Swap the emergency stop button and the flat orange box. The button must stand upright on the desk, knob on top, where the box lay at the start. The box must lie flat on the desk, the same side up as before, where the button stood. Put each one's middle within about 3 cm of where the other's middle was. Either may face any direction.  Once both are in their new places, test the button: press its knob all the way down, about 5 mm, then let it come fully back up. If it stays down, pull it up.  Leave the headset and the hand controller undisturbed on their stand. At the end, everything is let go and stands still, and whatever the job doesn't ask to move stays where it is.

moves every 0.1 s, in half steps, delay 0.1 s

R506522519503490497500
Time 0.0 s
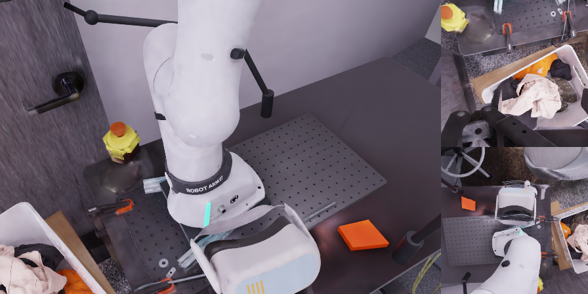C548 R406588348531595502531492405087e500509375

R511542540506482492500
R518562559507474489500
R519572570509470489500
R519576574509468490500
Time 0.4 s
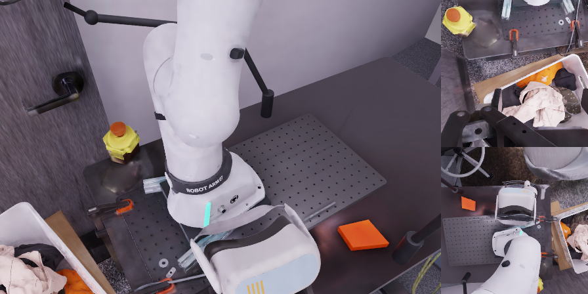C548 R408594354536593508539493408087e499509375

R513562559506472494500
R515560556506472494500
R516562560506472494500
R517568568509470495500
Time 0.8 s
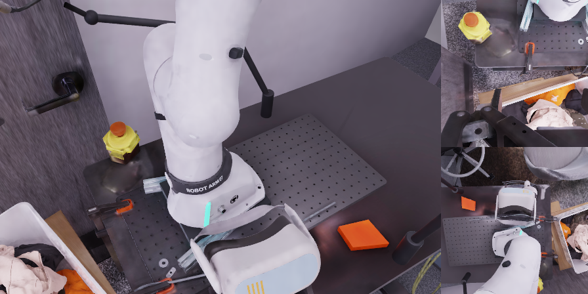C548 R411603362539591517551495414087e497509376

R513558559507474496500
R515560558507474496500
R517562562507474496500
R519568570509472495500
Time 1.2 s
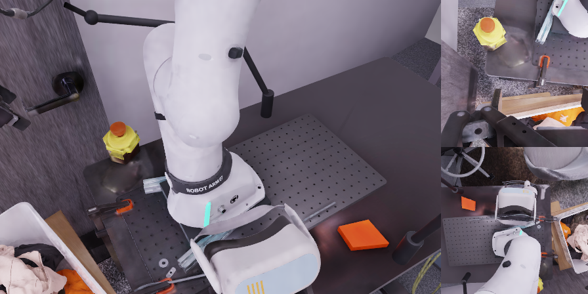C548 R413612370539588526561496421087e497509376

R517556558507476496500
R520558559507476496500
R520560561508476497500
R522568566508474497500
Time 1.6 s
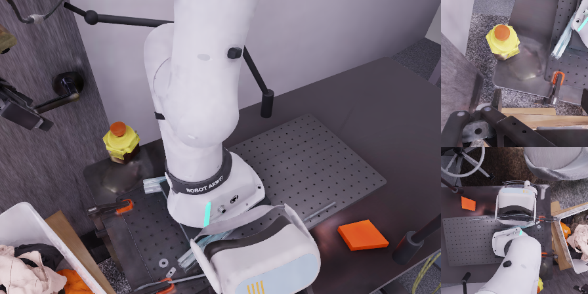C548 R416621379538586535570498429087e496509376

R519558557506478498500
R521560556505478496500
R522560558506478498500
R524568566506476498500
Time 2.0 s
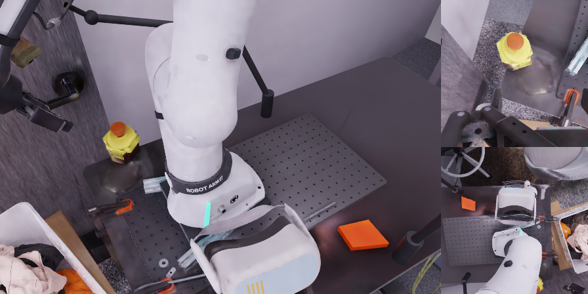C548 R419630387536583542577499436087e495509376

R522556554506480498500
R527558554504482499500
R527560554504482499500
R529566560504482499500
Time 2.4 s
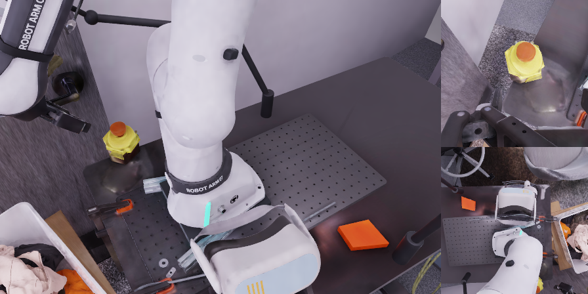C548 R423639394533581548583500444087e493509375

R525558551503486497500
R525554544501488497500
R522546539502492499500
R520542535501492502500
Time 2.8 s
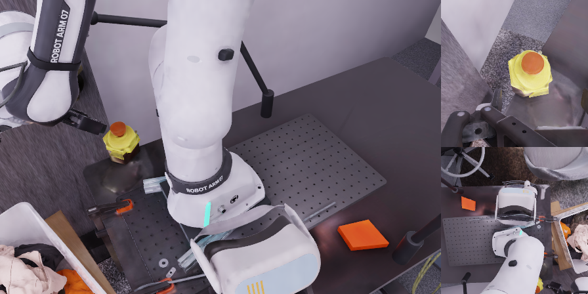C548 R427647401532579552586499449087e491508375

R519536532
R517530526
R511522520501498504500
R510518516
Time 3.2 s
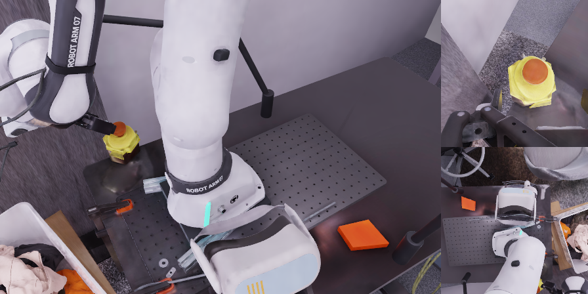C548 R430651405531579553588498452087e488508375

R507518515
R509518514
R510518516
R511518515
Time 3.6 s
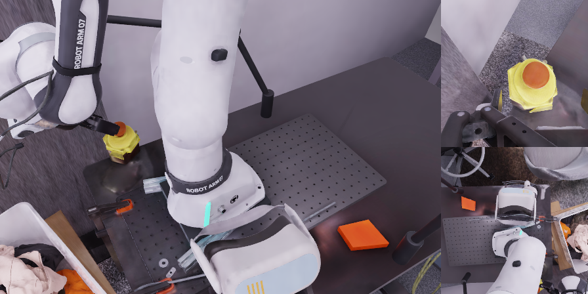C548 R431653407530579554588499453087e487508375

R508514512
R505510509
R502506506
R499504504
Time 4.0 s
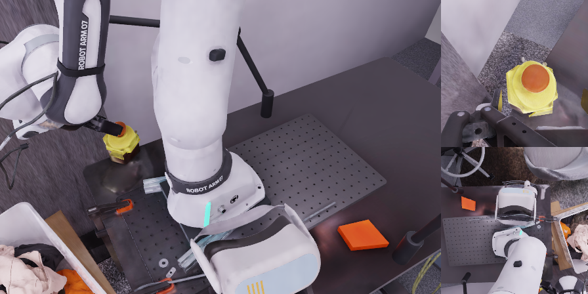C548 R432655408530579554588499452087e486508375

R501502504
hold
hold
hold
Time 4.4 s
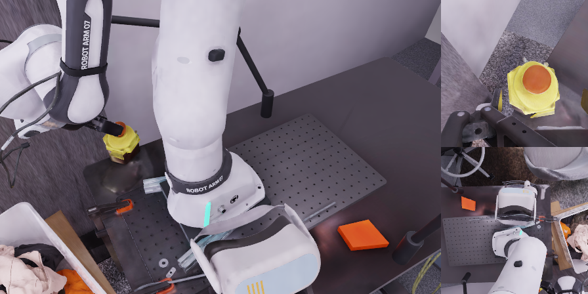C548 R432655408529579553588500452087e486508375

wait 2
R505514509
R512526517
R516536522
R518538521
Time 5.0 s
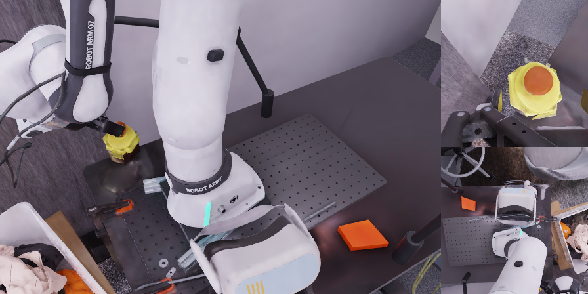C548 R433657410528580553588501452087e484508375

R511528515
R509524514
R504520513
R503520514
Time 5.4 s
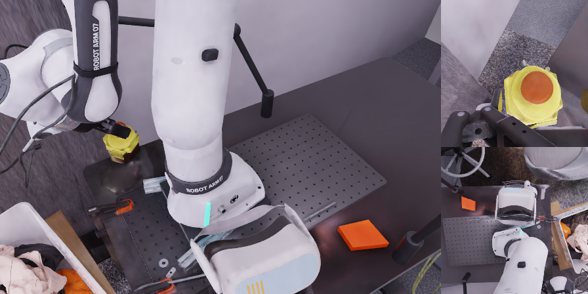C548 R435661411528580553588501452087e480508375

R503520516
R503518514
R501516515
R501516515
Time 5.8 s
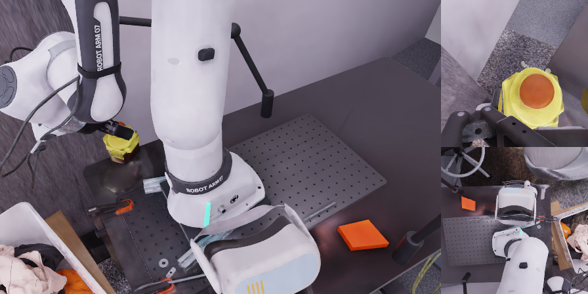C548 R436663412528580553588501452087e478509375

R498512513
R496508512
R493504511
R491502511
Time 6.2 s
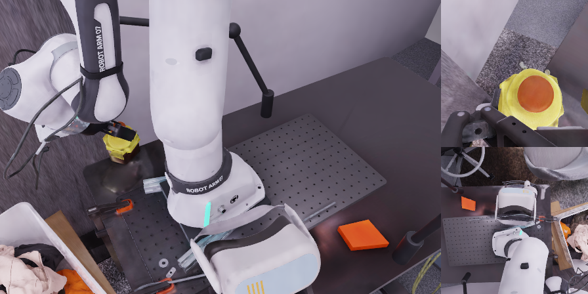C548 R437665413529580553588500452087e476509375

R492502509
R496502506
hold
hold
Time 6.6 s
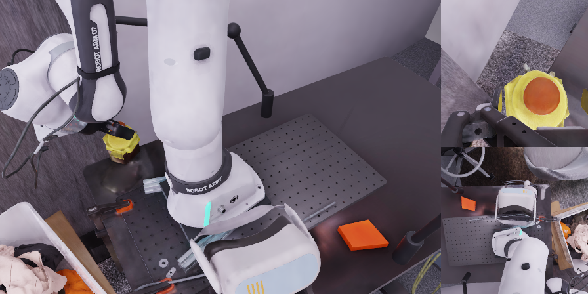C548 R436665414529579553588500452087e474509375

hold
hold
hold
R499498498500500500460
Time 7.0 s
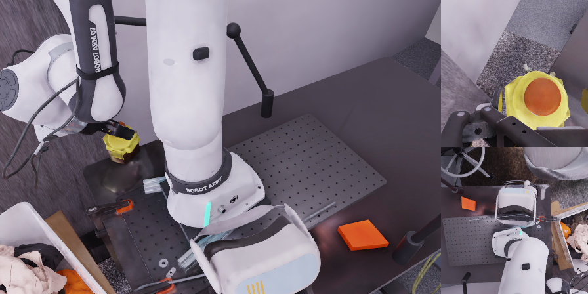C548 R436665414529579553588500452087e473509375

R501498497500500500460
R501498497500500500460
R499498498500500500460
R501498497500500500460
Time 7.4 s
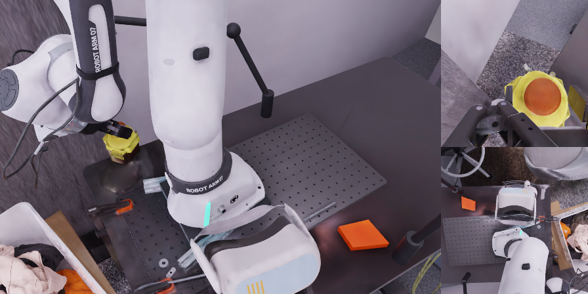C548 R436665414529579553588500452054e473509375

R501498497500500500460
R501498497500500500460
R501498497500500500461
R501498497500500500461
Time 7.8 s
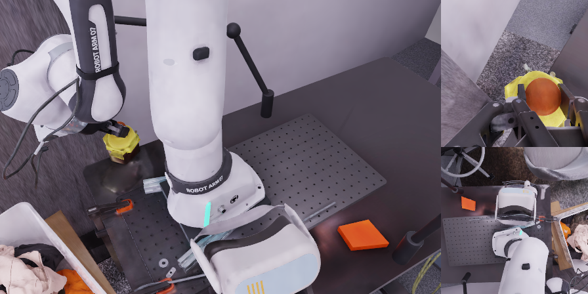C548 R436665414529579553588500452040e473509375

R501498497500500500461
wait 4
R496478493
R492458488
R478428473500492500490
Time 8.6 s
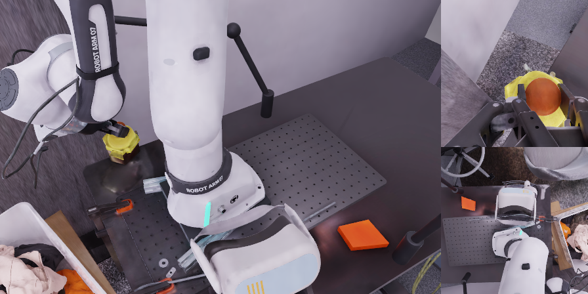C548 R435664414530579553587500451040e476509375

R468404462499486498490
R457388436499478498490
R450380415500470500490
R467410433500476500490
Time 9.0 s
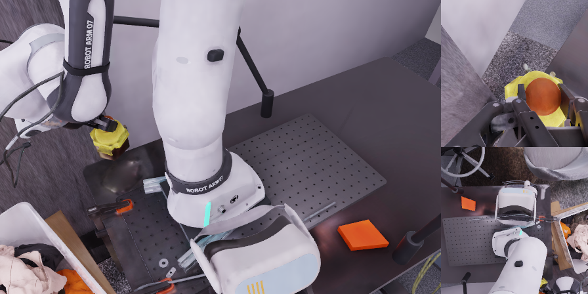C548 R429651406526579556591501457040e489508375

R485444461497484499490
R502474487497492497490
R507488502498496494490
R505492503500498494490
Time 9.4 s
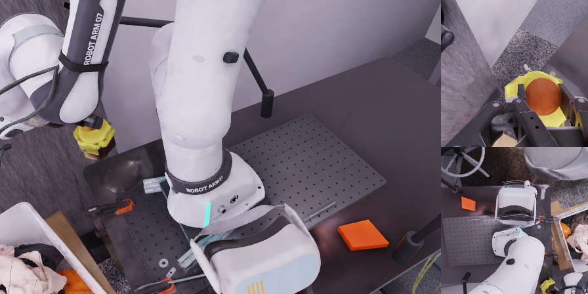C548 R426645401521580557593502463040e499509376

R503494503500498494490
R501494502
R496494501
R494494502
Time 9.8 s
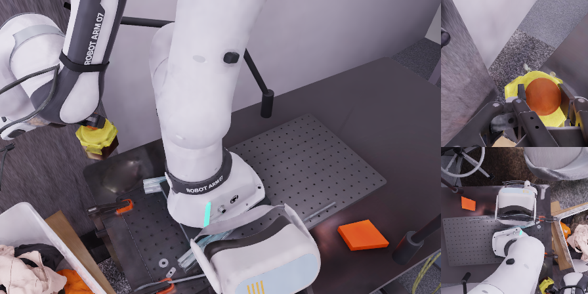C548 R428645401522579557593500464040e499509376

R494494502
R494496502
hold
hold
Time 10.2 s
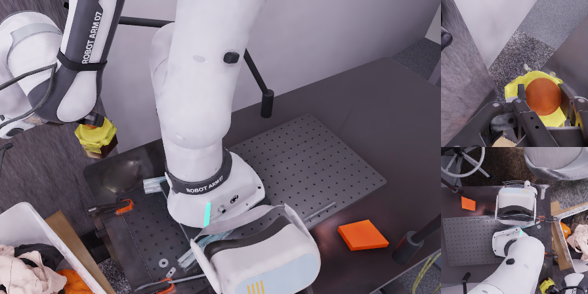C548 R427644401522579557593500464040e500509376

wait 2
R485474461500488500490
R470448424500476500490
R460426389501464502490
R460414374499458504490
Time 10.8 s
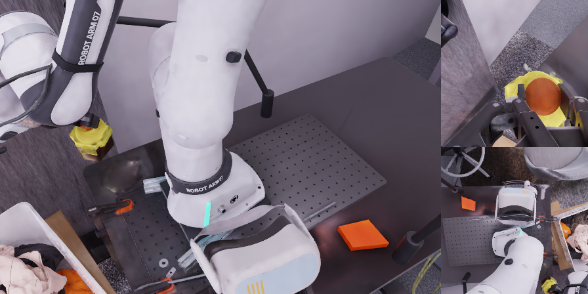C548 R424639393518579559596499472040e502510377

R469412371499454504490
R478412372499454503490
R489412373499452503490
R495414373498452501490
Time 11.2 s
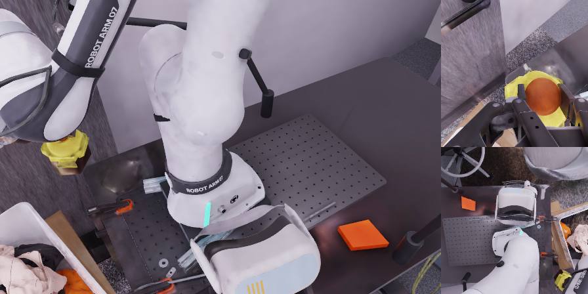C548 R420626372503579561600500496040e509512382

R503414372500450500490
R510416372501450502490
R515426387501454502490
R518438403501460502490
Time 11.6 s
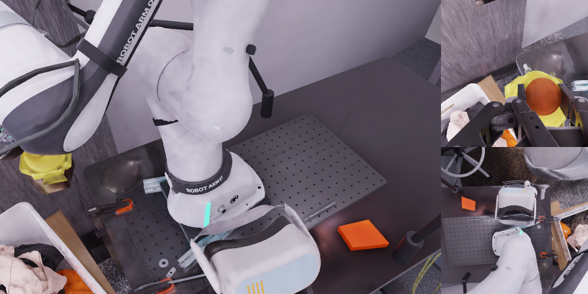C548 R421614352487579560598500521040e513515387

R521446417500464500490
R512462441500474500490e494506525
R518464441500474500490e492506526
R524466439500472500490
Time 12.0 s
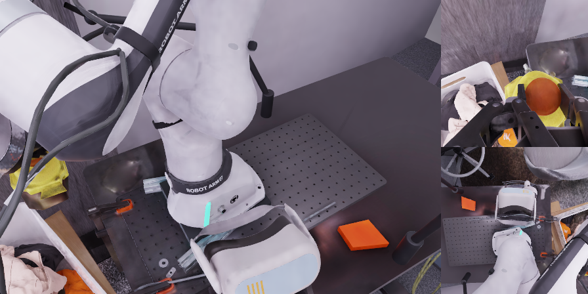C548 R425607341478579557593500537040e513517392

R533462428500468500490
R523468444499474503490
R530468444499472503490
R536468444499470503490
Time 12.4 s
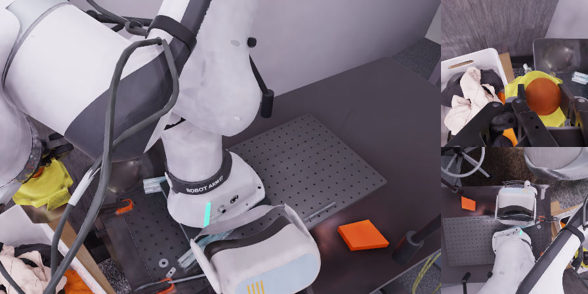C548 R431602332470579553586500550040e512518396

R545466439498466501490
R554466435499464503490
R559466438499462503490
R559468442499464503490
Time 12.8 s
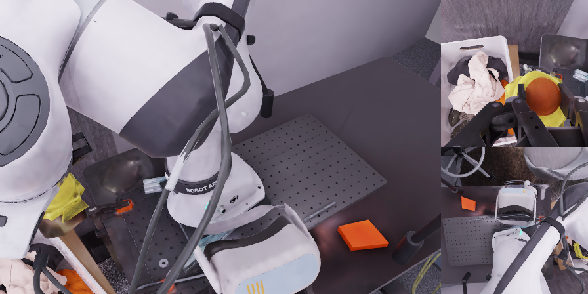C548 R440598323461579547576499565040e512520400

R562472447499462503490
R568474452498462501490
R564476457500464500490
R568478462499462503490
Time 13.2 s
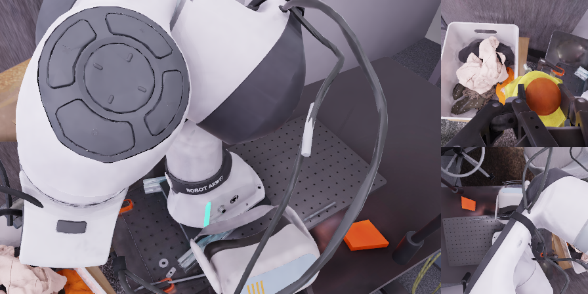C548 R451594316453579538562499579040e510522406

R571478466499460503490
R566482469499464503490
R569482475498464501490
R575484477498462501490
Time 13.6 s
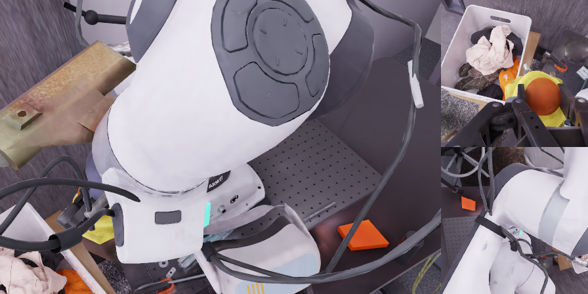C548 R463592312446579529546499589040e507525412

R569484479498464501490
R575486483497464503490
R578486486497462503490
R576486487496464501490
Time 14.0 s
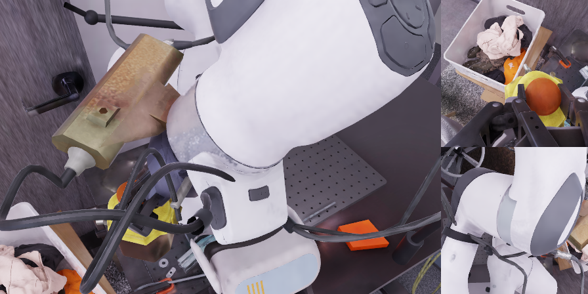C548 R476591311442579518528499596040e503528417

R579488490498464501490
R582488493498464501490
R583488495498464501490
R585490501498464501490
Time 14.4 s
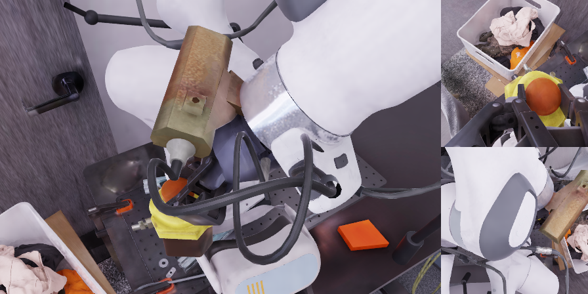C548 R489590311439579506509499600040e497531422

R586490505496466501490
R589492506496466501490
R564492502496474501490
R563494506498476501490
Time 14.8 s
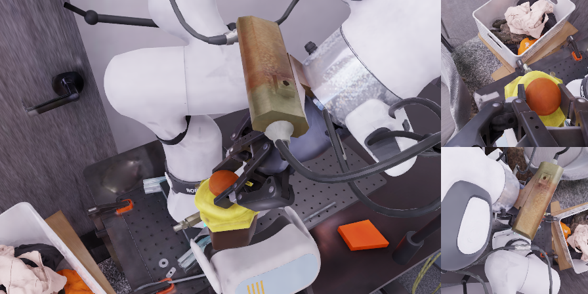C548 R503590314439579495491499600040e492533425

R567496511498476501490
R579496516498472501490
R565494512498478501490
R565496518498476501490
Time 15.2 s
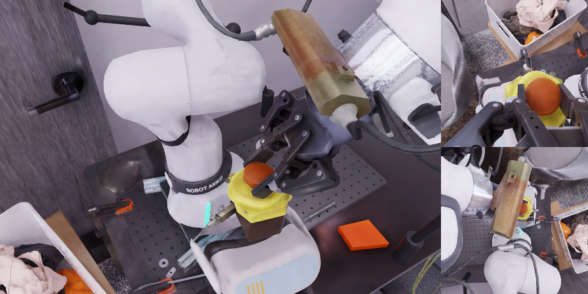C548 R513591318440579488478499598040e487534426

R568500521497476499490
R577502527497472499490
R561500519496478499490
R563502523496478499490
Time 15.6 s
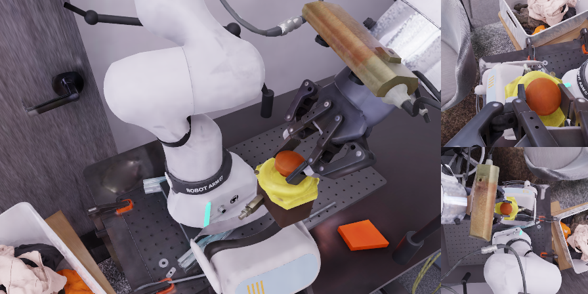C548 R523592324442579480466499594040e483535427

R564506527497476499490e476494491
R573510535497474499490e475492489
R561508526497478499490
R564514527497478499490
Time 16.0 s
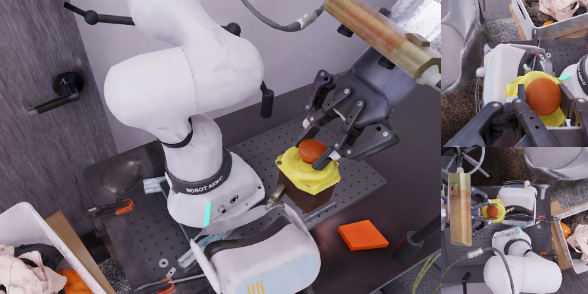C548 R532594331445579473454498589040e478536427

R566518528497476497490
R577524533497474497490
R566520522497478497490
R570526525497476497490
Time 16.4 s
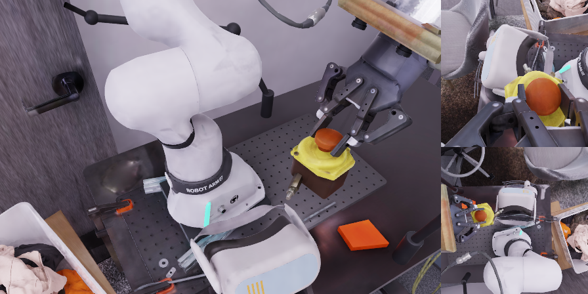C548 R539597339448578466443498582040e475537427

R573530528498476494490
R579538535498474494490
R568530526498478494490
R570534527498478494490
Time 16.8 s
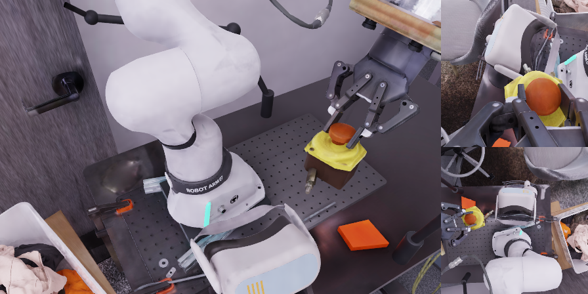C548 R547602346453578459433498574040e472537427

R575538528498478494490
R582544536500476494490
R570536527500480494490
R575538528500480494490
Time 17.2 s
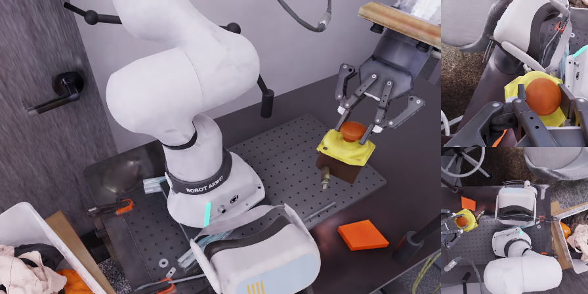C548 R555607352458578453424498565040e472536426

R579542528500480494490
R589550531500476494490
R576540525501482491490
R581542521501482491490e544460468
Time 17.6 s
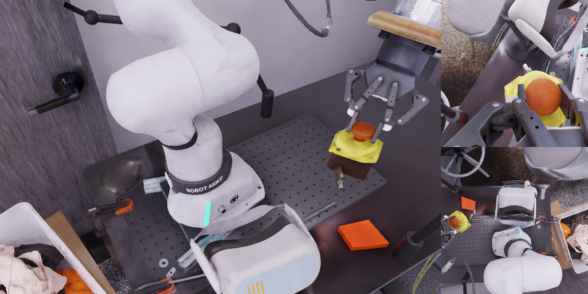C548 R562614358464577448416497554040e474535425

R588542517503482491490e555460469
R599550519504480492490
R586540511502486493490
R590540505502486493490
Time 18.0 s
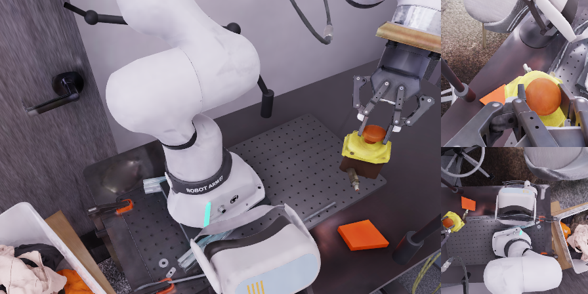C548 R571621363471578444410498544040e478533424

R597540501502482493490
R608544500502480493490
R592534498502484493490
R594534496502482493490
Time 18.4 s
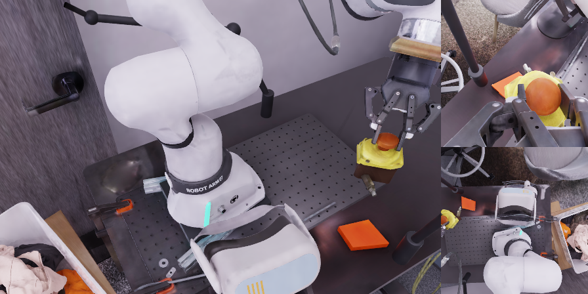C548 R581628364476578442407498536040e486532424

R599536494504480492490
R607542493504478494490
R592532492504482494490
R592536490504482494490
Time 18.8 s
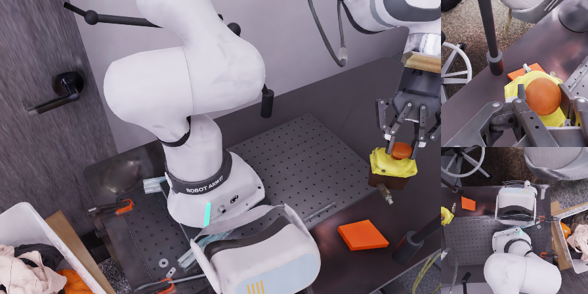C548 R590636364481577440404497528040e495533424

R594540492504480492490
R601550493504478492490
R589538493504482492490
R584542493501484491490
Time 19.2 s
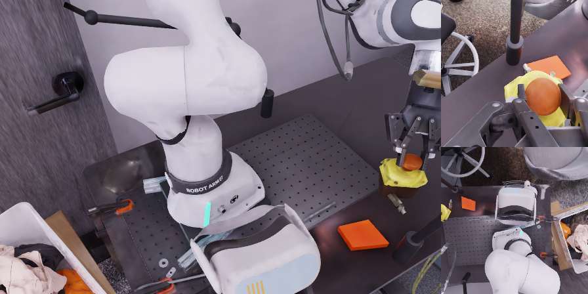C548 R598645364485578440402496519040e504535424

R580540492501486491490
R578542493501486489490e556522498
R568528494501490489490
R561524494501492489490
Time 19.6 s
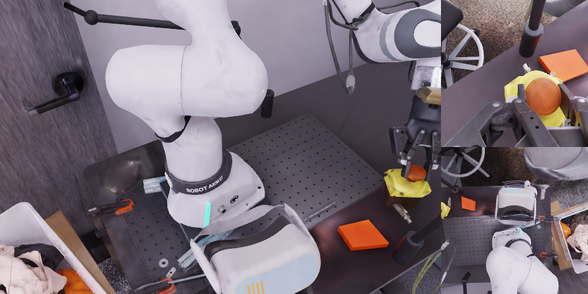C548 R603653364487578439401495514040e511538425

R558518495501494489490
R556518498502494489490
R555514500502494489490
R552506499504496486490
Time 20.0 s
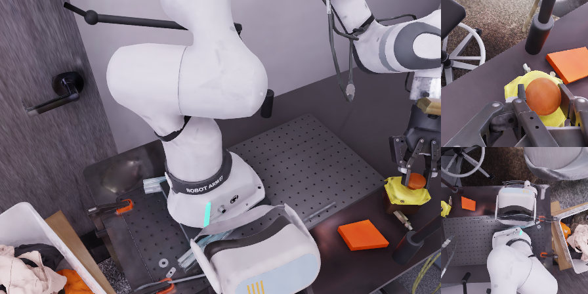C548 R605658363488577438401494512040e514541426

R551504502504496486490
R549502502504498486490
R547504503504498488490
R547500503504498488490
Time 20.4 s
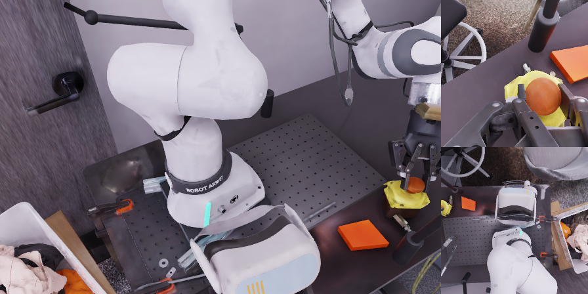C548 R605661363488577437401494512040e516543426

R549498500506498487490
R549498500506498485490
R547498501506498485490
R547498503506498485490
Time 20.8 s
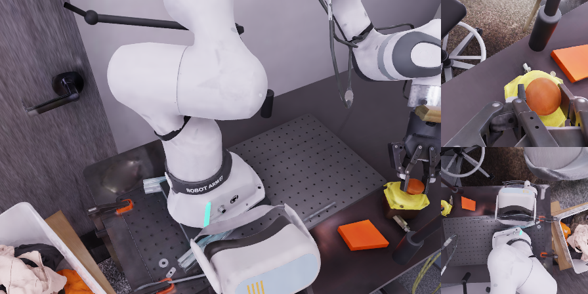C548 R605662363488577437401494512040e517544427

R546496504506498485490
R546496504506498485490
R546496504506498485490
R546496504506496485490
R541496503504498488490
R527496504504500492490
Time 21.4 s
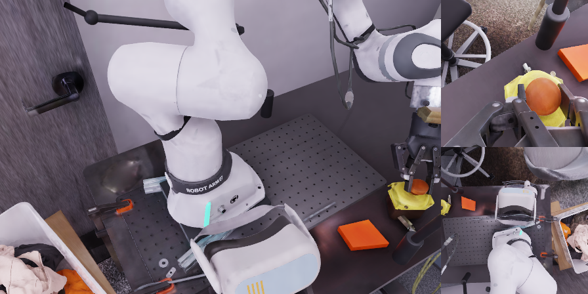C548 R609662363492578438401498511040e518544426

R514496504
R506498504
R499498504
R497498503
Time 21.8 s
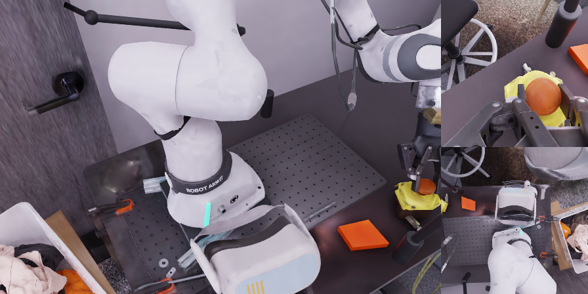C548 R612662363494579439401500511040e519544426

R494498502
R494496502
R494496502
R494496502
R494496502
R494496502
R494496502
R494496502
R496496499
R495496497
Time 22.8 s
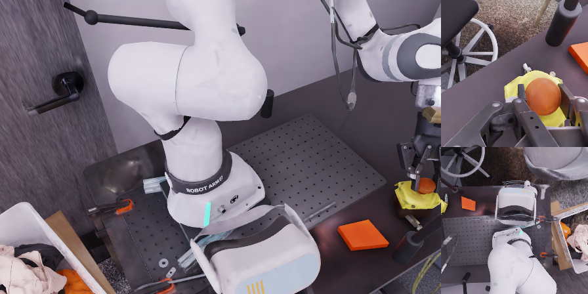C548 R612662364494579439401500511040e519544426

R495496497
R495496497
R495496497
R497496497
R497496497
R499498496
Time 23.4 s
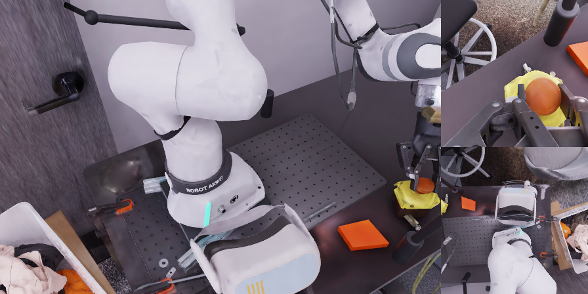C548 R611662363493579440401500511040e518544426

hold
hold
hold
hold
R503498501500498500540
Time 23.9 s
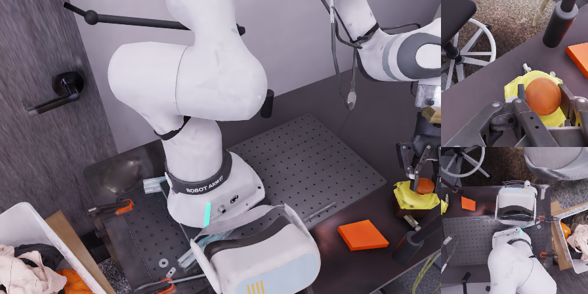C548 R611662363493579439401500511040e518543425

R503498501500498500540
R503498501500498500540
R501500502500500500539
R497486516500498500530
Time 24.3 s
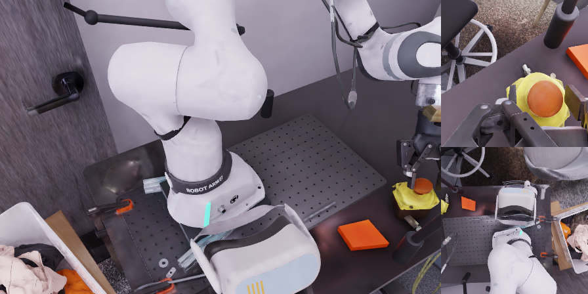C548 R611661363493579439401500511066e517543425

R495468529500498500521
R463444540504486501512
R432428548509474501500
R401448531511468502500
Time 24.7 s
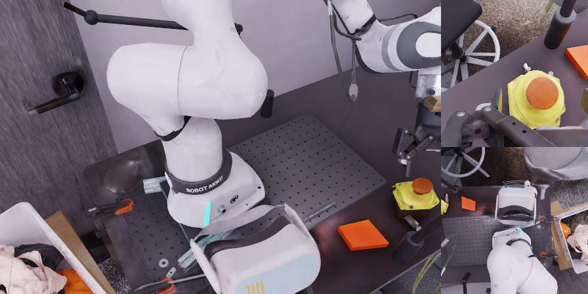C548 R610653367498578438400501506087e510539424

R385476516516464503500
R383504497518462504500
R418514489514472504500
R427524483514472504500
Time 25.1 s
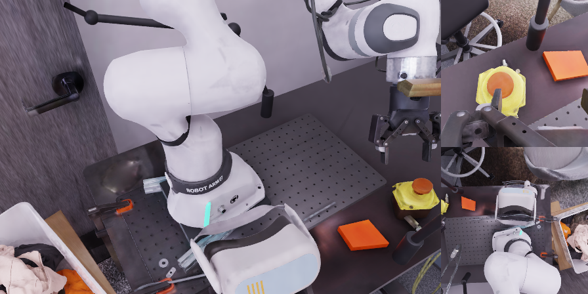C548 R594649368506581442401500490087e495528419

R435526476511470502500
R430528469511466501500
R446522476508474499500
R454534471508476499500
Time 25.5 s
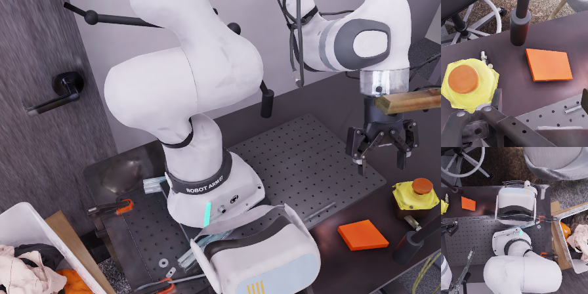C548 R583653364511584447403498477087e489523413

R467544465506476498500
R472550455506474498500
R480542460506480498500e546498491
R494544462504486499500
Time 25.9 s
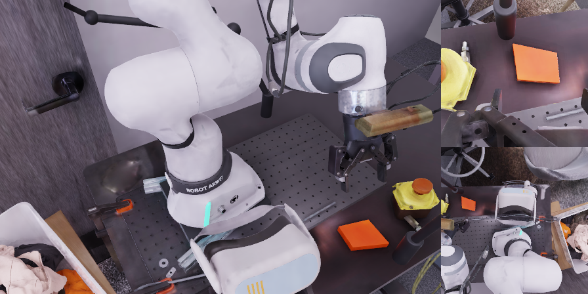C548 R576660359516586451406498467087e491521410

R507540470503490497500
R516540471501492497500
R518534473499492496500
R519528475499494496500
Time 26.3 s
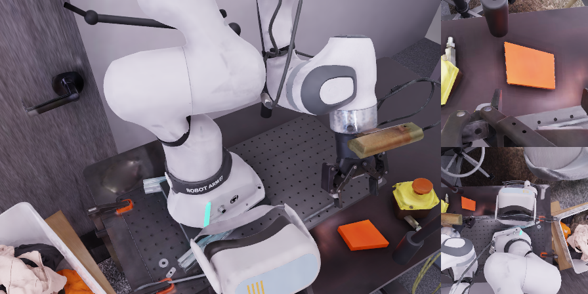C548 R574667356517587454407499464087e499522410

R518520477499494496500
R520516478497496497500
R520514478494496496500
R522514478494496496500
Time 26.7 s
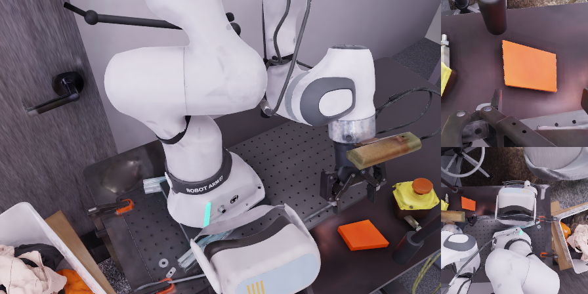C548 R574670355517588456407499464087e505523410

R525514475494496496500
R526512472492496496500
R525508475492496496500
R525504479492496496500
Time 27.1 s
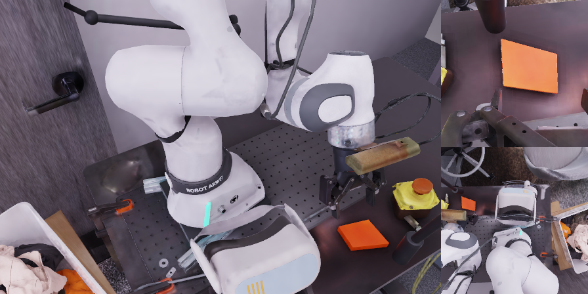C548 R574672354517588456407499463087e508524410

R523502482492496496500
R524500483492496496500
R524500483492496496500
R523500482492496496500
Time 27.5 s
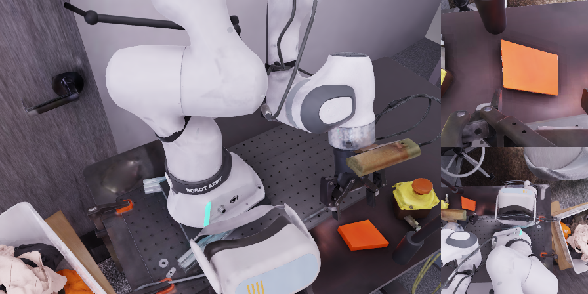C548 R575672354517588456407499463087e509525411

R520500483492498496500
R514500485495498497500
R508500491
hold
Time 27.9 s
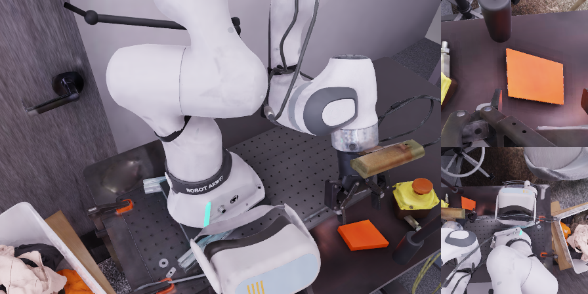C548 R577673351519586453408500462087e511527413

hold
R497498505
R497498505
R497498505
R497498505
R497498505
R497498505
R497498505
R497498505
R497498503
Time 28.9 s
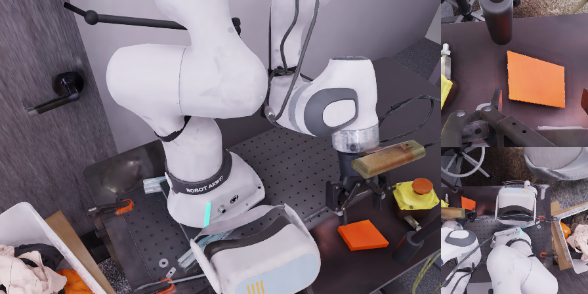C548 R577673351519586453408500461087e511528413

hold
hold
R496500499
R496500499
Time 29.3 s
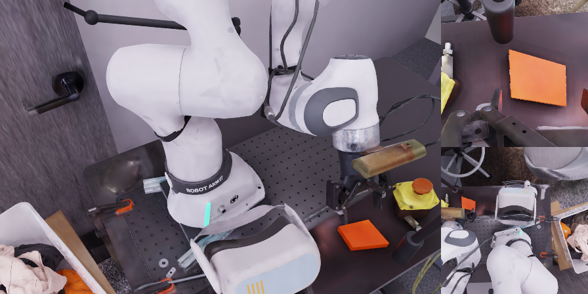C548 R578672352519587454408500462087e511527413

R496500499
hold
hold
hold
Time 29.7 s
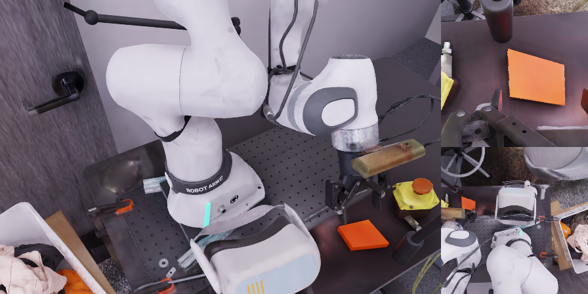C548 R577672352519587454408500461087e511527413

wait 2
R503518491
R507530483
R509540478
R517540475
R520532478
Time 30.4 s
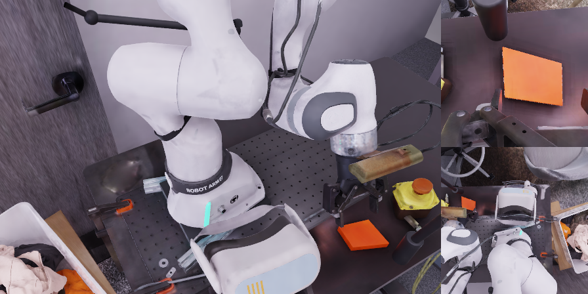C548 R576676350517588455407500463087e515528412

R521530480495494497500
R518528485495494497500
R516530486497494497500
R516530486497494499500
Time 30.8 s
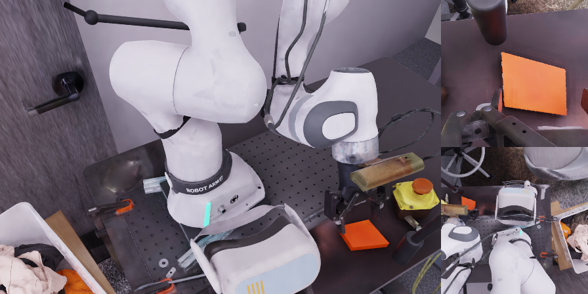C548 R577678348518587454407500463087e519531413

R517528488
R515528489
R516528490
R515524493
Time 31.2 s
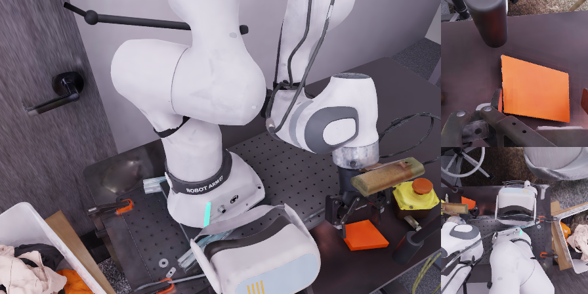C548 R578680347518587454407499462087e522533413

R513520494
R511518496
R510516499
R508516499
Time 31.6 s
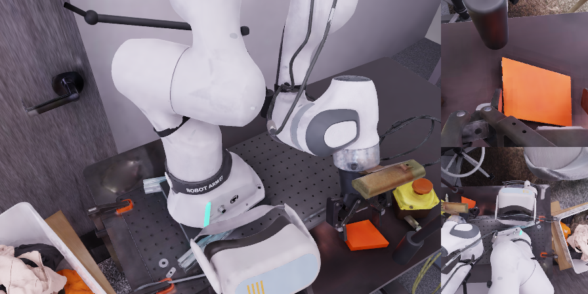C548 R578681346518587454407499462087e524534413

R508516499
R508514497
R505512496
R504506499
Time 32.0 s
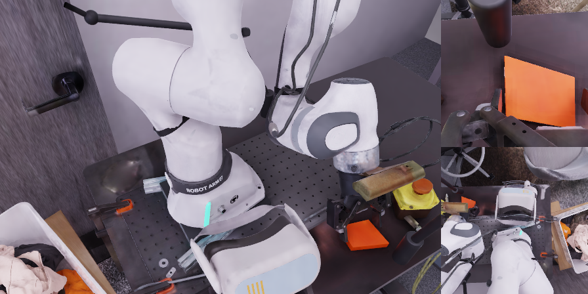C548 R579682346519587454408499460087e525536414

hold
hold
R499498504
R499498503
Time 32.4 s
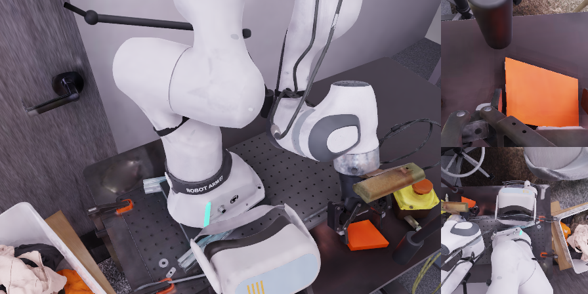C548 R579683346519586454408500461087e526537414

R499498503
R499498503
R499498503
R499498503
R499498503
R499498503
R499498503
R499498503
R499498503
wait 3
R498498501500502500460
R498498501500502500460
R497498499500502500460
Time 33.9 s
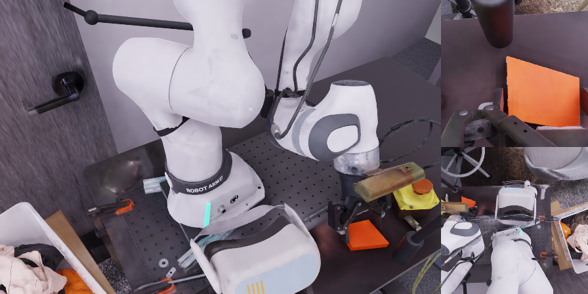C548 R580683346520587454408500461076e526537414

R497498499500502500460
R497498497500500500460
R497498497500500500460
hold
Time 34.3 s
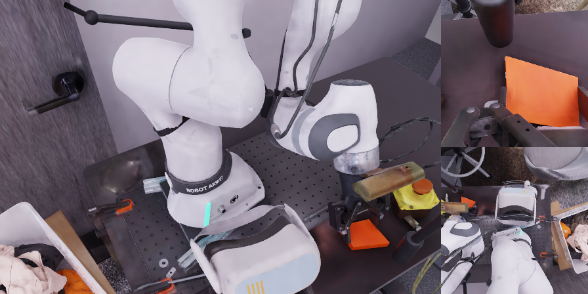C548 R579683346520587454408500461075e526537414

hold
hold
hold
R499478504
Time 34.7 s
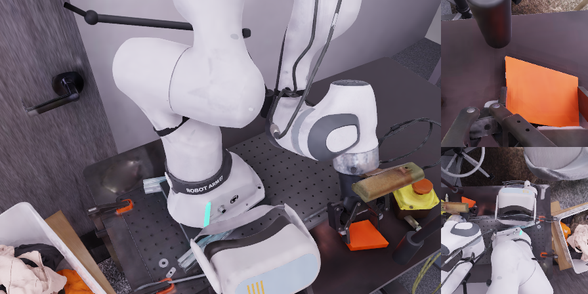C548 R579683346519587454408500461075e525536414

R496456508500502500490
R490424514500508500490
R480402523501514504490
R468382532504526505490
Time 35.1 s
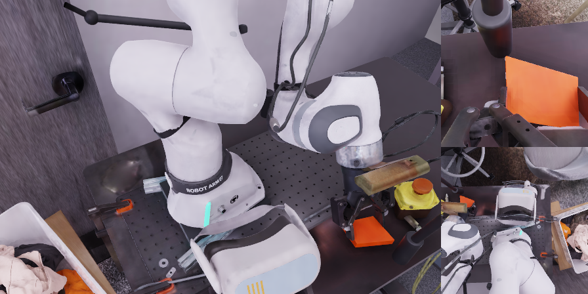C548 R580673345520585451406501465075e515530413

R458374539506536504490
R453386537508546506490e322438454
R453390530506552504490e342468471
R461398524504556501490e370492491
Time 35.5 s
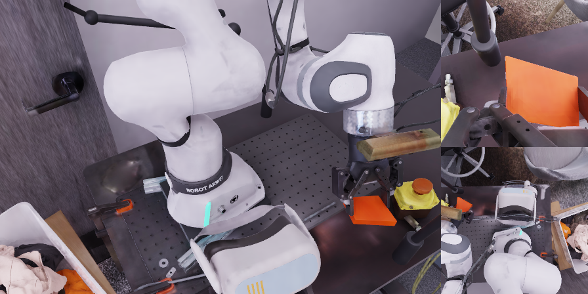C548 R573656349507586450401499485075e493521409

R474402517501556497490
R494424506496540495490
R508444497492524494490
R513462494492512494490
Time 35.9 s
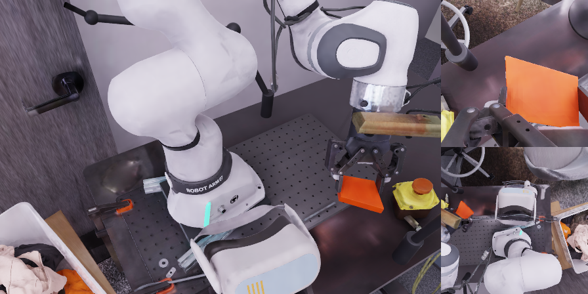C548 R569648352494588453400497507075e481519406

R513472494492506494490
R513476496492504494490
R515476495492502494490
R513478496492502496490
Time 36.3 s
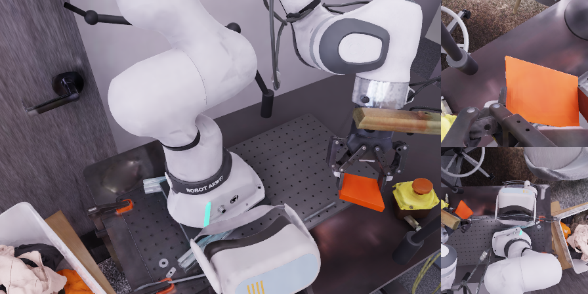C548 R569646351494588452400499509075e479520407

R509484497495500497490
R504490499
hold
hold
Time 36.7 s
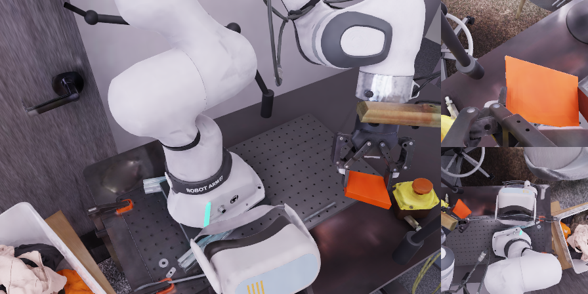C548 R570644351495586450400500510075e478521409

R498504501
R498506501
R498504501
R500504500
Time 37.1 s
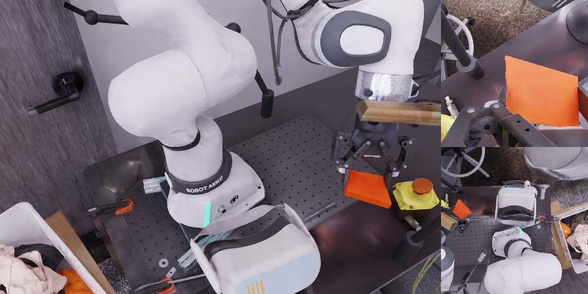C548 R570644351495586450400500509075e477521410

R500504500
R500504500
R500504500
R499504498
R500504500
R500504500
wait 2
R490478495500516500490
R480456490500534500490
R469434483499548498490
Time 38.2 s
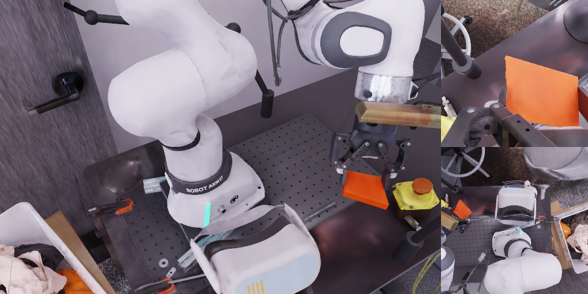C548 R568644351491587451401498515075e477521410

R466418475497556497490
R459412467494558496490
R451412462494558496490
R441414450494560494490
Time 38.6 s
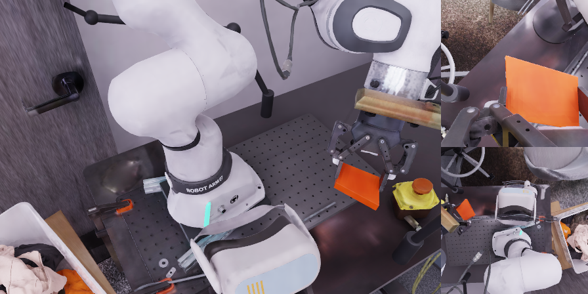C548 R562634347477587456409497540075e475523412

R433416440494560494490
R428426438494558496490
R429434439494554496490
R439444449492546496490
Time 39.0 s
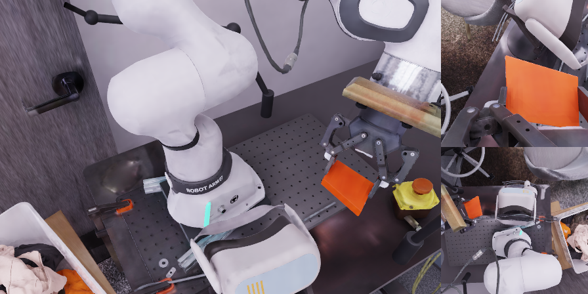C548 R551625338467587464423497564075e474526416

R436450448493544498490
R429454446493544498490
R432458449491540499490
R426462445492542501490
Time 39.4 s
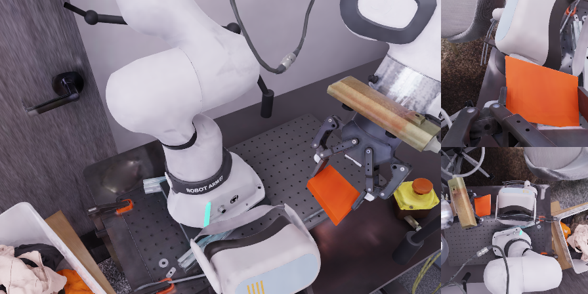C548 R543620331461588472438497578075e476528418

R420466443492544501490
R421470446492540501490
R416474446492542501490
R411476450492542503490
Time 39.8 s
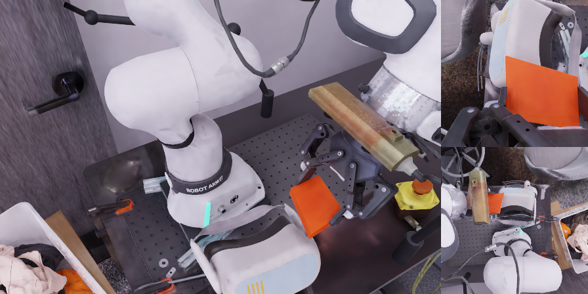C548 R533618323456588480454497589075e480528419

R415478455492540503490
R409482457492542503490
R406486458492544503490
R409488463492540503490
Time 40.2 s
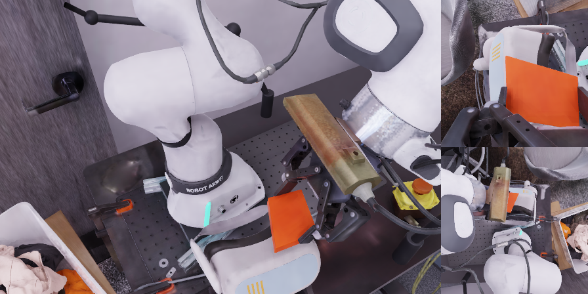C548 R522617317453587489472497596075e486528420

R404490465492542503490
R401492468493544504490
R409492474493540504490
R406494477493542504490
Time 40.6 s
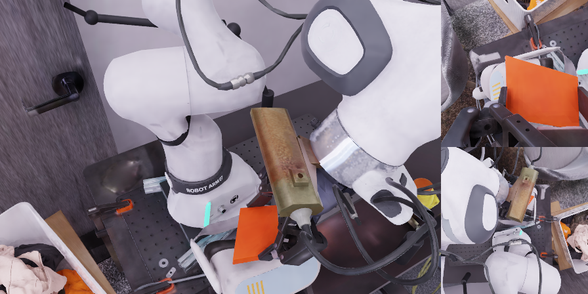C548 R509617312451587498492497600075e492527418

R403496480493544504490
R414498483495540504490e521488482
R411500486495542504490e523484475
R407504487495546504490
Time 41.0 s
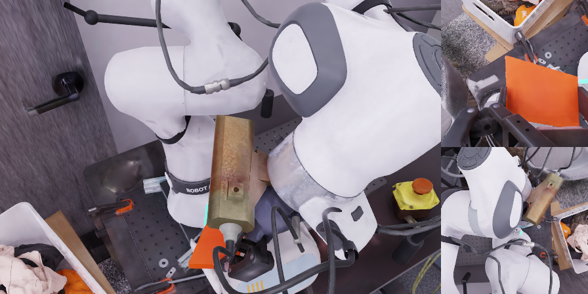C548 R497617309451587507511498599075e498526416

R420506489497540503490
R416510490497542503490
R412512489497544503490
R425510489495538504490
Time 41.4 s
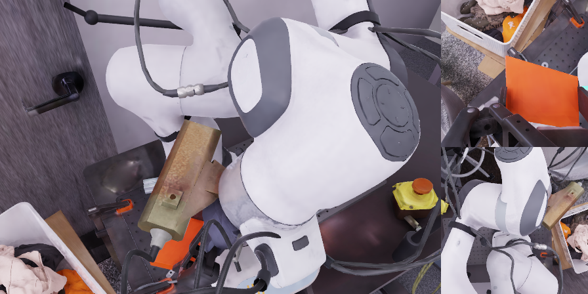C548 R485618309453587518532498595075e503524412

R419514491495540504490
R414516495495544504490
R427512495495536504490
R420516500497540503490
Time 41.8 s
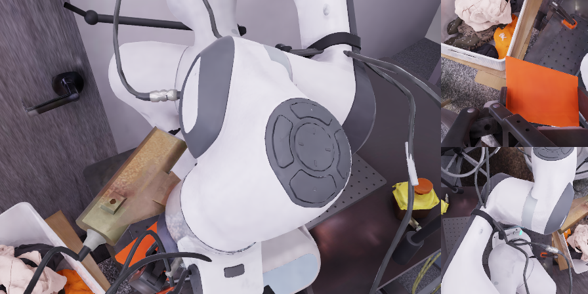C548 R474620309458587526550498587075e508521405

R414518502497542505490
R427514501497536505490
R422516507497540505490
R419518510497542505490
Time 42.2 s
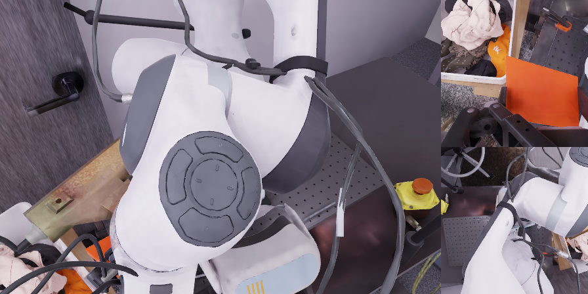C548 R463623311463587534565498576075e510518397

R425514508497538505490
R421518516499538504490
R419520523499540504490
R425518523499538504490
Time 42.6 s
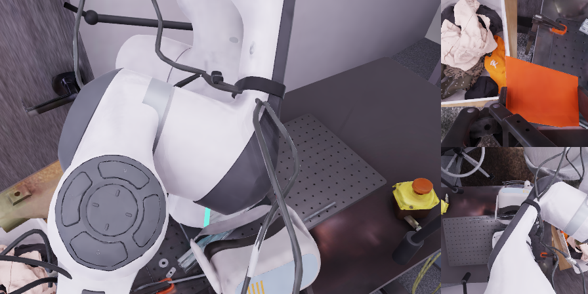C548 R453626314470587540578498562075e510515390

R424522532497540505490
R424524536497540505490
R427524539500538506490
R428528550500538506490
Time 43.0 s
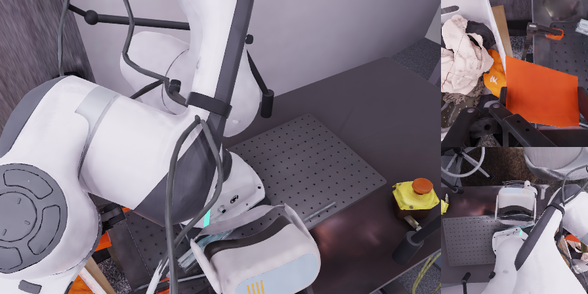C548 R443629320479587545589498546075e509513383

R430532555500540506490
R433534558500540506490
R438538565500538506490
R444540572500538506490
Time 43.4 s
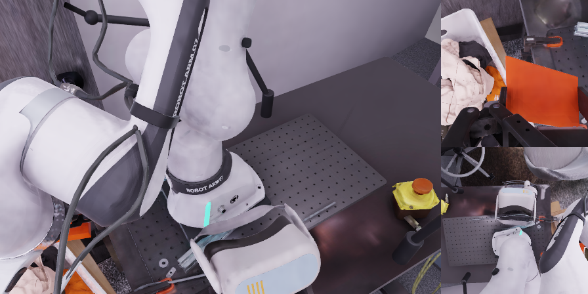C548 R434634329488587548596498528075e505511377

R448542577500538506490
R462532557500528506490e464492487
R467534560500528506490e465492491
R471536565500528506490
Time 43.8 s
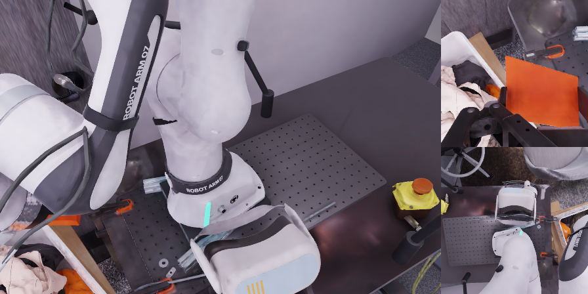C548 R428638339496587550599497512075e501509373

R469542578502532506490
R474536566502526506490
R477538571502528506490
R481542574502530506490
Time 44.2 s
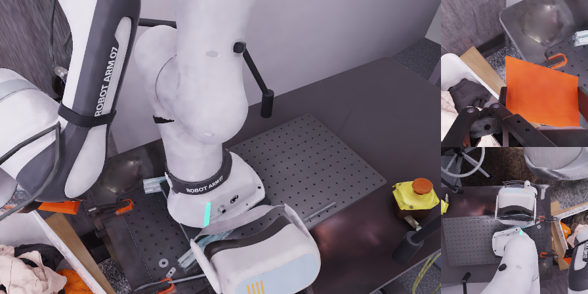C548 R424643349504587550600497498075e497509371

R482546584502532506490
R486540570502526506490
R491540573502526506490
R493542574502528506490
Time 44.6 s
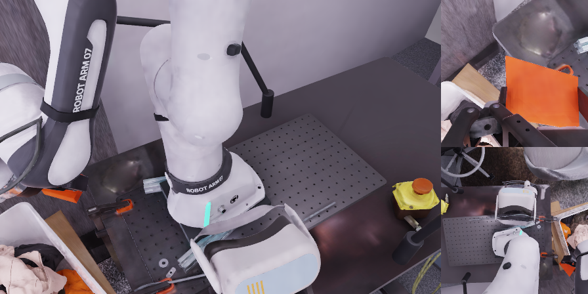C548 R422648360511587549599497483075e492508369

R496546583502530506490
R498540570502526506490
R503542573502526506490
R506544574502526506490
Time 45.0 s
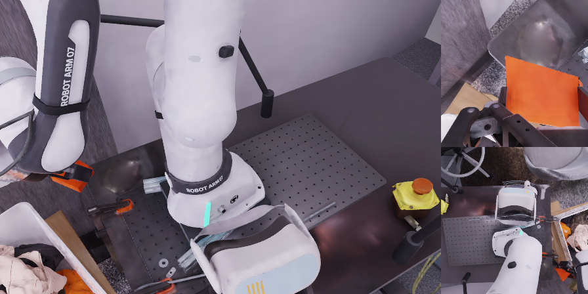C548 R422654371517587547595498470075e486508368

R509548583502528506490
R508542569501524504490
R515544569503522503490
R517546570503524503490
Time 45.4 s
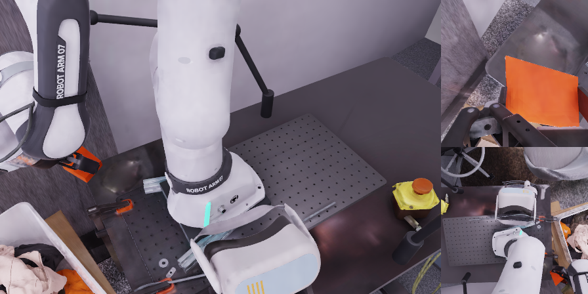C548 R424659381523587544591498458075e480508369

R518550578504526505490
R515542564504522505490
R520544567503520503490
R523546568503520503490
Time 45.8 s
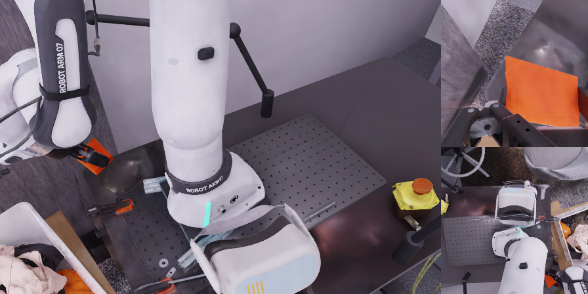C548 R427665391528587542585498448075e473509370

R526550576503522503490
R521542563503518503490
R527546561503518503490
R527548556503516503490
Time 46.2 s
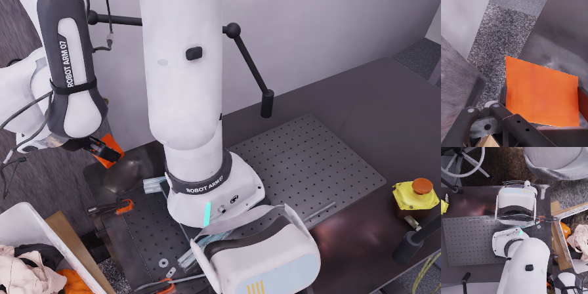C548 R431671401532587539580498440075e466511373

R529548556503514503490
R522536541503510503490
R520534533503508503490
R517532524503504503490
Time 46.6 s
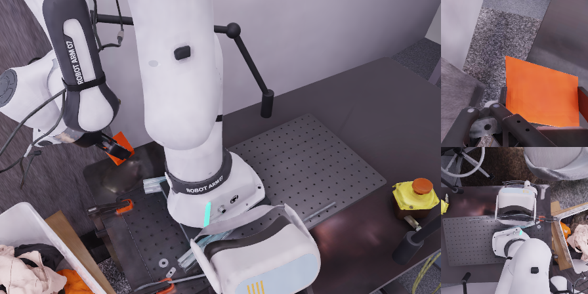C548 R436677407534587537576498436075e459513376

R515530520503502503490
R516528518
R511522515
R509520514
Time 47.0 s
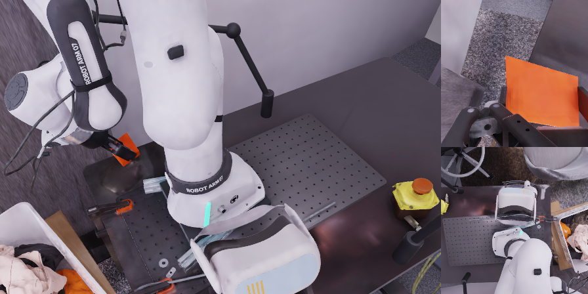C548 R438680409534586537576498435075e455515377

R506520513
R506520511
R506516511
R505516509
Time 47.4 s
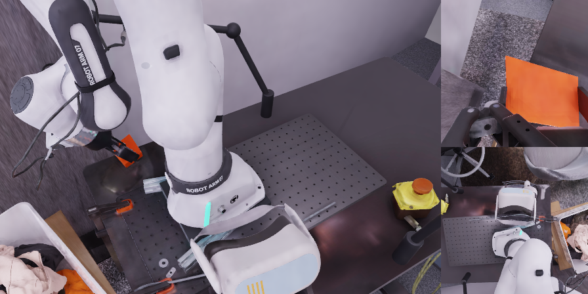C548 R439683410534586537576498435075e451517378

R503514508
R503512508
R500508506
R500504506
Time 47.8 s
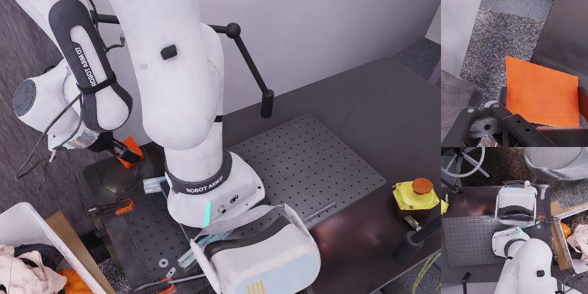C548 R439684410534586537576498435075e449518378

R500502506
R502502506
R502500506
R503500503
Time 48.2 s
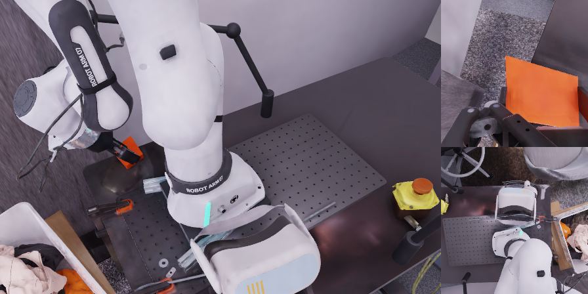C548 R439685411534586538576499435075e449518378

hold
hold
hold
hold
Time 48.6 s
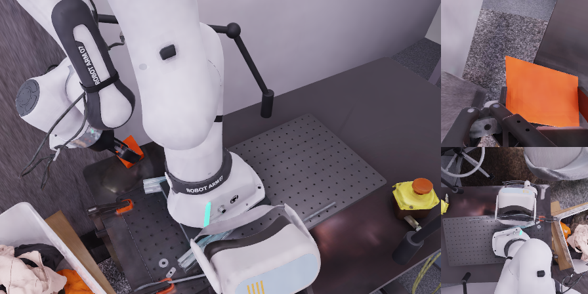C548 R439685411533587538576500435075e449518378

hold
hold
hold
hold
hold
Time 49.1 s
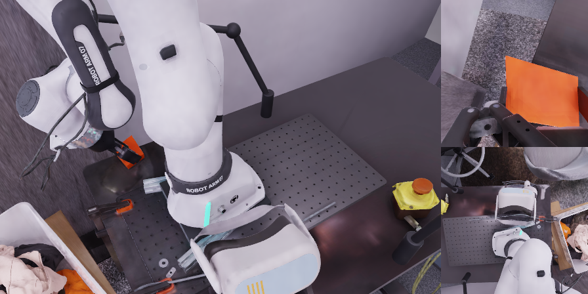C548 R439685411533587538576499435075e449518378

hold
hold
R498498501500502500514
R498498501500500500512
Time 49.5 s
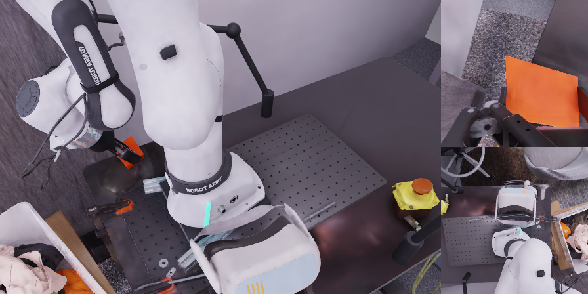C548 R439685411533586538576499435075e449518378

R498498501500500500512
R498498501500500500506
R490476495
R481456487500498500500
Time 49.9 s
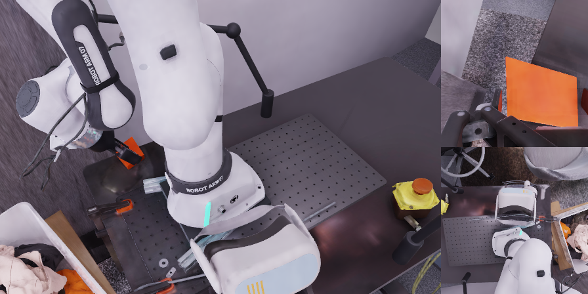C548 R439685411533587538576500435087e450517377

R456424462500484500500
R437400437502472499500
R451414443502474499500
R476438460502482499500
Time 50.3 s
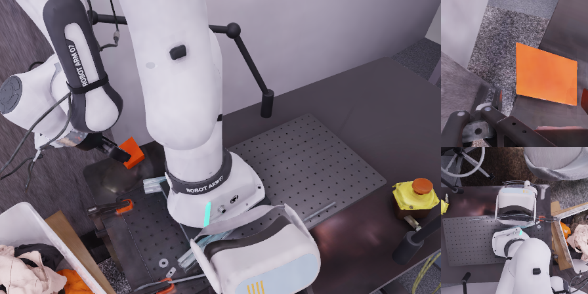C548 R430676405529587541580501441087e457514375

R503464484499490498500
R515480499498496494500
R513488502498498494500
R510490505
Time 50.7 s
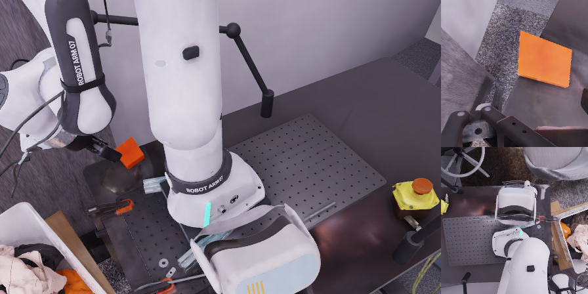C548 R430672402527587542582501443087e465511373

R506492504
R503494503
R502496499
hold
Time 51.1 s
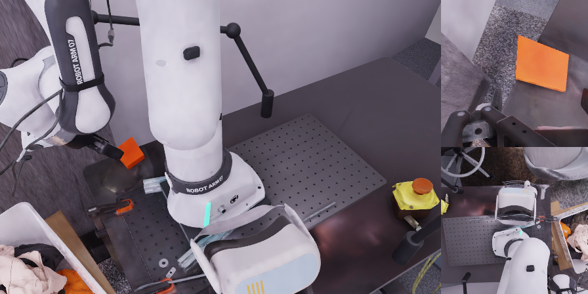C548 R430671403528587541583500444087e466511373

hold
hold
hold
hold
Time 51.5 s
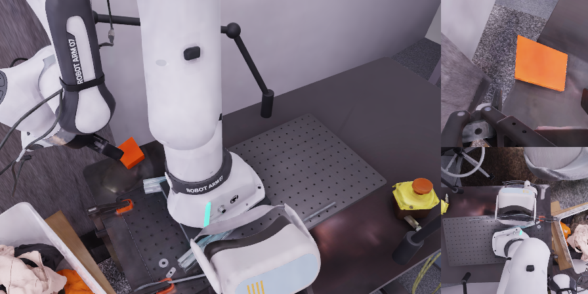C548 R430671403528587541583500444087e467510373

hold
R487486479500494500500
R473472456500486500500
R461458435500480500500
R463460441503482501500
R468456435503482501500
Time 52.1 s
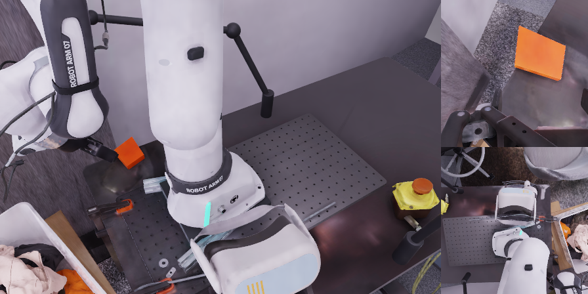C548 R426667396526587543586499449087e470510371

R473456431501482502500
R473454420500480500500
R478462434500482500500
R481462430501480502500
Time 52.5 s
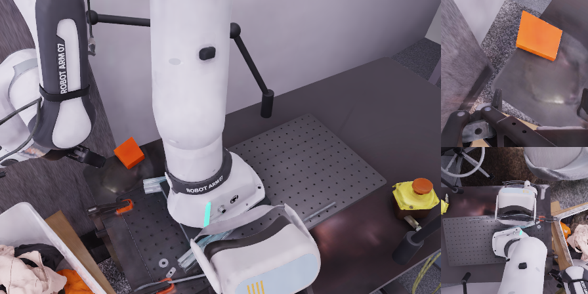C548 R423661386522586545590500457087e477508369

R481460426501478502500
R483456417500476500500
R487464429500480500500
R488462426499478503500
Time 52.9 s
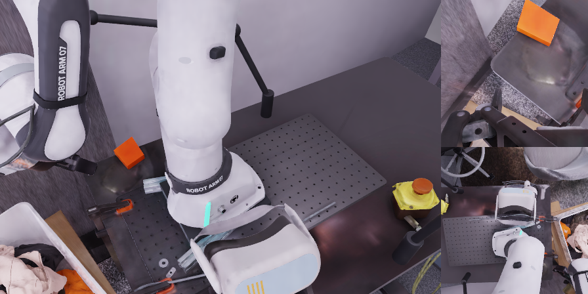C548 R421656375518586548594500466087e483508368

R488460422499474503500
R490456413498472501500
R492462427500476500500
R493462424501474502500
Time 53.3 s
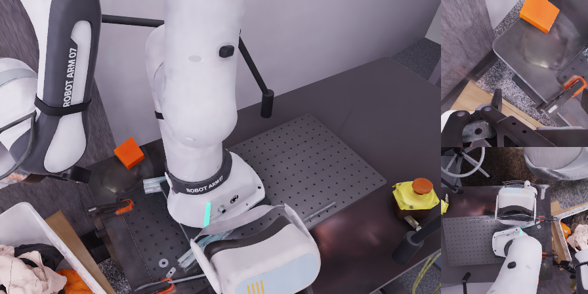C548 R421651365512586549597500477087e489508368

R497460421500472500500
R501458409500468500500
R499464422498474501500
R505462420499472503500
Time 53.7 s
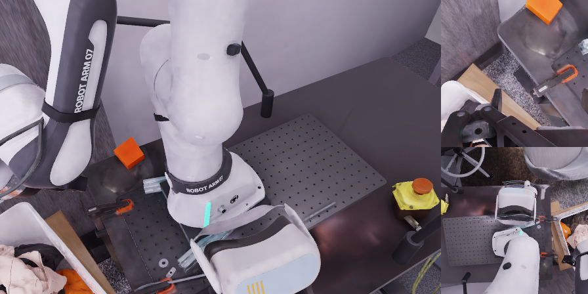C548 R421645354505586550600500491087e494508370

R511460418498470501500
R516456410498466501500
R512462422498472501500
R518462422498470501500
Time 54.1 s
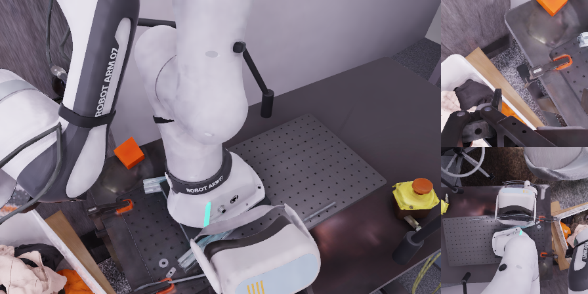C548 R424640344497586550600500505087e498509372

R524462420500468500500
R531460411500466500500
R524466427498472501500
R531466428498470501500e503504528
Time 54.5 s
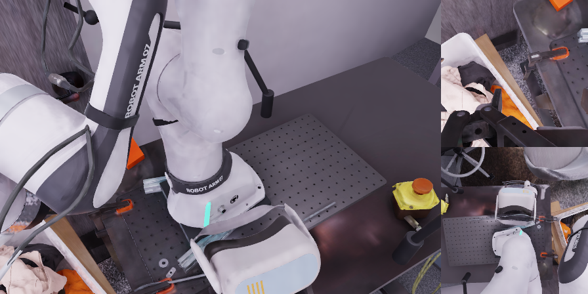C548 R428635334490586550598500520087e502510375

R537466428497468499500e503506533
R545464421497464499500
R557460418497462499500
R562460420498458501500
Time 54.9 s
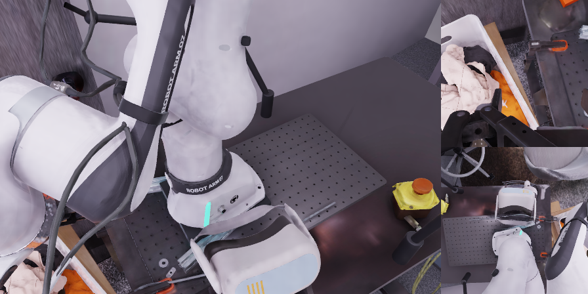C548 R435631325482586548594500535087e504511380

R562462426498460501500
R567464431498458501500
R571464436497458499500
R567466442497462499500
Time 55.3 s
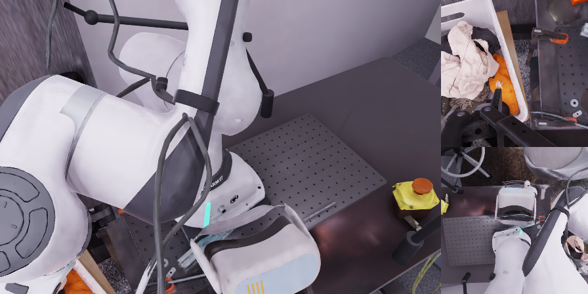C548 R444627317473586543585500553087e506513385

R573466448497460499500
R580466450497456499500
R574472456497460499500
R580472461497458499500
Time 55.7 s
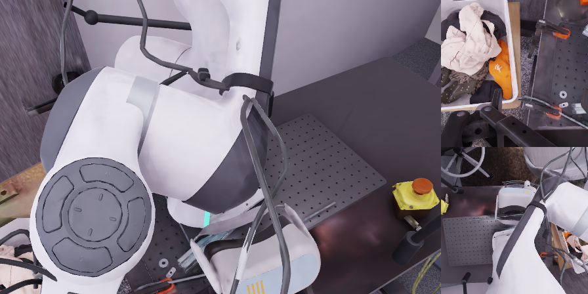C548 R455623311465586537573499569087e507515392

R583472466497456499500
R573476471497460499500
R579476478496458499500
R585478482496454499500
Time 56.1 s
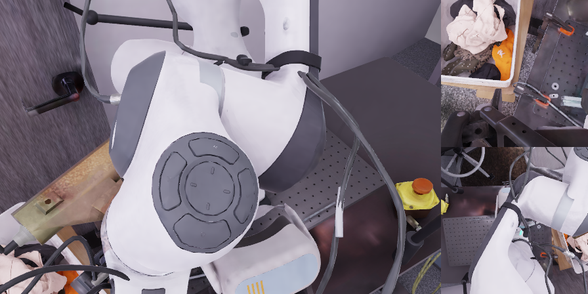C548 R466619308459586530558499582087e506518400

R573482486497462499500
R579482490497458499500
R586482492497456499500
R578486493497460499500
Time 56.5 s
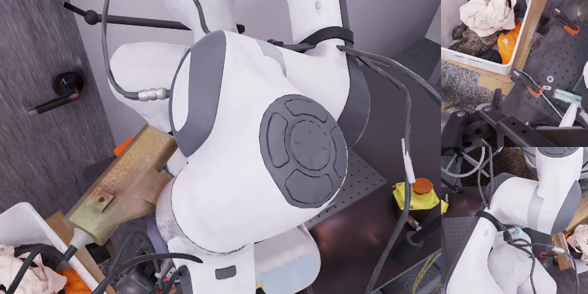C548 R477617307454586522541499591087e503521407

R583486497496458499500
R589486500497456499500
R580488500497460497500e448514532
R586486505497460497500
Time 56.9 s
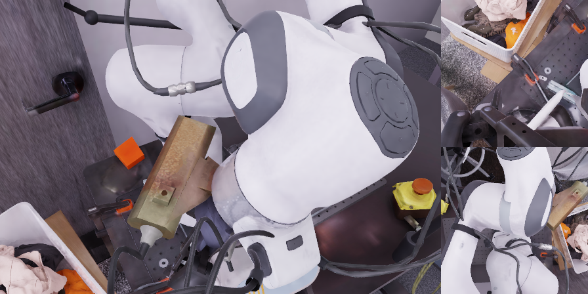C548 R488615308450586512522499598087e498524413

R592488509497458497500
R587490509499460498500
R591490514497458499500
R597490518499458498500
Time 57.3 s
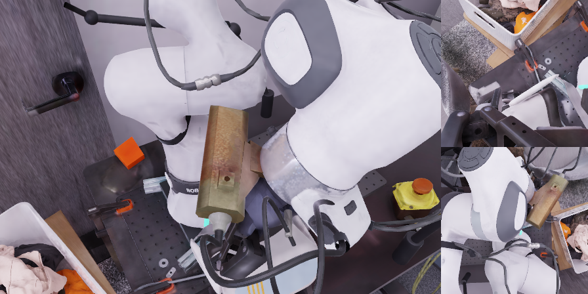C548 R499614310449586502504500600087e491527418

R596488521499460496500
R599488526499460496500
R603488529499460496500
R606488534499458498500
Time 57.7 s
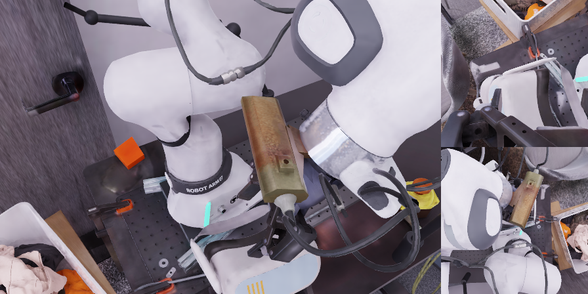C548 R511614315450586493485500599087e484528420

R582490525499468498500
R582490529501468497500
R586494536501468497500
R597494543501464497500
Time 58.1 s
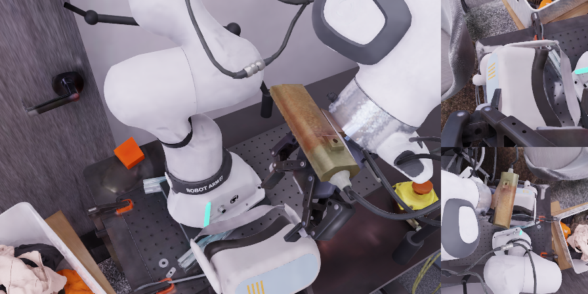C548 R521614319451586485470500595087e479529420

R584494537501470497500
R585496541501468497500
R589500546503466497500
R599502555503462497500
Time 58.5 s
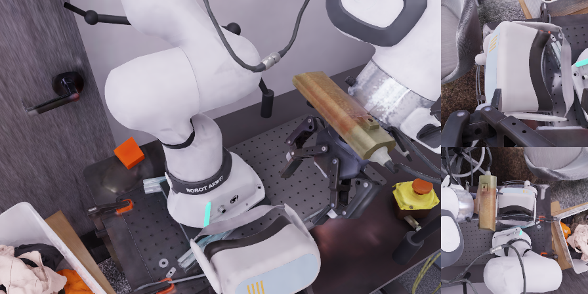C548 R530614325453585477457500590087e475530420

R587502547503470495500
R589506550503468495500
R594510553504466494500
R603514560504462494500
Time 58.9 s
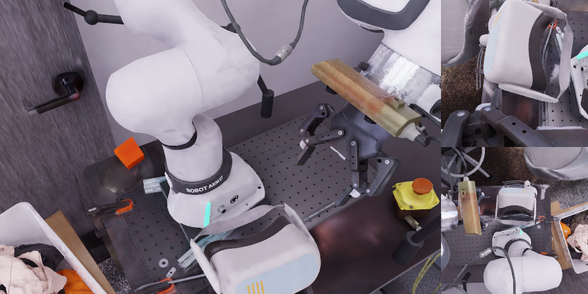C548 R538615332456585471444500583087e472530420

R591512552504468494500
R593514557504468494500
R596516560504468494500
R603520569505464496500
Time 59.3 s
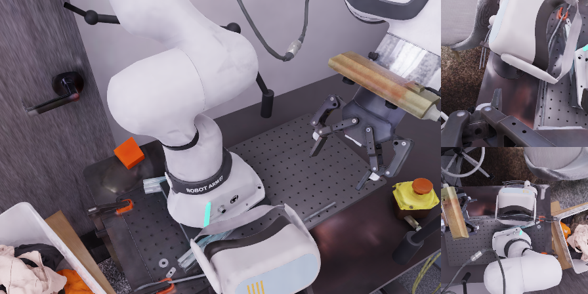C548 R547617339461585464433500574087e470529418

R593518562507470496500
R594520566507470496500
R598522566508470493500
R607526574508468493500
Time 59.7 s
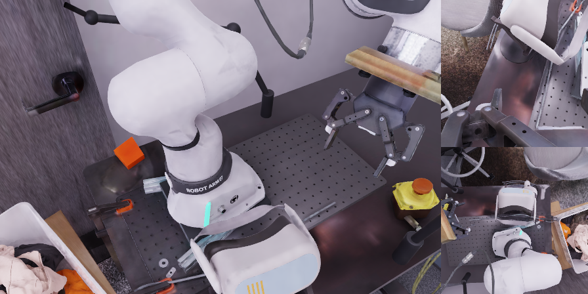C548 R556620346465584459424500564087e472527416

R594522566508474493500
R598522566509476495500
R604524564506478494500
R613526567506476494500
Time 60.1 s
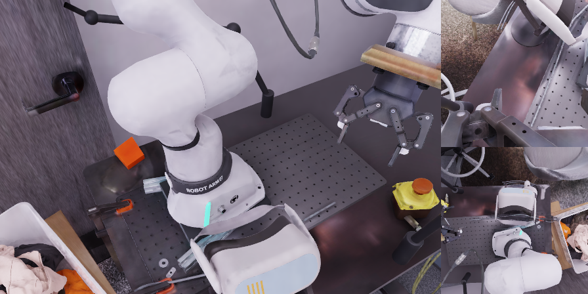C548 R565623354470585456416499554087e476524414

R601520555506482494500
R605520553506482494500
R613520553506484494500
R622524556508482491500e598456427
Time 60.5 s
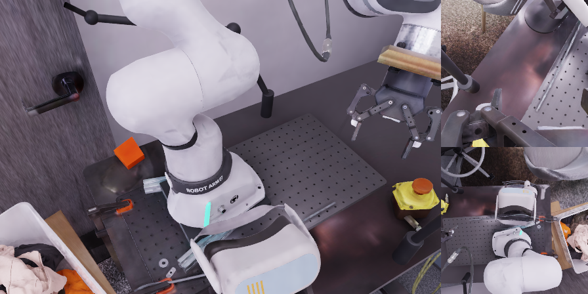C548 R574627360474584452411498546087e484522411

R610518552509486490500e584460430
R613520553511488490500
R619520553511488490500
R629522556511486488500
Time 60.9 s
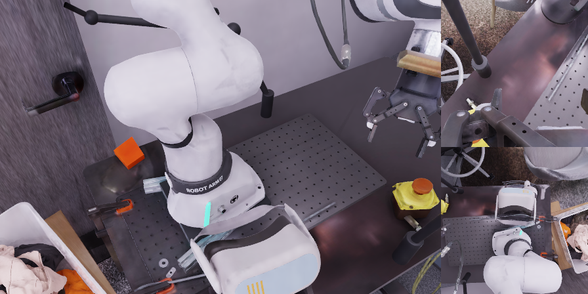C548 R585632363476583450408497540087e495520408

R614512550511488488500
R615514548508488487500
R617518545508486487500
R623524545508484487500
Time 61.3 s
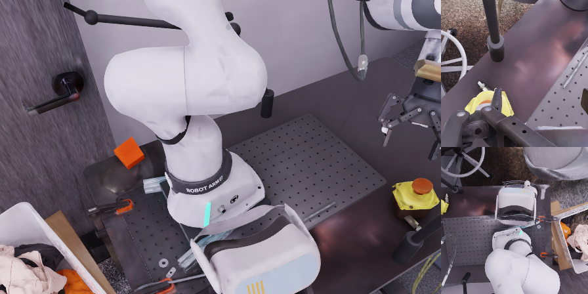C548 R595639367477584451407495535087e506522407

R612516538506486485500
R603518529504488486500
R592518524504488486500
R585518522504490486500
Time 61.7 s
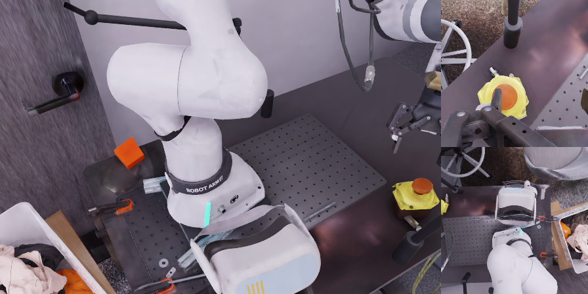C548 R602646368478584451405494532087e514526410

R581512521503490484500
R580504524505490484500
R577494529505490484500
R572488531507492483500
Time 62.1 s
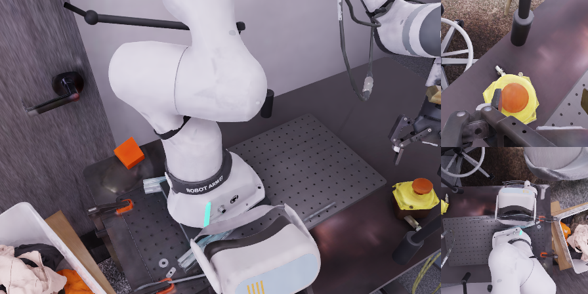C548 R604652366478583449405494530087e518531413

R569484530507492483500
R566484528509494482500
R564486527509494482500
R564488527509494482500
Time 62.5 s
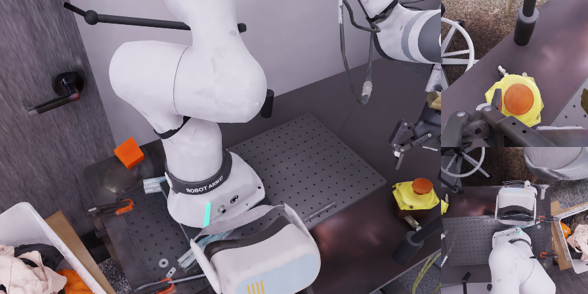C548 R605655365479583449405494530087e520533414

R563484530509492482500
R561478532509492482500
R561474537509492484500
R559472537509494484500
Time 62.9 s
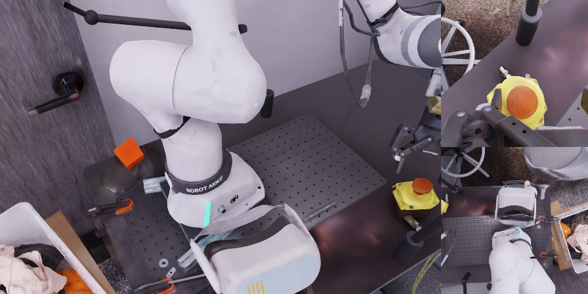C548 R605656364479583449405494530087e521533415

R559472537509494482500
R559472537509494482500
R549472534508496487500
R532476525506498492500
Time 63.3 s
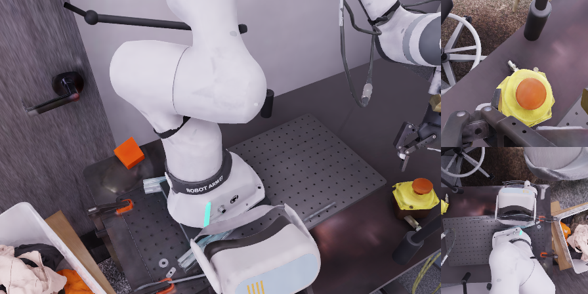C548 R611655367484585450404498527087e520533414

R515484514504500494500
R502490506
R496496499
R492500496
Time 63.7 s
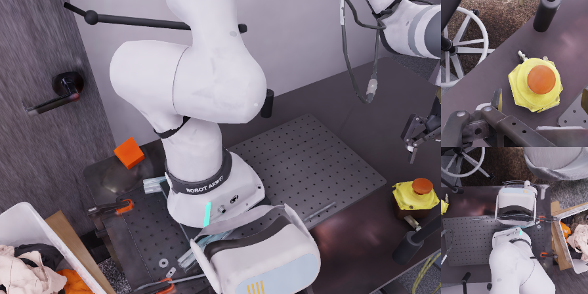C548 R614652369487587452404500526087e520532414

R492502496
R492504496
R493502498
hold
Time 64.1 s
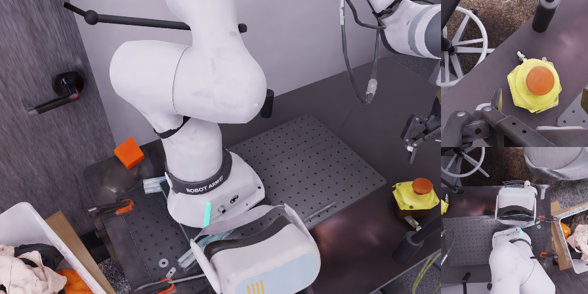C548 R613652369486587452404500527087e520532413

hold
hold
hold
hold
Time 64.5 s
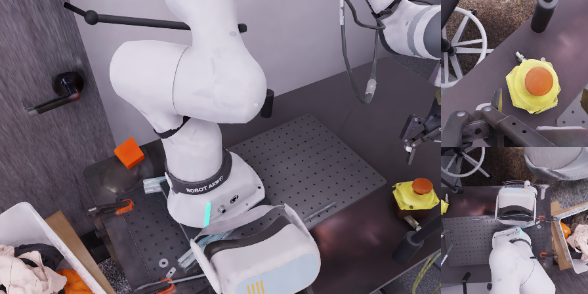C548 R612653369486587452404500527087e520532413

hold
hold
hold
R497516491
R493530485
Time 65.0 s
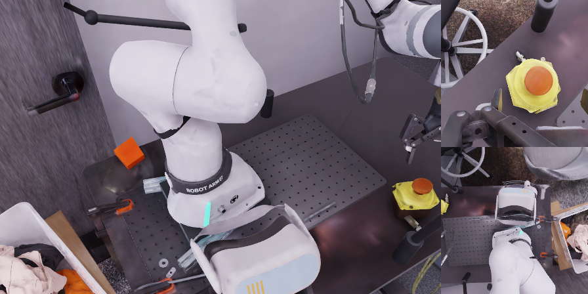C548 R612653369487587452404500527087e520532413

R490538482
R490542484
R496536489
R501534489
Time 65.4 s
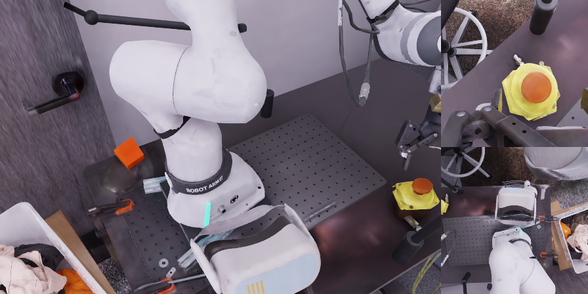C548 R610656367487587452404501527087e520532413

R505532490
R504534488
R506534487
R507532489
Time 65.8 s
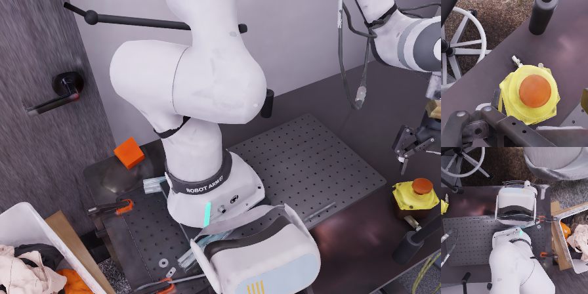C548 R609658366487587452404501527087e521532413

R507532489
R507532489
R508530491
R508526493
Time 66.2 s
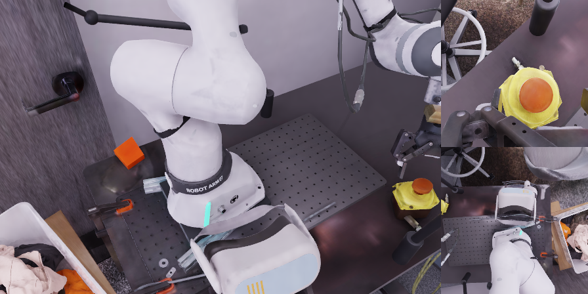C548 R609660365487587452404501527087e521533414

R507522496
R508520497
R508520497
R509516497
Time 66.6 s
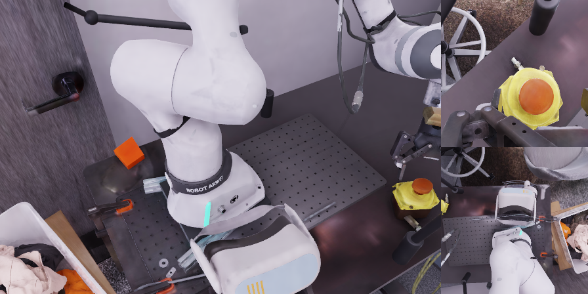C548 R609661365487587452404501528087e522534414

R509510497
R510504499
R509500501
R505498503
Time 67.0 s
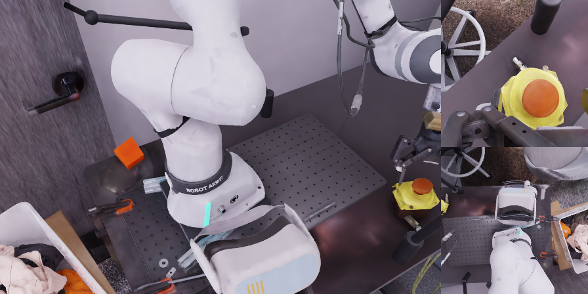C548 R610663364487586451404501527087e524536415

R501496502
R496496501
R496498501
R494498502
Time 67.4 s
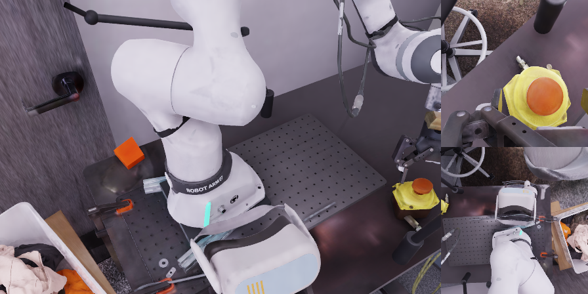C548 R610663364487586451404500527087e524536415

R494498502
R494498502
R494498502
R494498502
R496498501
R496498501
R496498501
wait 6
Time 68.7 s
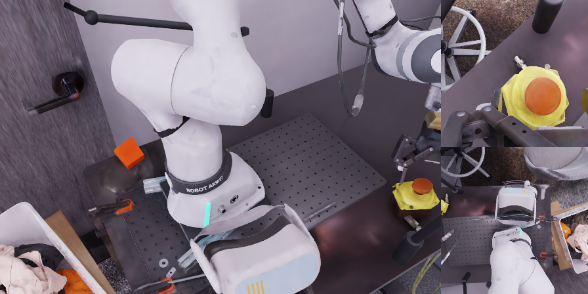C548 R610663364486586452404500527087e524536415

hold
hold
hold
hold
R502498499500500500460
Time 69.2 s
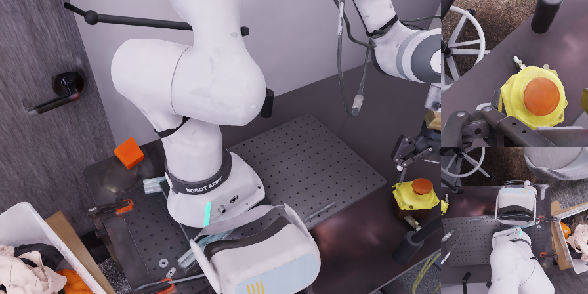C548 R610663364486587452404500527087e524536415

R502498499500500500460
R502498499500500500460
R502498499500500500460
R502498499500500500460
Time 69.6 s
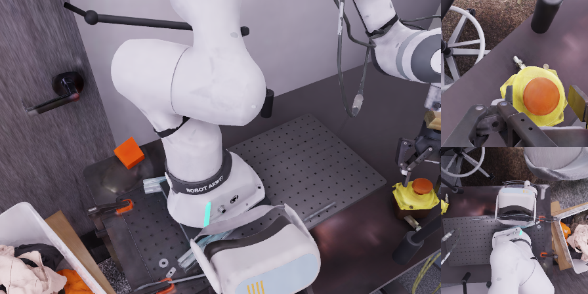C548 R610663364486587452404500527054e524536415

R502500499500500500460
R502500499500500500460
R502500499500500500461
R502500499500500500461
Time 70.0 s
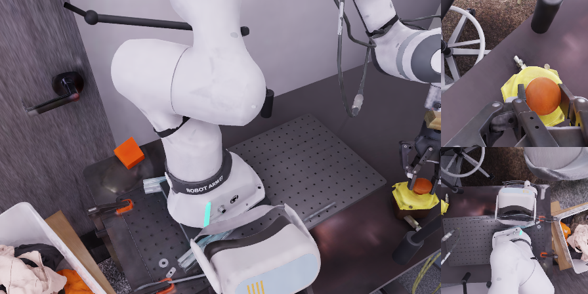C548 R610663364486587452404500527040e524535415

R502500499500500500461
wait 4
R495482504
R490462508
R463440510
R439424514500496500490
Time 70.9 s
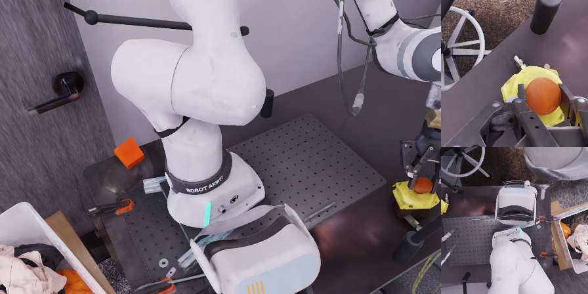C548 R610660364486587452404500528040e521533414

R413436510
R393456509
R384476501502498499490
R390490480
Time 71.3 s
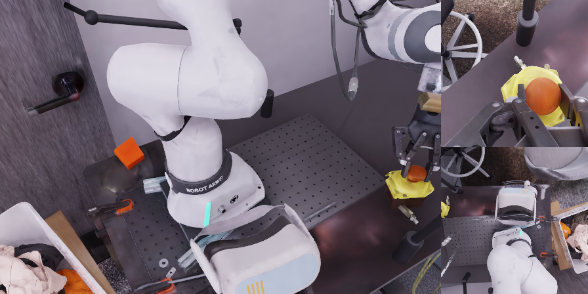C548 R598651364486586451403499526040e510526411

R401500462501496497490
R416506450501496496490
R433518440500496494490
R450526441500496494490
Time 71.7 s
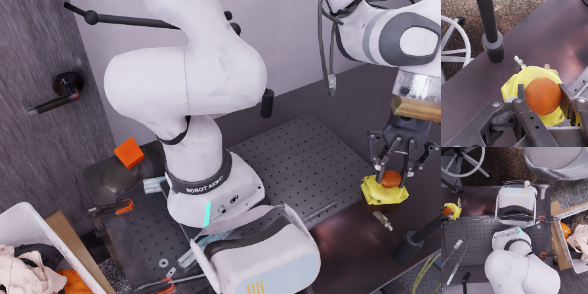C548 R584651357485586452403497525040e502520405

R467526446498494494490
R483518461498494494490
R495520472498494494490e510498492
R503522478498494494490
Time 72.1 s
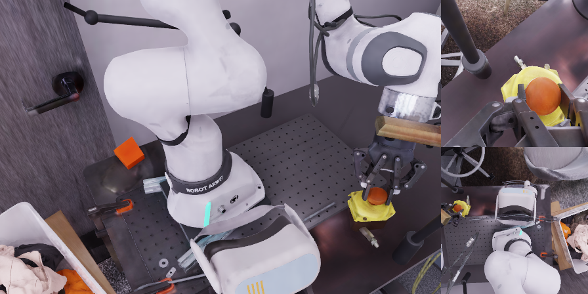C548 R578655351486587452403498524040e502518403

R504526482498494494490
R503526484496496495490
R504520488496496495490
R508518491496496495490
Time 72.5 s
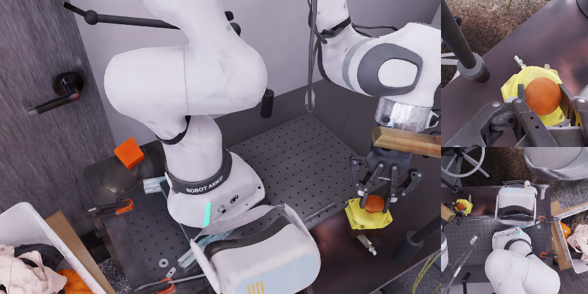C548 R577658349486587453403497524040e505518402

R510518492496496495490
R510520492494496496490
R508514493494498496490
R510512492494498496490
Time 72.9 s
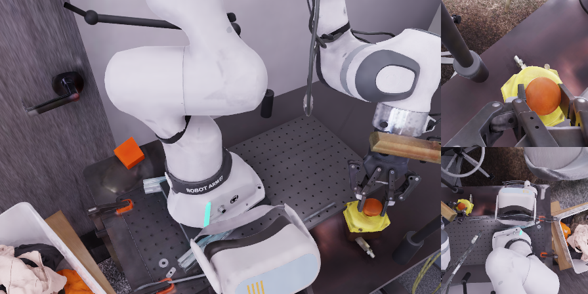C548 R577661349486587453403497523040e507519402

R510510492494498494490
R512508492494498494490
R512506492494498494490
R510504492494498494490
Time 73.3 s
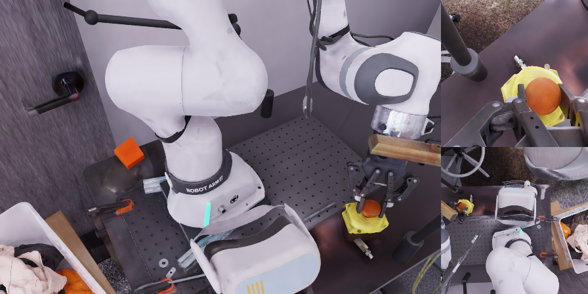C548 R577662349486588454403497523040e508519402

R510502492494498494490
R509502490494498494490
R509502490494500494490
R508502491492500496490
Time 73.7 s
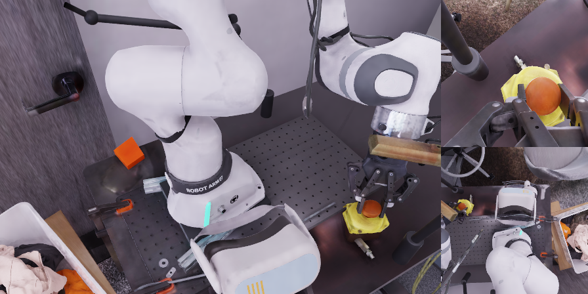C548 R578662349488588454402498522040e508519402

R505500490492500496490
R504500492493500498490
R503498495
hold
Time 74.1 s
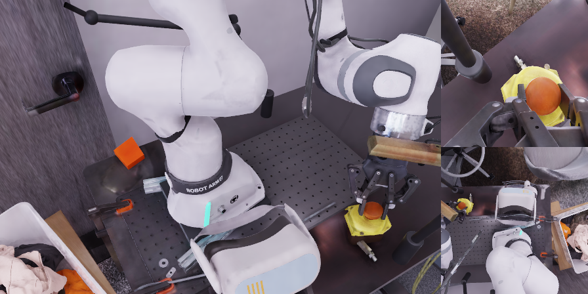C548 R578662348489586451403500522040e508520404

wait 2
R501498504
R501498504
R501498504
R501498504
R501498504
hold
R499498503503500501521
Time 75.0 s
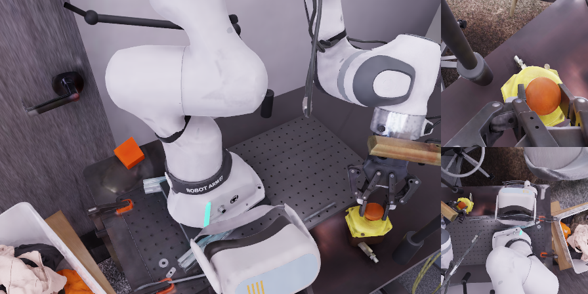C548 R579662347489586450402500522040e508521405

R499498503503500501521
R499498503503500501521
R497500503503500501513
R495486504
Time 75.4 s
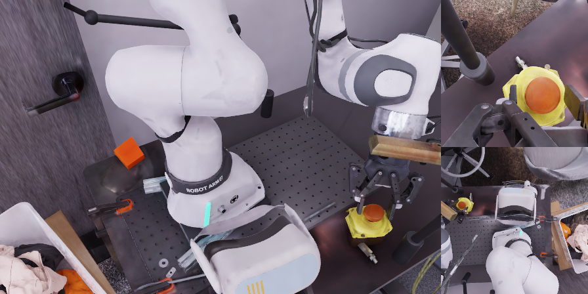C548 R579662347489586450402501522061e508520404

R492472503
R492460503
R489458506
R487472506
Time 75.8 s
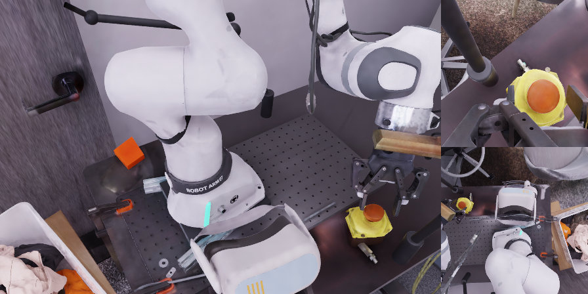C548 R580656347490586450403502522061e504519403

R487488504
R487498500
R487502498
R488504496
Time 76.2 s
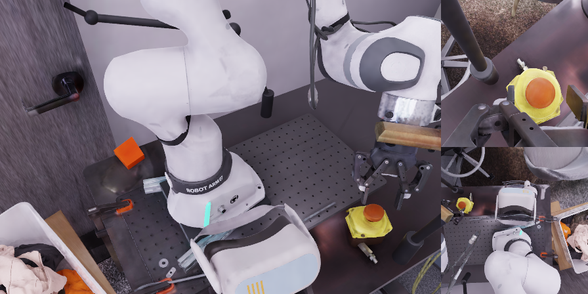C548 R580654348490587451403502523061e502518402

R489504498
R491504499
R494502500
hold
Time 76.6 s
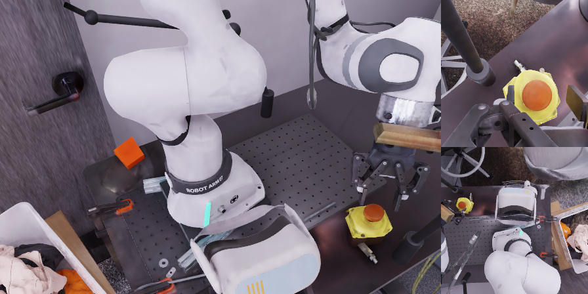C548 R579654348489586451402500522061e502517402

hold
hold
hold
hold
R501502497500500500460
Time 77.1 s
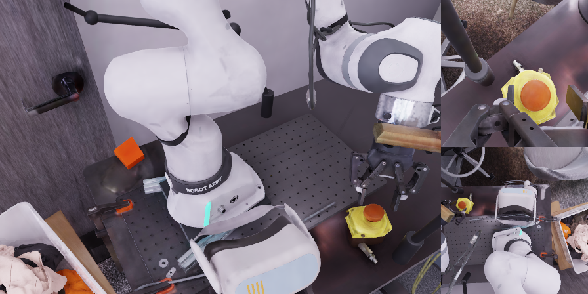C548 R579654348489586451402500522061e501517402

R500506494500500500460
R501508491500500500460
R501510489500500500460
R503512491499500498463
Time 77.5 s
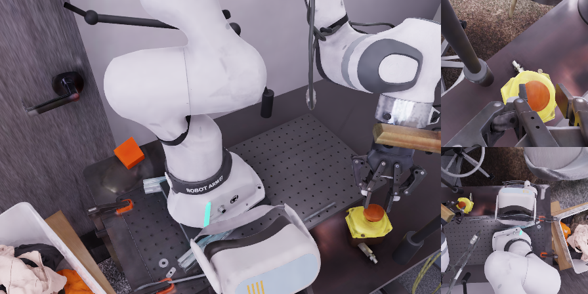C548 R578655347488586451402499522027e502518401

R504514492499500498473
R505516496501500497483
R508518497501500497493
R509518497
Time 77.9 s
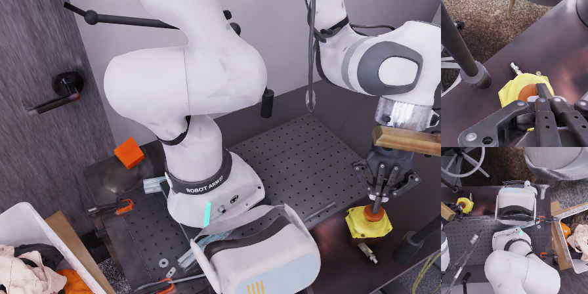C548 R577656347487586451403498522000e503518401

R510518499
R510518499
R513518500
R513518500
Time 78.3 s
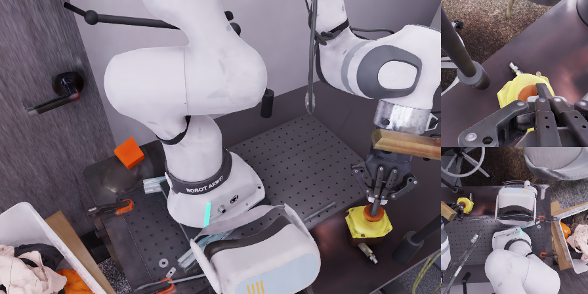C548 R577657346487586451403498522000e504518401

R513518500
R511518501
R511518501
R500500500500500500500
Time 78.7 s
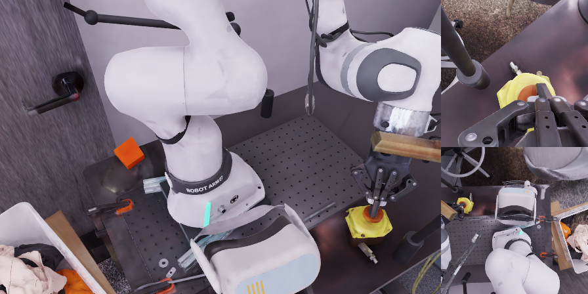C548 R577658346487586451403498522000e505518401

hold
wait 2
R501472504500500500540
R501442510500500500540
R506404532500500500540
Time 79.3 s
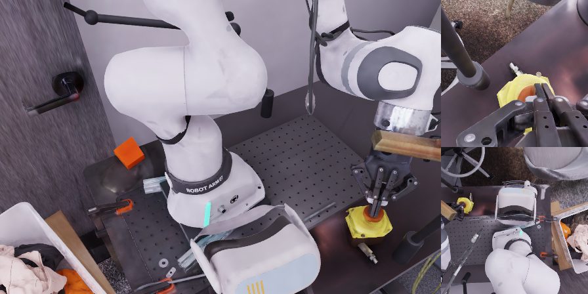C548 R577655346486586451403498523013e501517401

R511380551500498500540
R513406546500498500540
R515440531499498498540
R509468508497500497540
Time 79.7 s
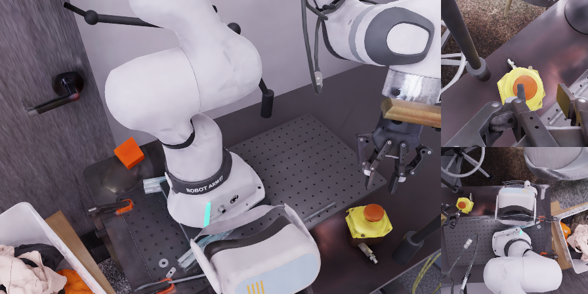C548 R578642353486587453402496521050e492515400

R503484495497502497537
R501488491497502499528
R502488493497502499519
R503490495496500499509
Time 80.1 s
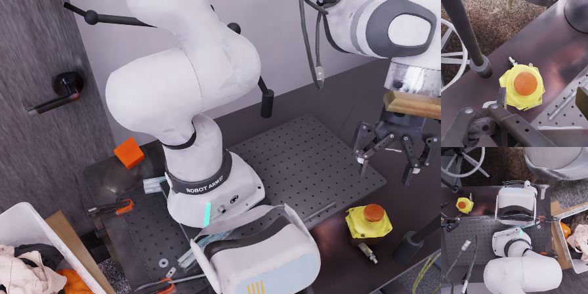C548 R578641353486587453403496522087e490515400

R503492497
R501494497
hold
hold
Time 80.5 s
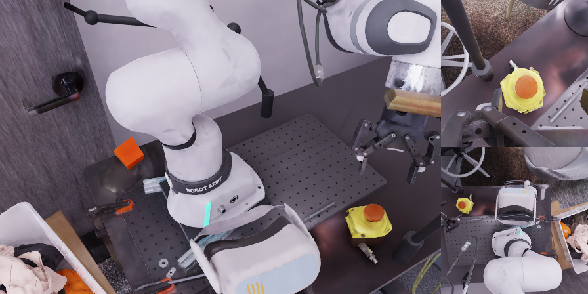C548 R578639352487586451402497522087e489516402

R501502504
R501504504
hold
hold
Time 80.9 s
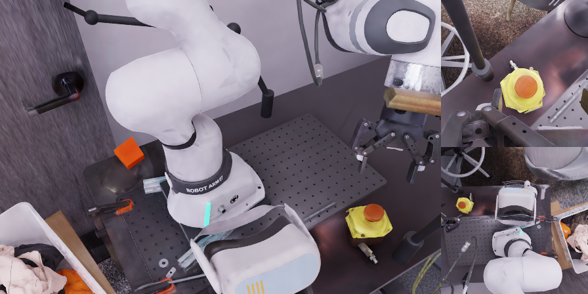C548 R578640352487586451402497521087e489517403

hold
hold
hold
hold
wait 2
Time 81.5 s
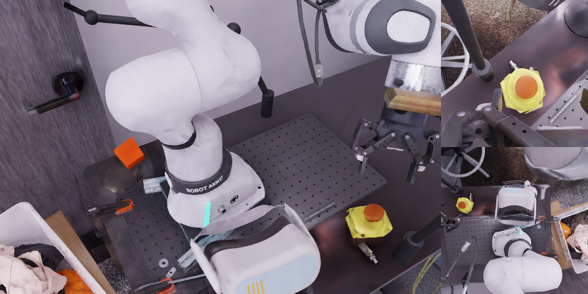C548 R578640352487586451402497522087e489517403

hold
hold
hold
hold
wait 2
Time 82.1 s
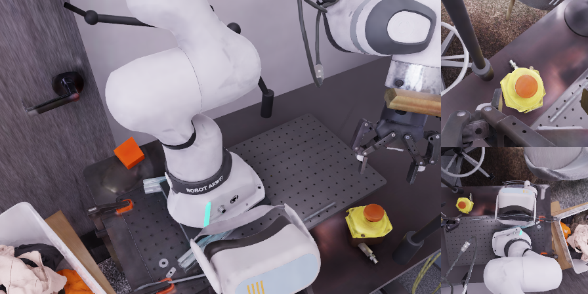C548 R578640352487586451402497522087e489516402

done
